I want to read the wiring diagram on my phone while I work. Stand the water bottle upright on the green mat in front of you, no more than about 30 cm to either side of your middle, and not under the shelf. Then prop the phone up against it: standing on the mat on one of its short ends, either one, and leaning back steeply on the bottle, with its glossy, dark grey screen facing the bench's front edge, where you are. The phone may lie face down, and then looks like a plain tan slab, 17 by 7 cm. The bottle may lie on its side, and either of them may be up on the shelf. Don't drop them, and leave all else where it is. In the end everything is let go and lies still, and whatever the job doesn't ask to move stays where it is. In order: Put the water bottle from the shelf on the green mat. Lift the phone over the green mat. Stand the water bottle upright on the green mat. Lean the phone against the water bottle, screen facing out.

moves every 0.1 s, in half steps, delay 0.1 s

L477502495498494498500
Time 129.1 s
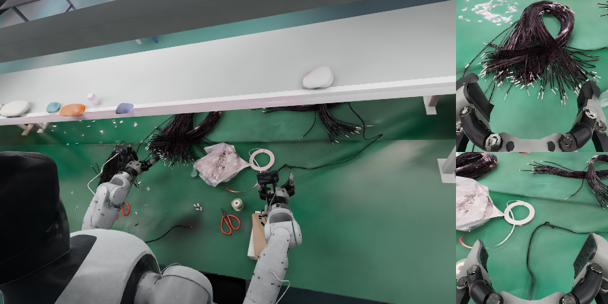C553 R470729373495528596600503505121e435720243 L331728426534530589593501465120e280716295

L454506488495490495500
L435508484493486495500
L427508483493482495500
L433506484493484495500
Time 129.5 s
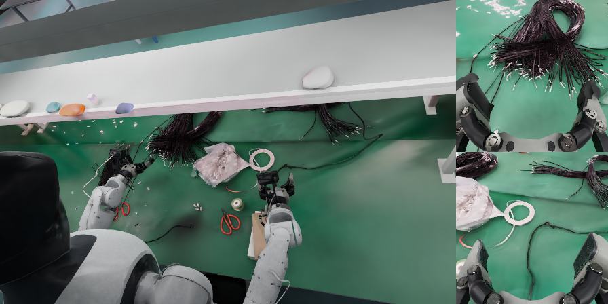C553 R470729373495528596600503505121e435720243 L321729424528533590596497472120e279716292

L433508482491484493500
L429506481491484493500
L425506481491484495500
L454502490496490497500
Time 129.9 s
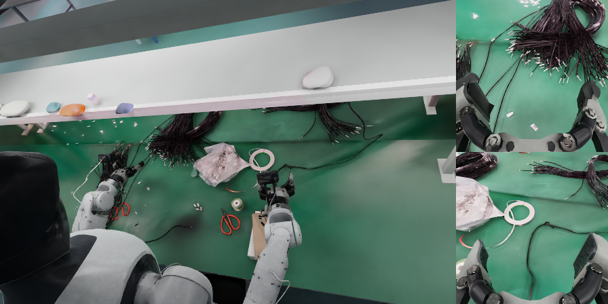C553 R470729373495528596600503505121e435720243 L307731420519537591598491483120e278715286

L454502490496490497500
L439504484491486493500
L425504481489482493500
L454500490496490497500
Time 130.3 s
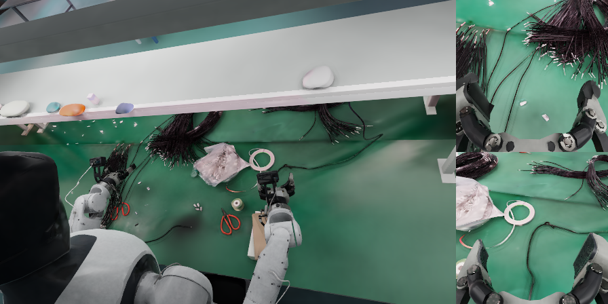C553 R470729373495528596600503505121e435720243 L296732417512542590599486493120e276715283

L456500487496490497500
L439504484491488495500
L425502481489484493500
L452500490494490497500
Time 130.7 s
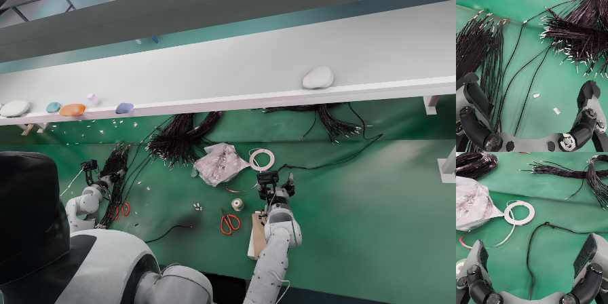C553 R470729373495528596600503505121e435720243 L283733414506548588598482504120e275714280

L454498490494490497500
L441502483489488493500
L425500481487484496500
L452500490494490497500
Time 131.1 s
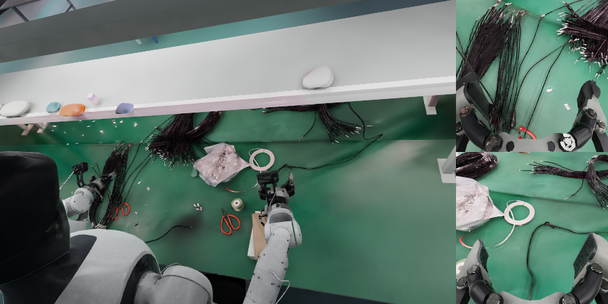C553 R470729373495528596600503505121e435720243 L274733411501553585597479512120e273713280

L454498490494490497500
L439504482487488496500
L425504479487484496500
L452502490494490497500
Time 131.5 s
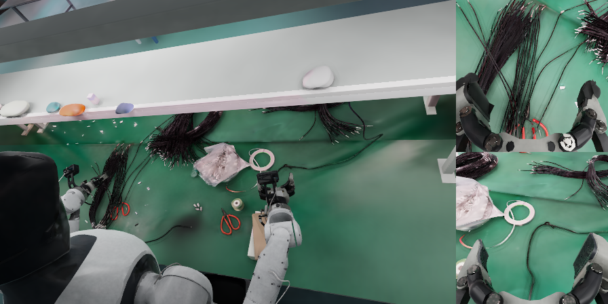C553 R470729373495528596600503505121e435720243 L263734408496559581595477521120e271712280

L454502488492492497500
L439504482487488496500
L423502482487484496500
L453500492492490497500
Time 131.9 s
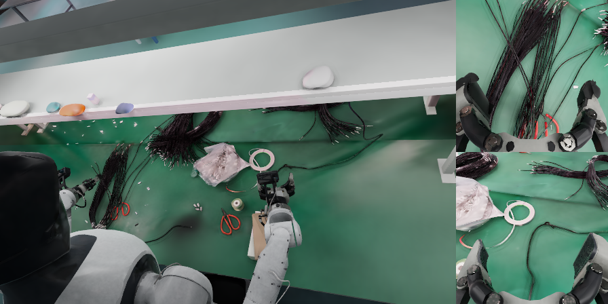C553 R470729373495528596600503505121e435720243 L252735405492565575592476530120e268711281

L452500490492490497500
L441502483487488496500
L425502481487486496500
L454500490494492497500
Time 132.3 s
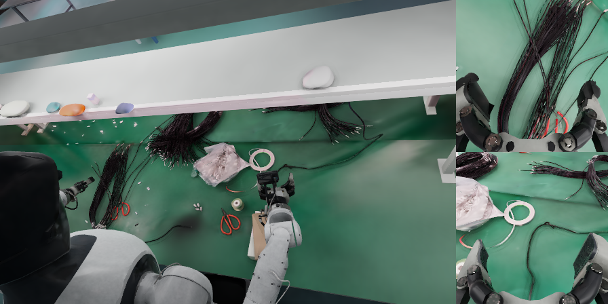C553 R470729373495528596600503505121e435720243 L241736402488572569589477539120e265709283

L452502488492490497500
L441506483487488496500
L425502481486484498500
L454502490492490499500
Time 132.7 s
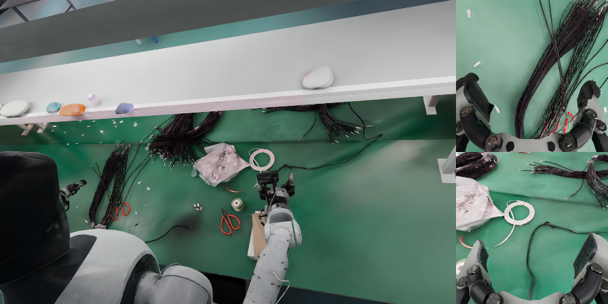C553 R470729373495528596600503505121e435720243 L230737398485577562585478548120e261707286

L454502490492492499500
L441508481488490498500
L427504479488486498500e461468511
L456502487492490497500e468472504
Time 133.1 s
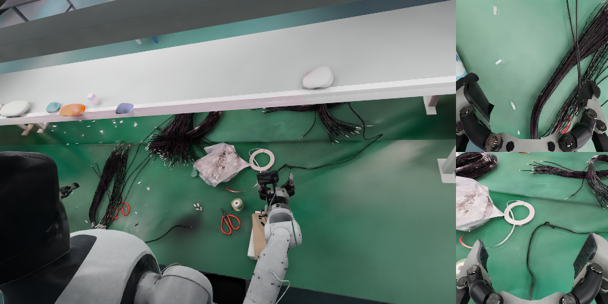C553 R470729373495528596600503505121e435720243 L218738395482583553580481557120e256703289

L454506484490492499500
L443512479488490500500
L429512477486486500500
L456506487492492499500
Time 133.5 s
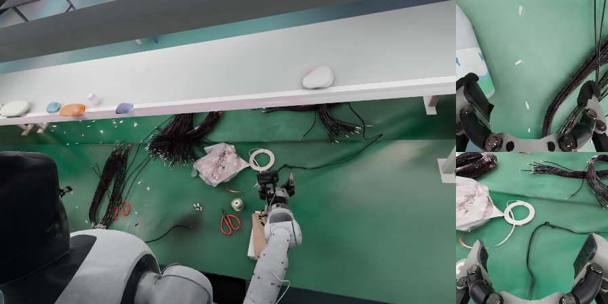C553 R470729373495528596600503505121e435720243 L206740390479587544576486564120e250697290

L456506487492492499500e474470505
L443512481490490499500e469464510
L426514473486486504500
L458512483490492501500
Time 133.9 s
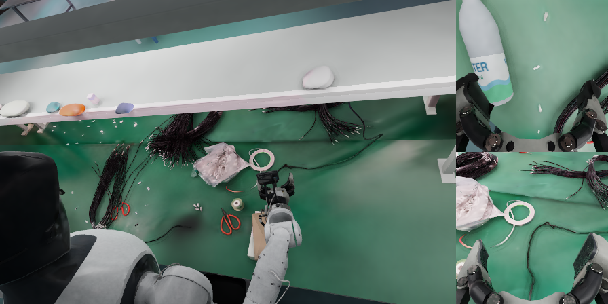C553 R470729373495528596600503505121e435720243 L197741388476589538572490569120e246693293

L462510487492494501500
L454512484492492501500
L451512482492490501500
L462508487494492501500e483472512
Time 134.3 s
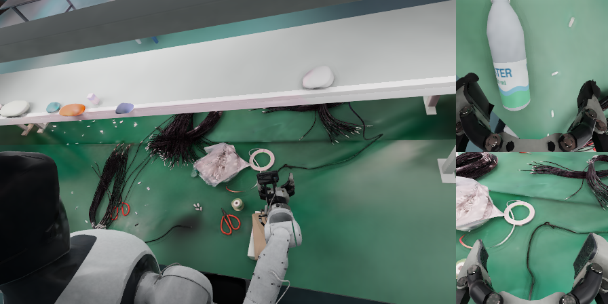C553 R470729373495528596600503505121e435720243 L187744384473592530567495574120e243689296

L475506493e485476508
L476506489494498503500
L481508490494496501500
L481504494
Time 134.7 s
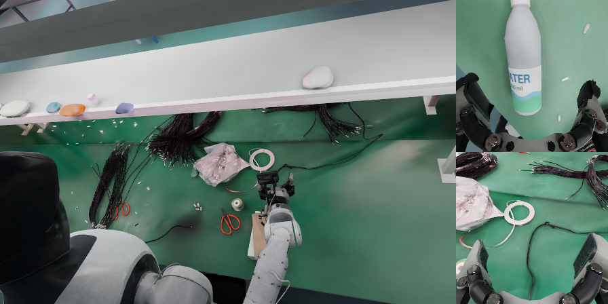C553 R470729373495528596600503505121e435720243 L183746382472592527565497576120e242686298

L483502496498498500500
L485504496
L486502498498498500500
L485504496496496501500
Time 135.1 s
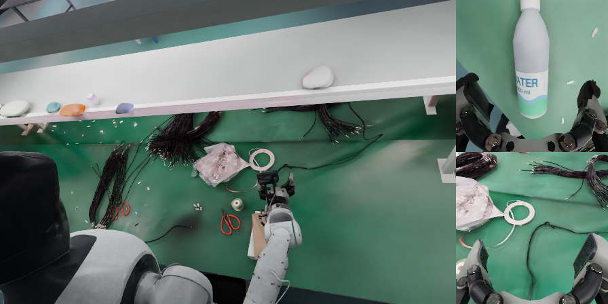C553 R470729373495528596600503505121e435720243 L180747381472593525564499577120e241684299

L490500497
L496500499
hold
hold
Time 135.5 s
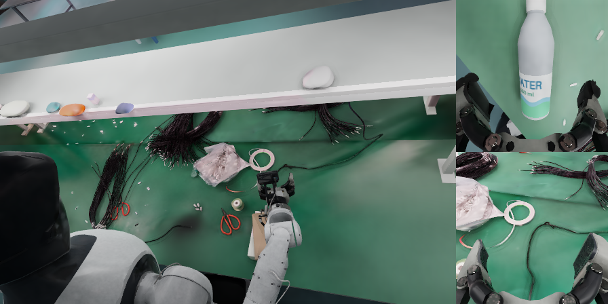C553 R470729373495528596600503505121e435720243 L178747380471593523563500578120e241684301

hold
L504518501
L508538503500502502500
L512554500
L510550501
L506540501
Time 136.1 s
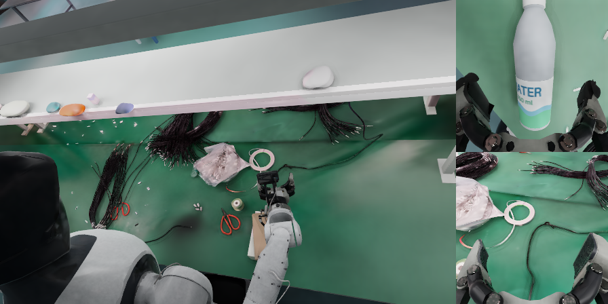C553 R470729373495528596600503505121e435720243 L179755381470593523563501578120e243686302

L506532501
L504528501
L502524502
L502520502
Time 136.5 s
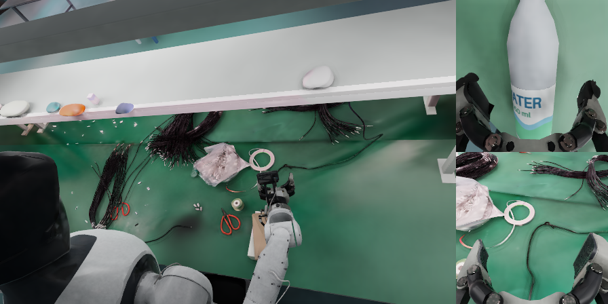C553 R470729373495528596600503505121e435720243 L180760381470593523563501577120e244688304

L502518502
L502518502
L502518500
L502514500
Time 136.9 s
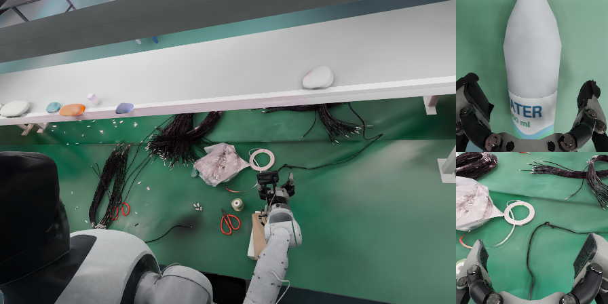C553 R470729373495528596600503505121e435720243 L179763381470593524563501578120e245688305

L502508500
L502504502
L502504502
L502504500
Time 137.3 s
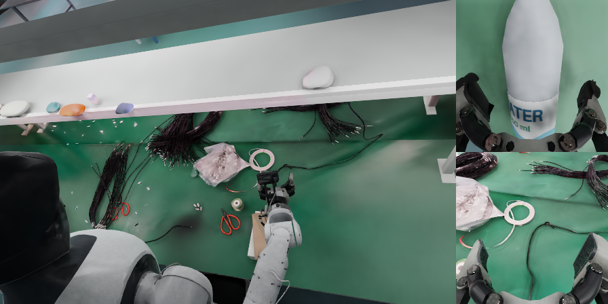C553 R470729373495528596600503505121e435720243 L179764381470593523563501578120e245689306

hold
hold
hold
hold
L500500500502500500460
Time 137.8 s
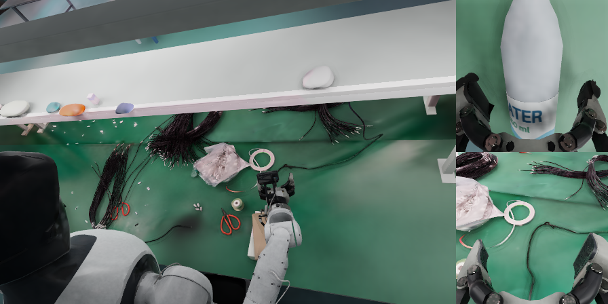C553 R470729373495528596600503505121e435720243 L180764381471593524563500577120e245689306

L500500500502500500460
L502500502500500500460
L502498502500502500460
L500498502500500500460
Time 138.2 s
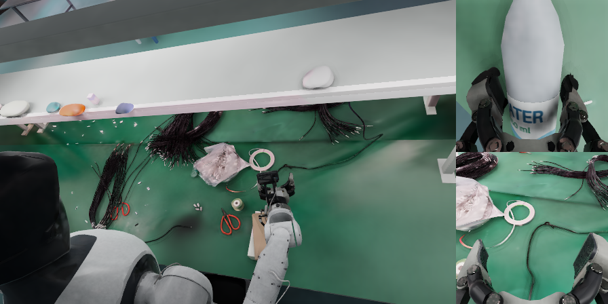C553 R470729373495528596600503505121e435720243 L180764381471593524563500577074e245689305

L500500500500500500460
L500500500500500500460
L500500500500500500460
hold
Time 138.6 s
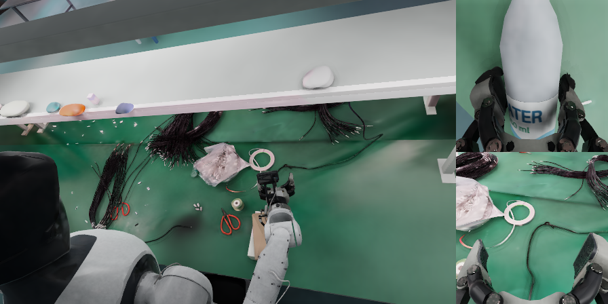C553 R470729373495528596600503505121e435720243 L180764381471593524564500577070e245689305

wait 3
R500500500500500500476 L500474500
R500500500500500500476 L500450500
R500500500500500500485 L511432509502506502490
L528428515502512504490
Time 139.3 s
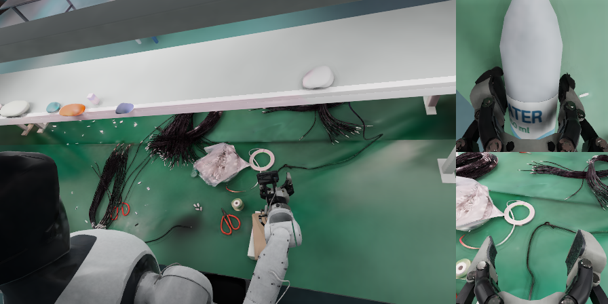C553 R470729373495528596600503505099e435720243 L181760380472593523564500577070e244688303

L536438514500514502490
L546452514500516502490
L557464517501518504490
L567472518500520502490
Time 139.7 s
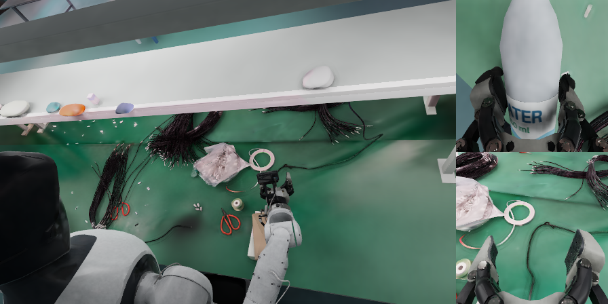C553 R470729373495528596600503505097e435720243 L192749383474593526573501569070e242687296

L542480511500514500490
L542484511500514502490e490486483
L558486511500518502490e489484479
L570484513500522502490
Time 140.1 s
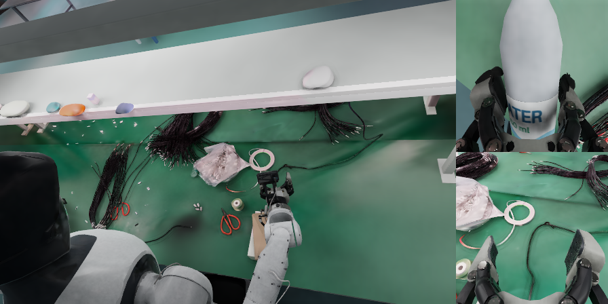C553 R470729373495528596600503505097e435720243 L204747385478594528580501560070e241686293

L544488511500514502490
R500502500496500501500 L546490510500514502490
R500502498494500499500 L562490508500518502490
R498498498494500499500 L574488511500522500490e488480487
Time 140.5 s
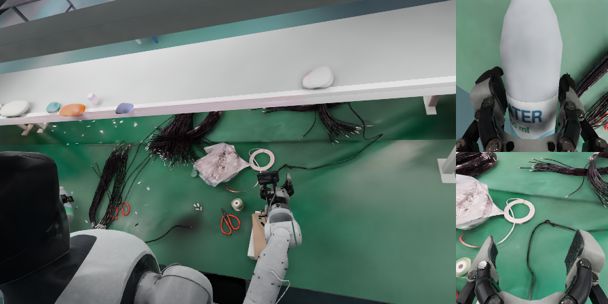C553 R470730372495530595600503505097e435720244 L213745386480594529586502552070e241685291

L547492506500516500490e485474492
R498500500494498501500 L541492505501516504490
R498502500490498499500 L559492507500518502490
R498500500488500498500 L574490509502522500490
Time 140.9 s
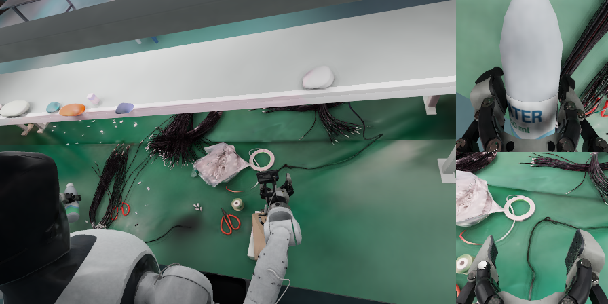C553 R470731372495535594600503505097e436720244 L225745387484594531591502541070e239683289

R494500501492500499500 L547492506502514500490
R494500499492498501500 L549494504500514500490e488478500
R494504497488498500500 L563496504500520502490e486474504
R496502499486500498500 L571494505502524502490
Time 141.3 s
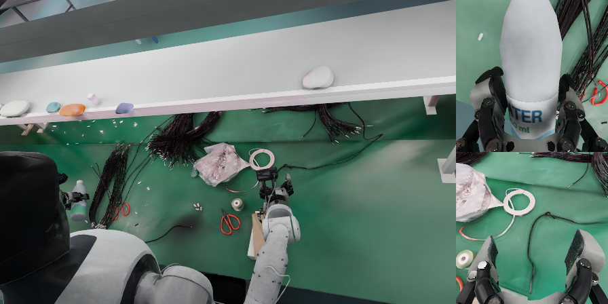C553 R470731371495543590600503504097e439719245 L239744387489594532596502527070e238681289

R494500501492500499500 L547496504502514500490
R494498501492498501500 L549494506502514500490
R494504497486498500500 L563494506502520502490e493484511
R494502497484498498500 L575494507502524502490e492482515
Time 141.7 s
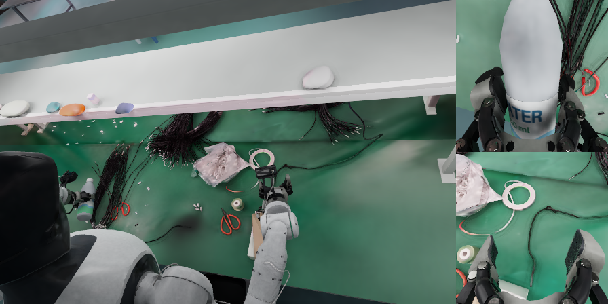C553 R469732370495549587600503504097e440719246 L249745387492594533598502517070e238680289

R494500499490498499500 L547496504502516502490
R494498499492500499500 L549496504502514500490
R493502493486500500500 L561496506504518499490
R491502493484498500500 L575496505504522499490
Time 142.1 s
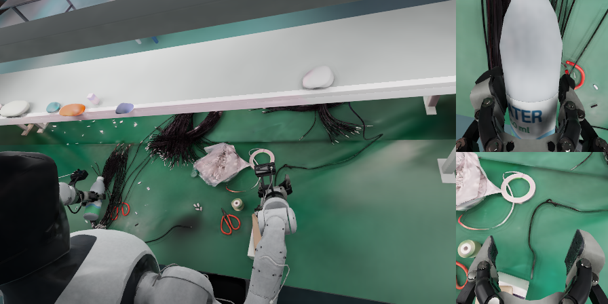C553 R469733369495557582600503504097e443719248 L261745387497594534600502505070e237678291

R494498497490498499500 L549496506502516500490
R491498495490500499500 L549496506502516500490e497490521
R491502491486500500500 L561498506504520501490e499494524
R489500491486498500500 L575500503504524499490
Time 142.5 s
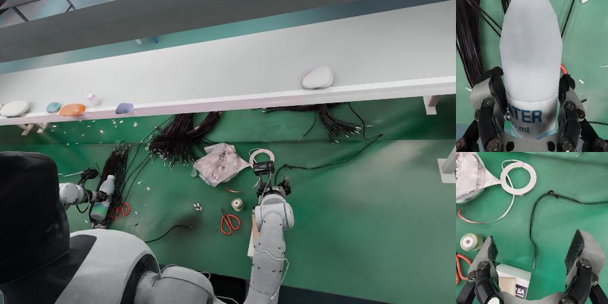C553 R468734367495565576600503503097e446719250 L274746386502594534600502490070e237678295

R491500495492498499500 L551498506502514500490
R489498489490500499500 L551498506502514500490
R485502480486502500500e533484492 L563502504504520499490
R483498480486500500500e543478488 L577504502504524498490
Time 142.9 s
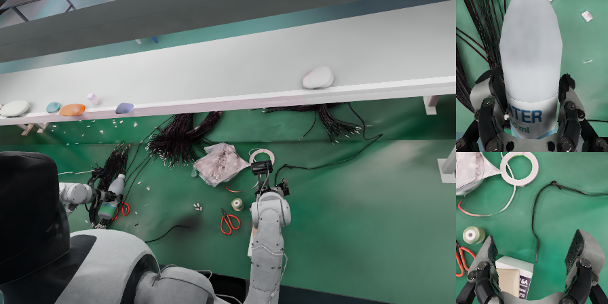C553 R466734366496570571600503502097e448718251 L284747386505594534598502480070e238679299

R488504483488498498500 L553500503502516498490
R486504482488498500500 L553500505502516498490
R483504474486500500500e537478489 L563506506504520499490
R481500474484500498500e551468487 L577508502504522498490
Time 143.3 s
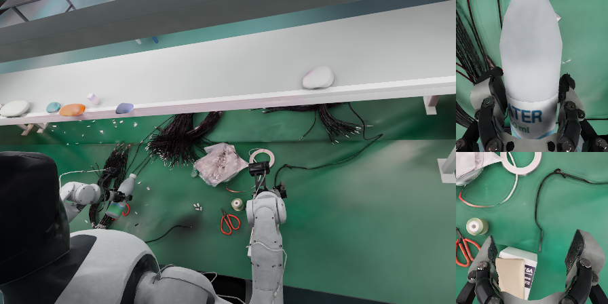C553 R464734362496576565600503502097e454715250 L296749386510594534594502467070e241683302

R487504479488498498500 L551502504502514498490
R485504478490498499500 L551506506502516498490e513510525
R482506468486500500500e541468489 L562512508502520498490e520514530
R477506465482500498500e553458489 L573514505502524498490
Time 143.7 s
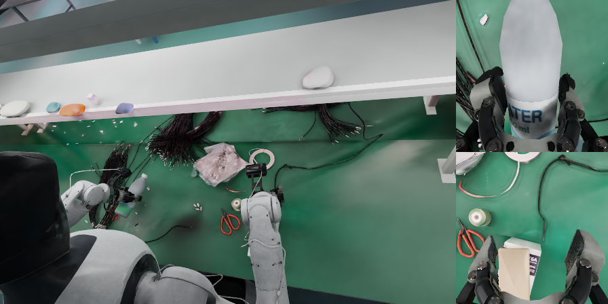C553 R461734357497581558600503501097e460711248 L307752385516593532589501455069e245687307

R487506475488498498500 L547506506504514498490
R483506474488498500500 L541514505502512498490
R480508466484500500500e540462495 L541524507502514500490
R480508468486500498500e550452494 L545524504502512498490
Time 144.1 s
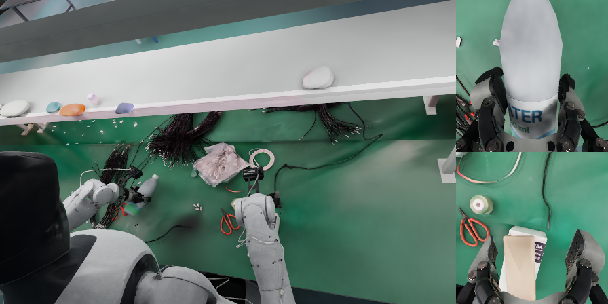C553 R458734352498586550600503500097e467705247 L317756385520593531583500445069e249691311

R489508477489498495500 L529514506502508498490
R485508478490498499500 L515514506
R485508474488500500500e533462502 L505516507
R485506478490500499500e543450503 L505516505
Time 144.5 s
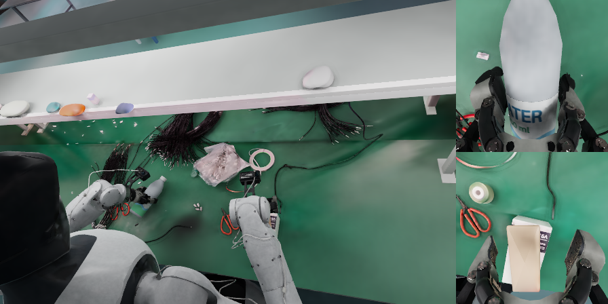C553 R456736347499590544600502499097e473699247 L322760385522593530580500441069e252694312

R491508479490498497500 L504512503
R492506485492498499500 L504504503
R493504489494498501500e525464505 L502504504
R492504487494498501500e531452506 L502506504
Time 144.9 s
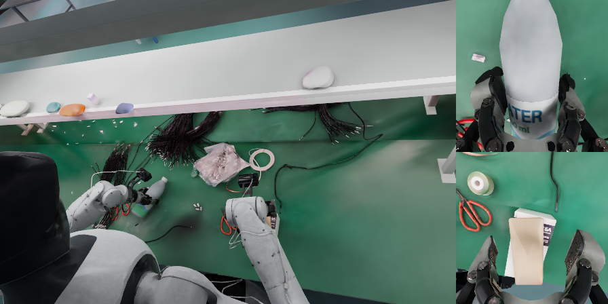C553 R453736345499592539600502499097e479692247 L322763386522593530581500441069e253695312

R496508482492498497500 L502506504
R492510481490500499500 L502506504
R492504487494500499500e521464509 L502502504
R495500495e519464506 L502500504
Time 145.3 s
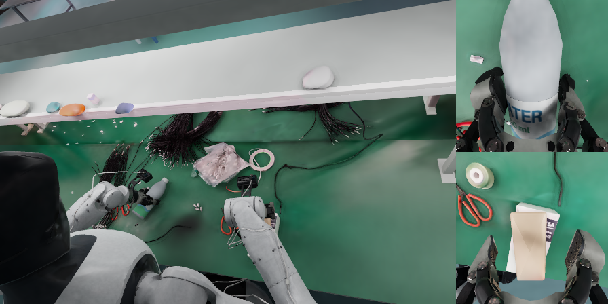C553 R453737342500594535600501499097e482687248 L322764386522593530581500441069e253695312

R501502496 L502498504
R498502496 L502498504
R498502496 L502498504
L502498504
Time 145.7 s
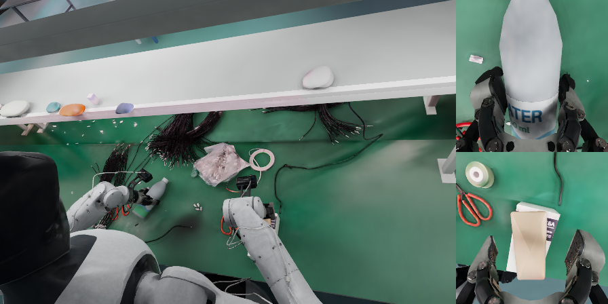C553 R453737342500594535600500500097e484683249 L322764386522593530580500441069e253695312

L502498504
hold
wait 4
R499508490500498502494 L500498500500500500526
R498516482500498502494 L500500500500500500526
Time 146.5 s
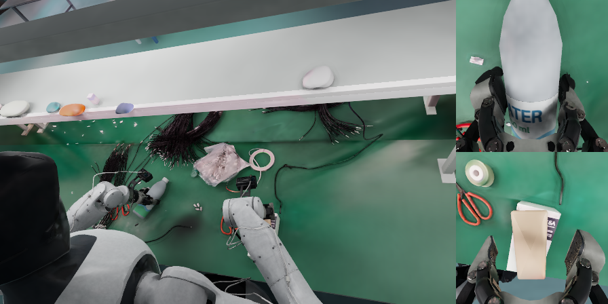C553 R452738341500594534600500500096e484682249 L323764386522593530580500441071e254696312

R499524478e508472483 L500500502495500505521
R497526480e510468485 L502506498489500507505
R501532476498498498500 L502506502483500512500
R497534478 L502508500480500515500
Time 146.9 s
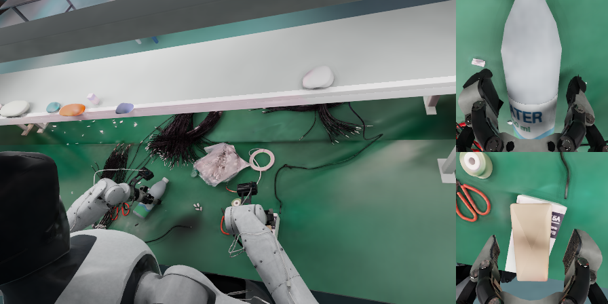C553 R451743337499594534600501501092e485679245 L323764387519595526580500441093e256696315

R500520488 L504502503487500510500
R499516494 L502504502485500512500e518486546
R502518498 L500508500478500517500e528480561
R499516494 L499504506485500512500
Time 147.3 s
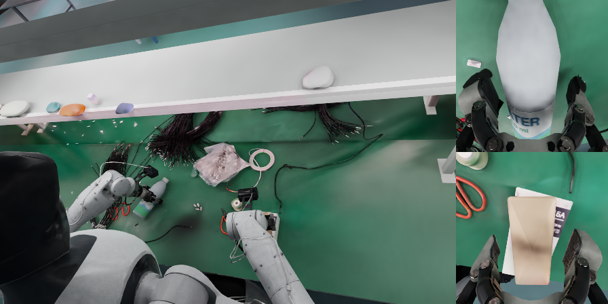C553 R451747335499594534600501502092e484679243 L324765387509599511580500440093e262696324

R499518494 L501504504487500510500
R500518498500498500500 L498508496483500512500
R500518498 L502504500485500512500e520474544
R502516502 L500504500489500509500e511468541
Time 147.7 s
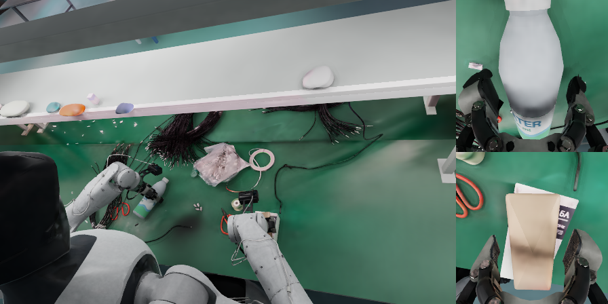C553 R451750334499594534600501502092e484680242 L325765388503600503580499440093e267694331

R502516504 L491504505491500509500
R502516504 L492504501491500507500
R500512502 L498504498493500507500
R500506502 L498504496e500480518
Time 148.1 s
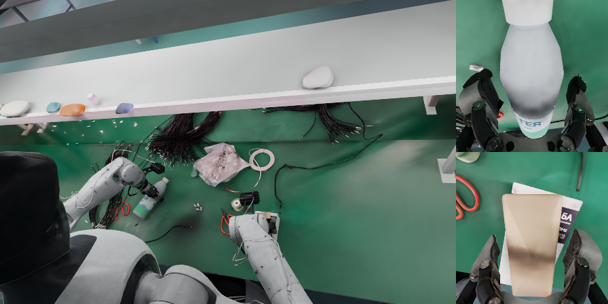C553 R451753334499594534600501502092e484681243 L324765389498600498580500440093e269690336

L497504494e496482513
L490504499
L494504497
L494504497
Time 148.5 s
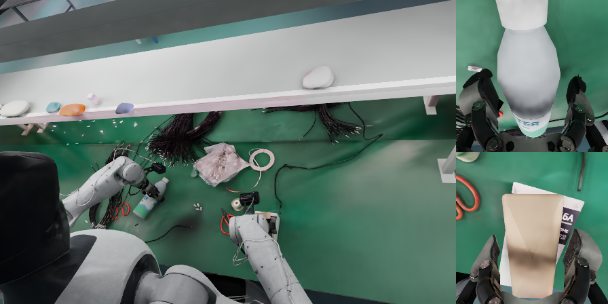C553 R451754334499594534600501502092e483681243 L325765388497600497580500440093e270688338

L496504497
L496504497
L498502498
hold
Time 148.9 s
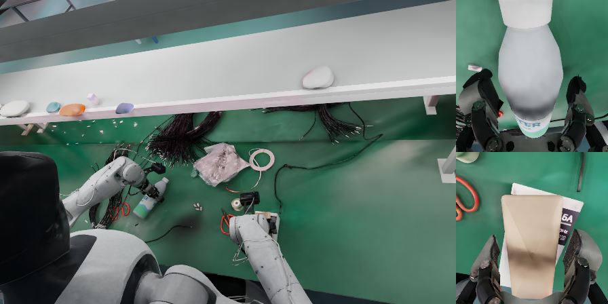C553 R451754334499594534600501502092e483681242 L324765388497600496580500440093e270688338

hold
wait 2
R500502500500500500460 L500500500500500500460
R500504500500500500460 L500500500500500498460
R500504498500500500460 L500500500500500498460
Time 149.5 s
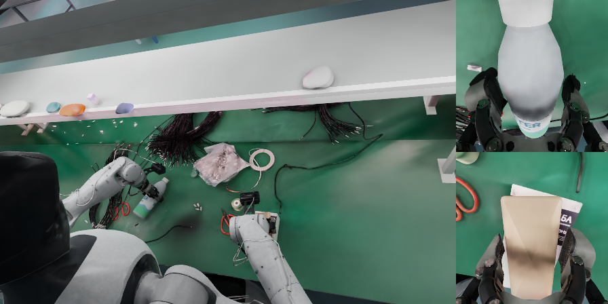C553 R451753334498594534600501503068e483681242 L324765388497600496580500440068e270688339

R501502496498500500460 L500500500500500500460e495486507
R501500496498500500460 L500500500500500500460e495486509
R502500498500500500460 L500500500500500500460
hold
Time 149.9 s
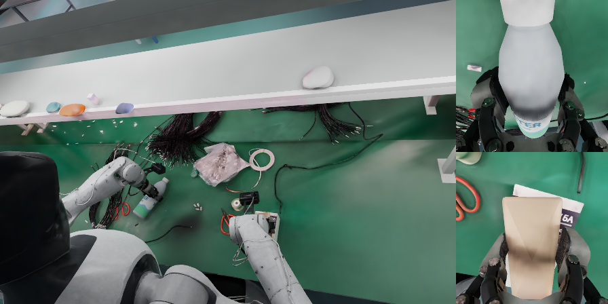C553 R451753334498594535600501503068e483681242 L324765388497600496580500440068e269687339

hold
hold
hold
hold
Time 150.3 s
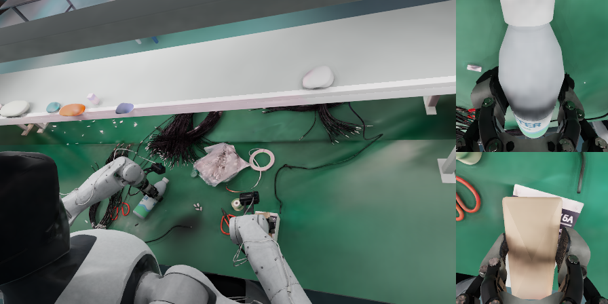C553 R451753334498594535600501503068e483681242 L324765388497600496580500440068e269687339

hold
hold
R500496498 L504480503502500498490
R500492498 L507460507503502496490
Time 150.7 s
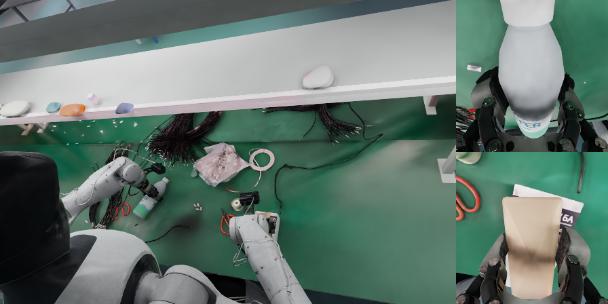C553 R451753334498594535600501503068e483681242 L324765388497600496580500441068e269686339

R500486500 L524448527512504484490
R501478504 L538448544519504473490e472466506
R501474506 L542456543523506471490e470468500
R499474506 L536460542525506475490
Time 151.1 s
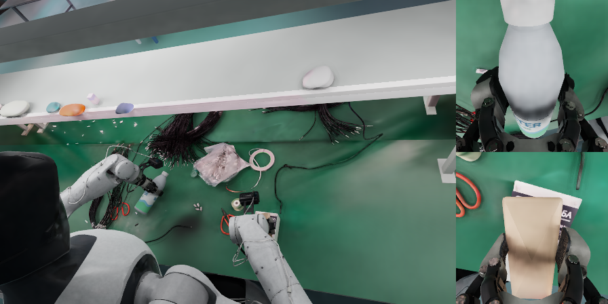C553 R451751333498594533600501503068e484679242 L330756394513599506578494438068e264682339

R499478506 L539460533525506473490
R499482506 L538458529524506471490
R501488506 L533458524527504472490
R501492506 L531456520529502474490
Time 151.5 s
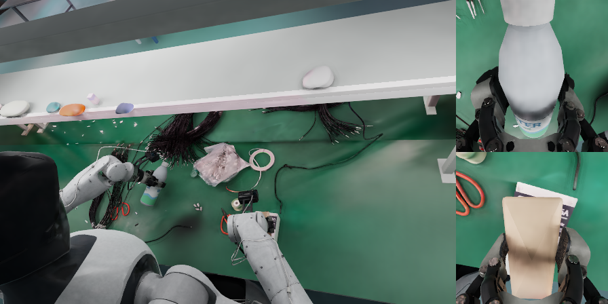C553 R451748333498594534600501503068e484679242 L337750400530593521575490435068e259681336

R501494504 L530454514529504474490
R499494504 L530454514527504474490
R499494504 L528456511529504476490
R499496504 L525454509529504476490
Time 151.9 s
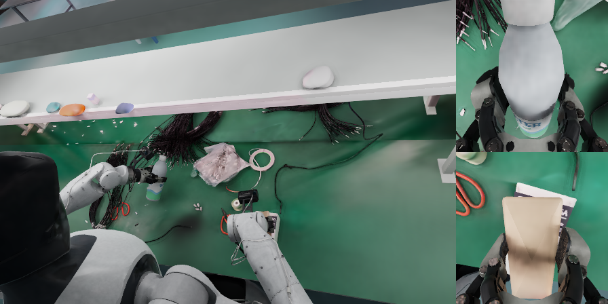C553 R451748334498594534600501503068e484679242 L343742403546580538572491431068e253680330

R501496504 L523458505529504476490
L523458507529504476490
L523462503529504476490
Re505490505 L523462503529504476490
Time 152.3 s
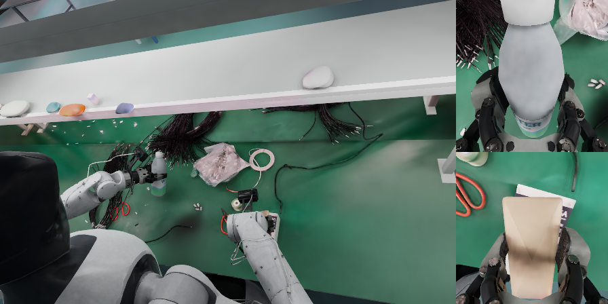C553 R451747334498594534600501503068e484678242 L348735404560562551569493428068e249681324

Re505490505 L522468501529506476490
L523472503529506476490
L519480506527504474490
L521486503527504474490
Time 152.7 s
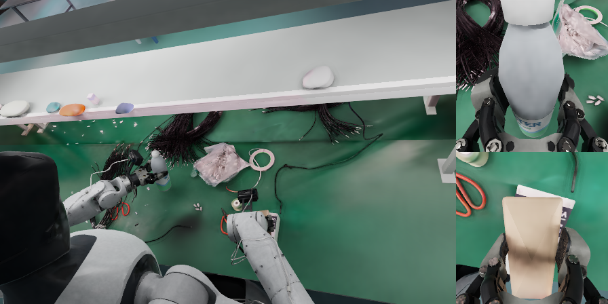C553 R451747334498594534600501503068e485678242 L352729405570538560566497425068e248683320

L523498503525504475490
L523506505525504473490
L517522504519504477490
L510530503512502486490
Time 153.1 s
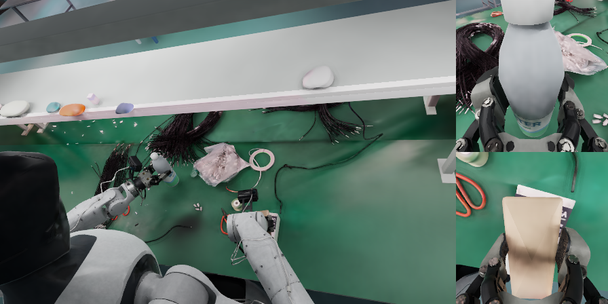C553 R451747334498594534600501503068e485677242 L356730406577513562563500422068e251690318

L509528505509500491490
L509508505505502493490
L506506503
L504502503e511514495
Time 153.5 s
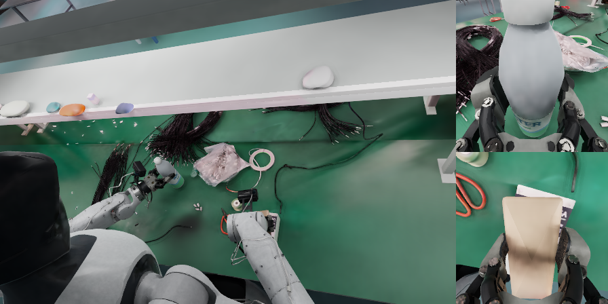C553 R451747334498594534600501503068e485677242 L356736406578507562562500422068e256695318

L506504501e511514495
L502504504
L501496506
L504498503
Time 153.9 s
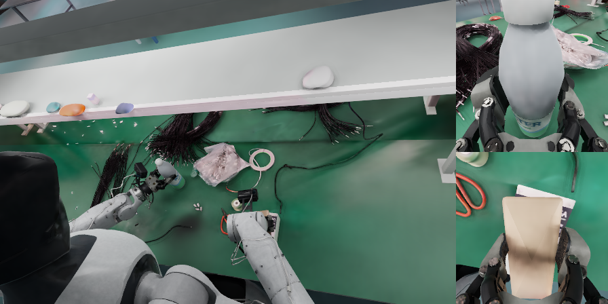C553 R451747334498594534600501503068e485677242 L357739406578507562562500422068e257696317

L504504503
L504508501
L502508502
L500506500
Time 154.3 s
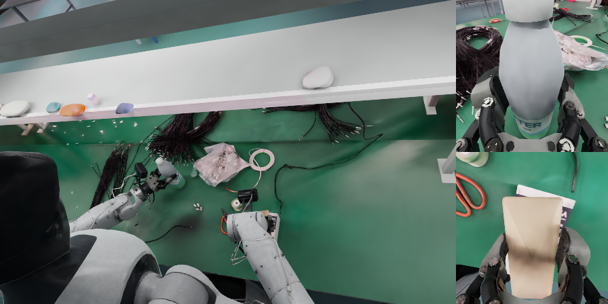C553 R451747334498594534600501503068e485677242 L357738406578505562562500422068e258697317

L500506500
L500506500
L500506500
L500506500
L500506500
L500506500
L500506500
L500506500
L500506500
L500506500
L500506500
R493484505497502504490 L500506500500500500540
R487468510495504509490 L500506500500500500540
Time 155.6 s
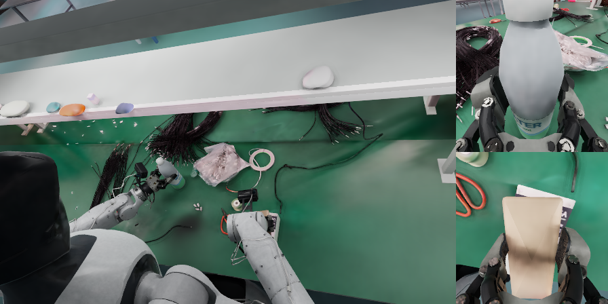C553 R451747334498594534600502502068e485678243 L357739406578505562562500422071e258697317

R471472528492506517490 L480502484500500500538
R455484540489508528490 L464494468500500500518
R455486546489508528490 L454488455502498502505
R455488544489508528490e493534557 L457478447506500501500
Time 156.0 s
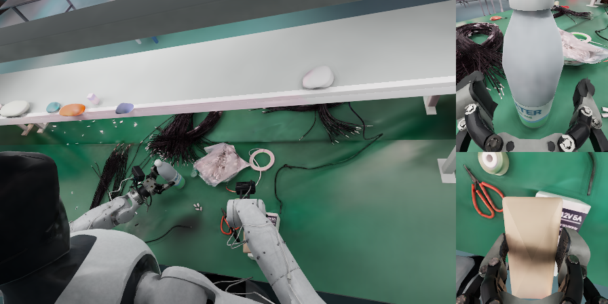C553 R443742340483595526598518495068e485682252 L351739401578506563563501422111e253694314

R460490535491506523490e498516549 L468478452506500499500
R468488530492506519490 L487474449512500502500
R461484529491506521490 L504464439521500505500
R457482530489506522490 L512462432523502503500
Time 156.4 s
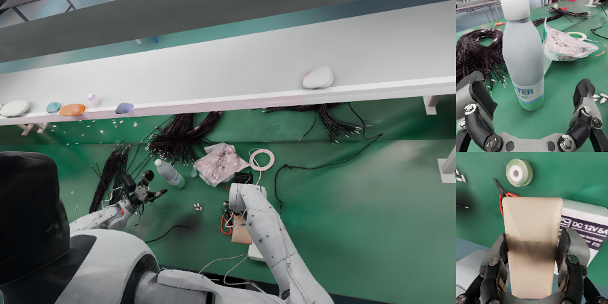C553 R435739346469593521594534489068e484687261 L347733391577502564563511423111e247689309

R472490520494504513490e504492532 L509478457510502501500
R470486520494504513490e508484531 L517480462512502502500
R471482522490506515490 L528470454521500505500
R457476530489506522490 L539468441523502505500
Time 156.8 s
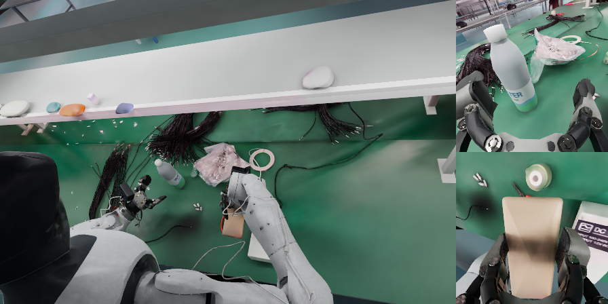C553 R429736351460590517588543482068e483689268 L351728381578496563562523425111e245688306

R453476528489506524490 L541466442523504505500
R453472528489506522490e494498545 L541464444521504503500
R453472526489506522490e498490545 L541462444521504503500
R474484519493504511490 L528476464512504502500
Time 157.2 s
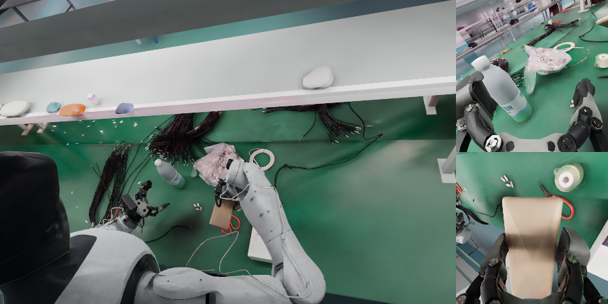C553 R421731355447584512580554474068e481691275 L358722372579490561559537428111e245688305

R468482518491504511490 L528474466512504502500e503508490
R454476522488506518490 L535464459521504505500e505510489
R447470527488506520490e489496544 L540454453521504503500
R466482516492504513490e502482530 L526470470512504502500
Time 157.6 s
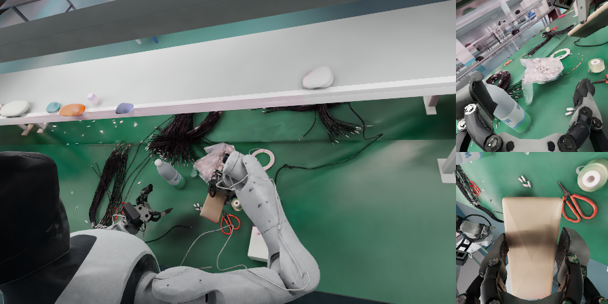C553 R413726360439579509572560467068e478692282 L364717364581486557556548432111e246690304

R466482520491504511490 L526468470512504502500
R453476526486508516490 L536458463519504508500
R439468530486508520490 L541448456521506507500
R441470528486508518490e479500543 L532454468517504504500
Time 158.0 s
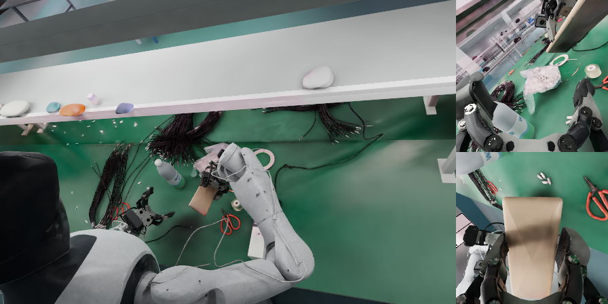C553 R405721365431572507564564457068e476691289 L370710357583485553551559437111e246690304

R447472527488508516490e485494538 L523464477512504502500
R456480522489504511490 L520472481510502503500
R462486517491502511490 L516478484508502503500
R473490511495502507490 L511484489
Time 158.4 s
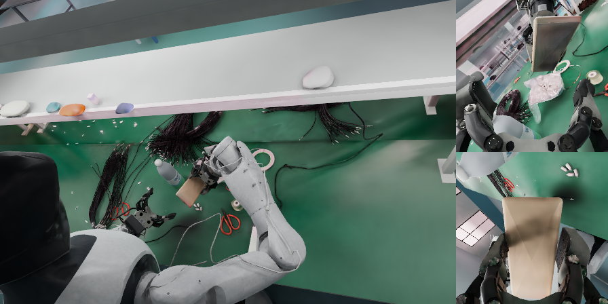C553 R396716370424565505554567449068e473691296 L375704352585483550548566442111e247691305

R481494506496502502490e508476515 L505492495
R483494506496502502490 L504496498
R485496508496502502490 L502496498
R485496506496502502490 L502496498
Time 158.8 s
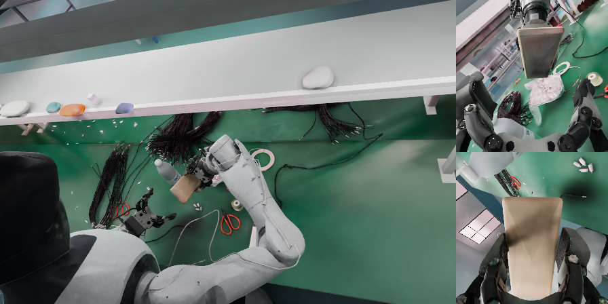C553 R391714372422562505550567445068e473688298 L376703351585483550547567443111e247691305

R484496504497500504490 L502496498
R486496504497500504490
R485496506497500504490
R484496504e502484512
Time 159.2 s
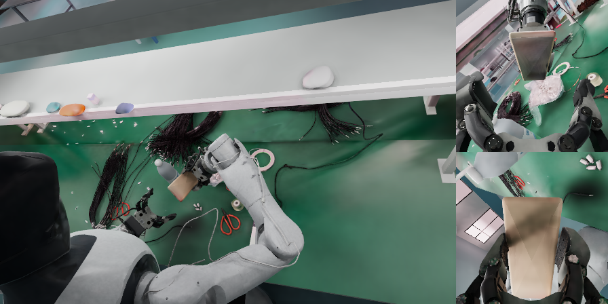C553 R389713373420560505547567443068e473687300 L376703351585483550547567443111e247691305

R490498501e505484507
hold
hold
hold
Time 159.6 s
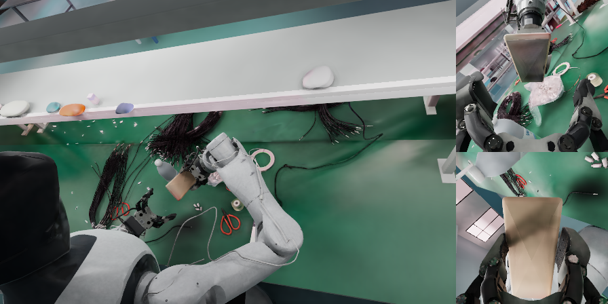C553 R388713374420560505547567443068e473685301 L376703351585483549547567443111e247691305

hold
hold
L516500516
L534498532502502498500
L542496541
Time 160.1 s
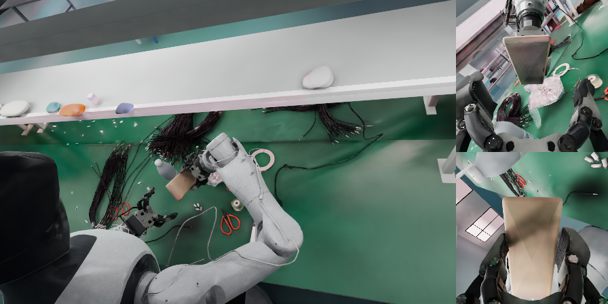C553 R388713374420560505547567443068e473685301 L378703353586482549547567442111e249693306

L539496537
L532498530
L525500525
L514500514
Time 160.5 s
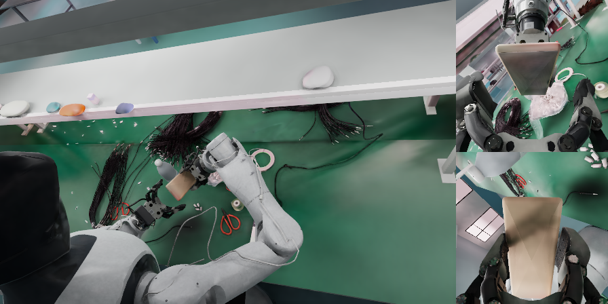C553 R388713374420560505547567443068e473685301 L386702359586481548547567443111e255698310

L512500513
L514500512
L514500512
L511500511
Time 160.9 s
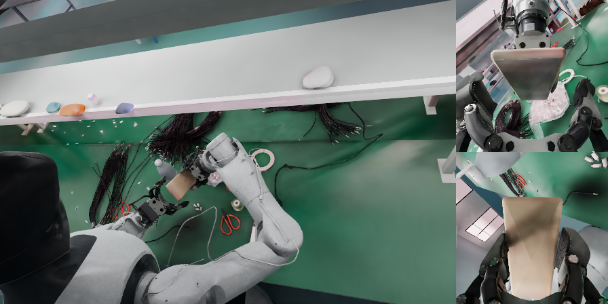C553 R388713374420560504547567443068e473685301 L389701361586481548547567443111e258700311

L511502511
L511500511
L511500511500500500500
L507502507
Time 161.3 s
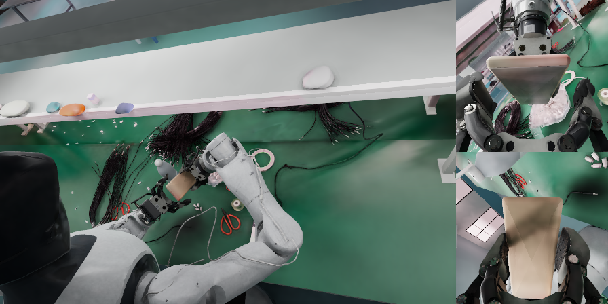C553 R388713374420560504547567443068e473685301 L391700362586481548547567443111e260701312

L502504504
L500504502
hold
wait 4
L500500500500500500460
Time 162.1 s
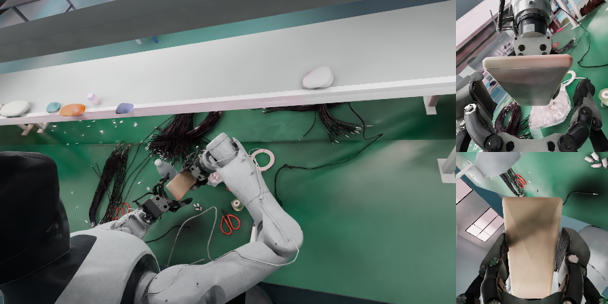C553 R388713374420560504547567443068e473685301 L392701363586481548547567443111e261702313

L500500500500500500460
L500500500500500500460
L500500500500500500460
L502502498500502500460
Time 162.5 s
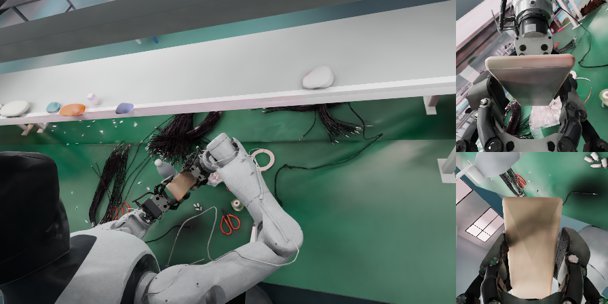C553 R388713374420560504547567443068e473685301 L392700363585481548547567443074e261702313

L502502498500502500460
L500502498498500500460
L500500498
hold
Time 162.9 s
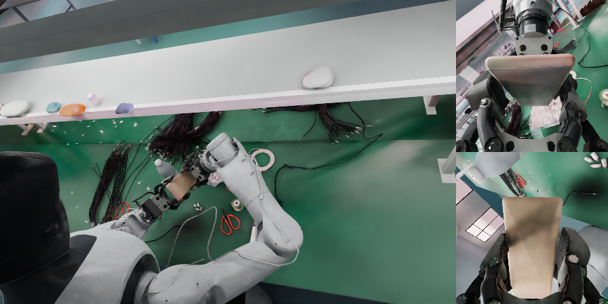C553 R388713374420560504547567443068e473685301 L392700363585481548547567443074e261702313

hold
hold
R500500500500502500540
R500500500500502500540
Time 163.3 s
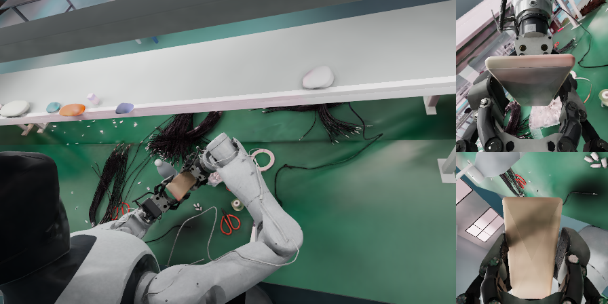C553 R388713374420560505547567443071e473685301 L392701363586481548547567442074e261702313

R500500500500500500537
R502504500498500498517 L499494504
R502504502498500498505 L499496504
L499496504
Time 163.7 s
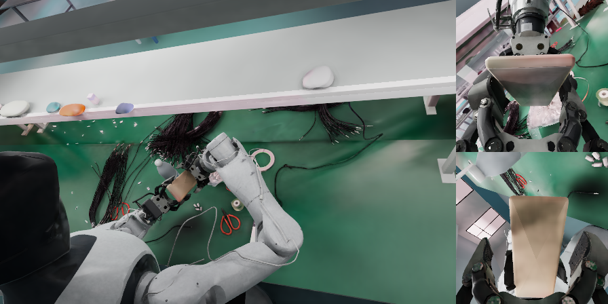C553 R388713374420560505547567442109e473685301 L392701363586482548547566442074e261702313

L499496504
hold
R520486497
R540472497
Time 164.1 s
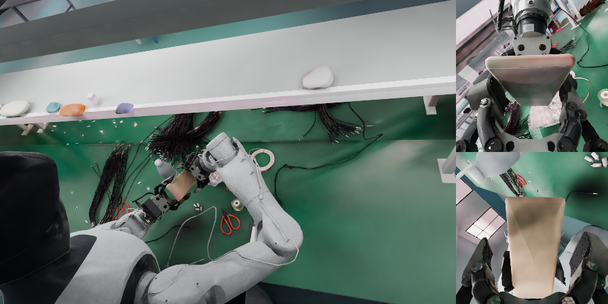C553 R388712373420560504547567442110e473684301 L392701363586481548547567442074e261702313

R560466496504498499500
R566466494506494499500
R566472494506492499500e532446486
R566474496e532446484 L495506505496498499490
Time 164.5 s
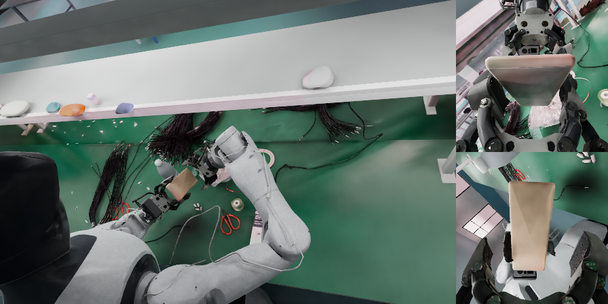C553 R398706372419559502549569446110e478678298 L392701363586481548547567442074e261702313

R572474493 L489510509492496497490
R572472493499500496500 L487512510487496496490
R566480498498508496500 L478520517479494493490
R561486502494516501500 L471526522473492491490
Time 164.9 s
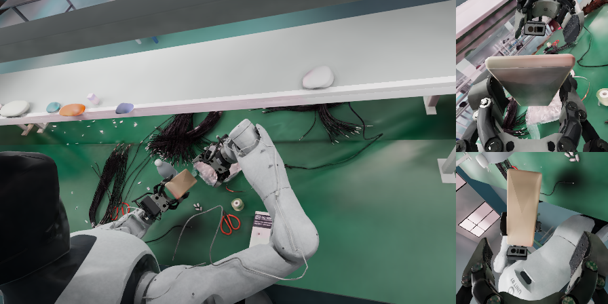C553 R412701370420560501550568447110e483670295 L389702365584482552551560439074e260702311

R536494501496510502500e516476480 L463532525469488492490
R514496500e509474493 L461530525467488492490
R504500499 L458530521465486494490
R504498501 L454530522465486496490
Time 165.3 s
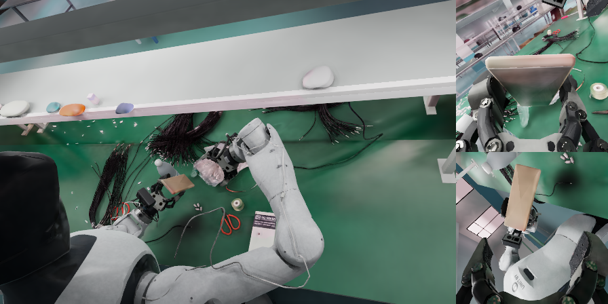C553 R418700370420559504547567443110e486666292 L382708371578491562560541431074e258701308

L454530518467486496490
L452530518468484500490
Re504480498 L454530516468482502490
Re506476497 L453526514470480504490
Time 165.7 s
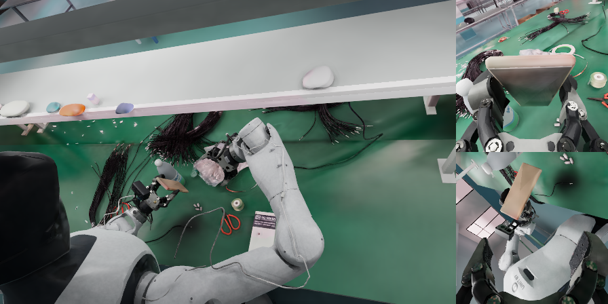C553 R417699370419559504546568443110e486665292 L370716376568510573570521432074e253698304

R504502499 L455526512470480504490
L457526512470478504490
L459526511472476506490e504508487
L463526511474476505490
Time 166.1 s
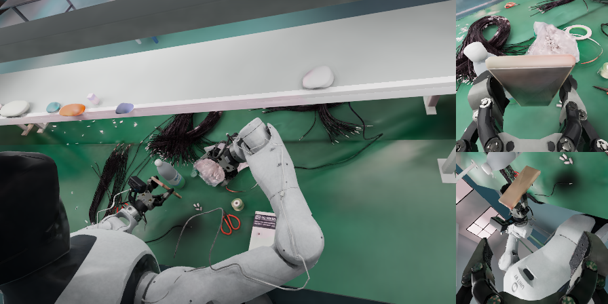C553 R418700370420560504547567443110e486663291 L362722379556527578579511440074e252697303

L467524510476474505490
Re504478499 L471524512476474505490
Re502476500 L477520513478474503490
L481518512480476501490e542538485
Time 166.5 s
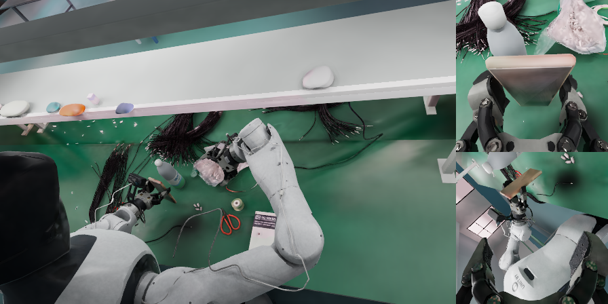C553 R418699370420559504547567443110e487662291 L354728382538544581589505455074e255701302

L491512509488484500490e539536473
L491518507488484500490
L491520505488484502490
L493512507490488501490e538528481
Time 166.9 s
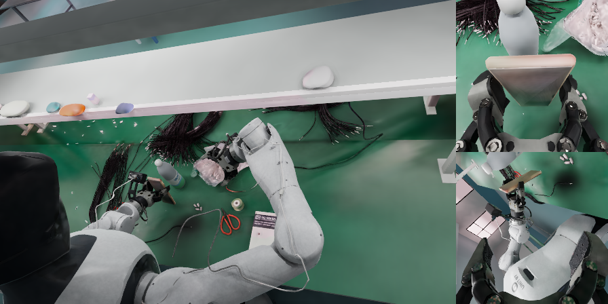C553 R418699370420560504547567443110e487660292 L350731384525554581595502469074e263707300

L497512504492490501490e543530470
Re502482500 L496512502494492499490
Re502480502 L496512502492492499490
L495512505492490501490e537522477
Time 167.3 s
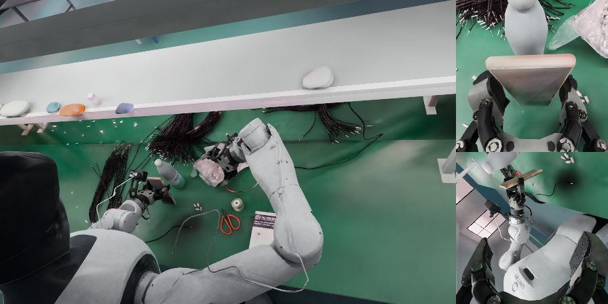C553 R418700370420559504547567443110e487659292 L349733385521557579597500475074e268711297

L495510507492490501490e549526470
L498512498492494499490
L500506500
hold
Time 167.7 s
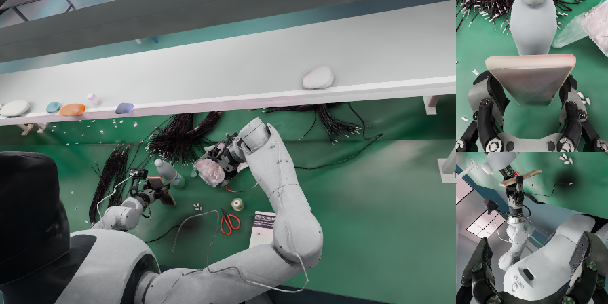C553 R418699370420560504547567443110e487658292 L348734386516561578598500480074e274714294

L502504498
hold
hold
hold
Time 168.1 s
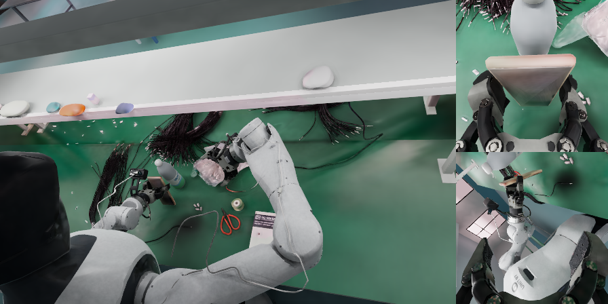C553 R418699370420560504547567443110e487658292 L348734386516561578598500480074e274714294

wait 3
L503516510
L506528517
L504530518e526512483
L503520520e530512482
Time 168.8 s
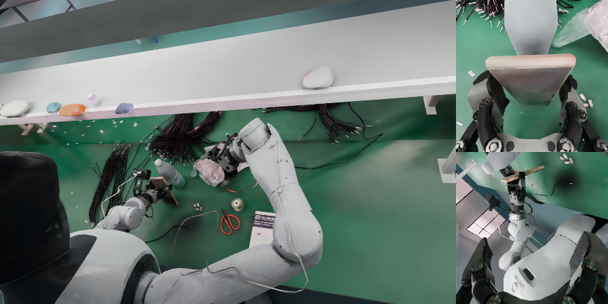C553 R418700370420560504547567443110e487658292 L349738388517561578598500479074e276714293

L500518514
L500514512
L502510512
L502508514
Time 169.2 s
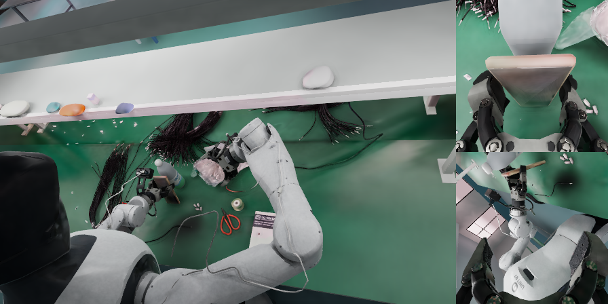C553 R418700370420560504547567443110e487658292 L350742390516561577598500480074e280716292

L502506514e518506496
L502506514e518506496
L499506508
L498504502
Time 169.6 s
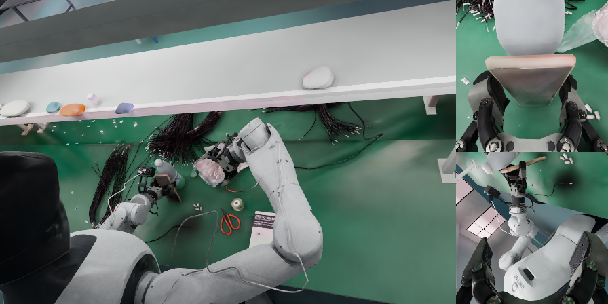C553 R418700370420560504547567443110e487658292 L350743392516561578598500479074e282717291

hold
hold
hold
L500498500500500500536
L500498500500500500536
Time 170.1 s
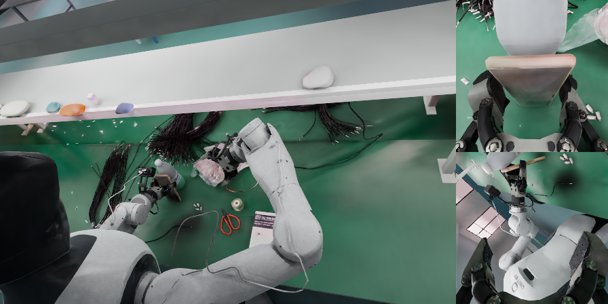C553 R418700370420560504547567443110e487658292 L350744393516561577598500480077e282717291

L500500500500500500530
L500500500500500500511
hold
hold
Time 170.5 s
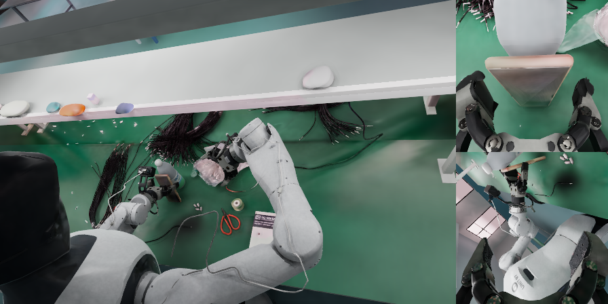C553 R418700370420560504547567443110e487658292 L350743393516561578598500480109e282717291

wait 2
L498490486
L494478472
L493466459
L492456451
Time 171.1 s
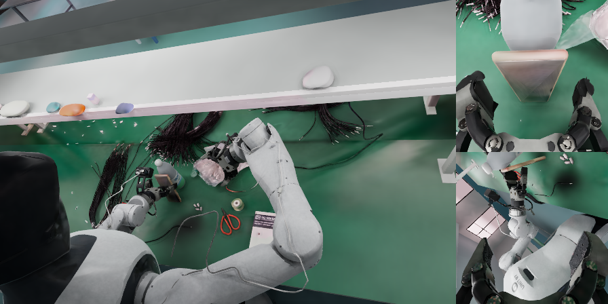C553 R418700370420560504547567443110e487658292 L349739388516561578598500480109e280716289

L491446447
L491444447e498498466
L494452456e506500465
L497462464
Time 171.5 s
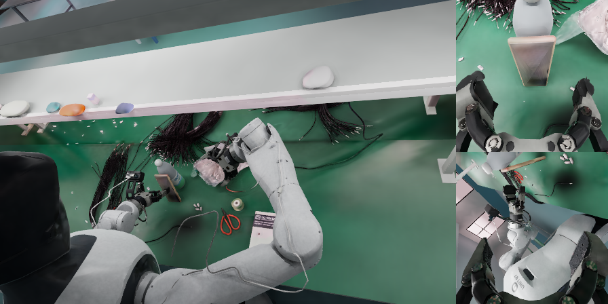C553 R418700370420560504547567443110e487658292 L347729380516561578598501480109e278715285

L497480480
L503496492
L501504496
L499502496
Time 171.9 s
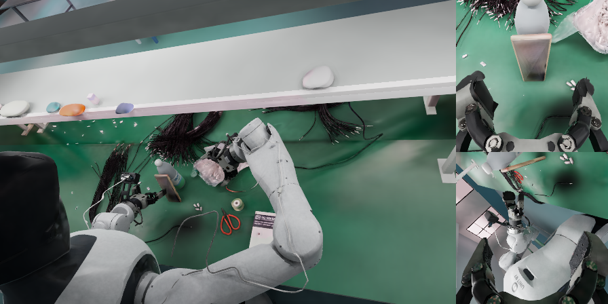C553 R418700370420560504547567443110e487658292 L347725377516561578598500480109e278715283

L500502498
hold
hold
hold
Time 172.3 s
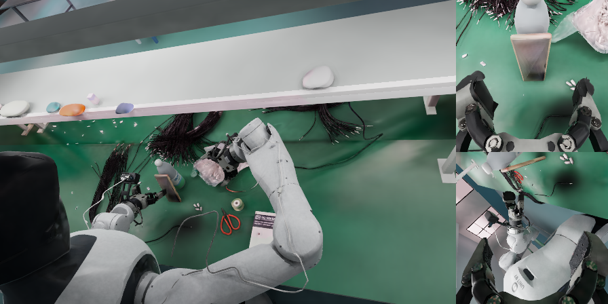C553 R418700370420560504547567443110e487658292 L347725376516561578598500480109e278715283

hold
hold
hold
hold
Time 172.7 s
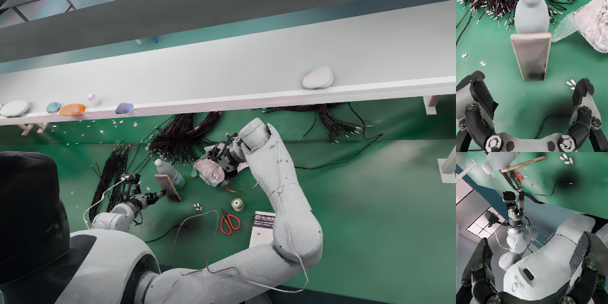C553 R418700370420560504547567443110e487658292 L347725376516561578598500480109e278715283

hold
hold
hold
hold
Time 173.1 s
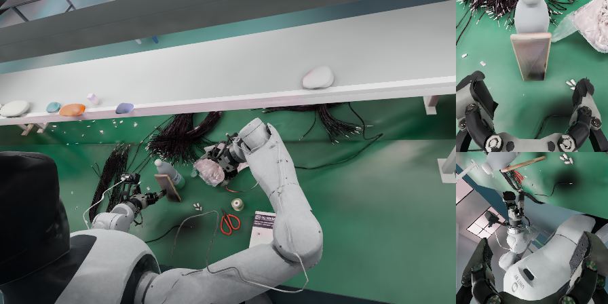C553 R418700370420560504547567443110e487658292 L347725376516561578598500480109e278715283

done
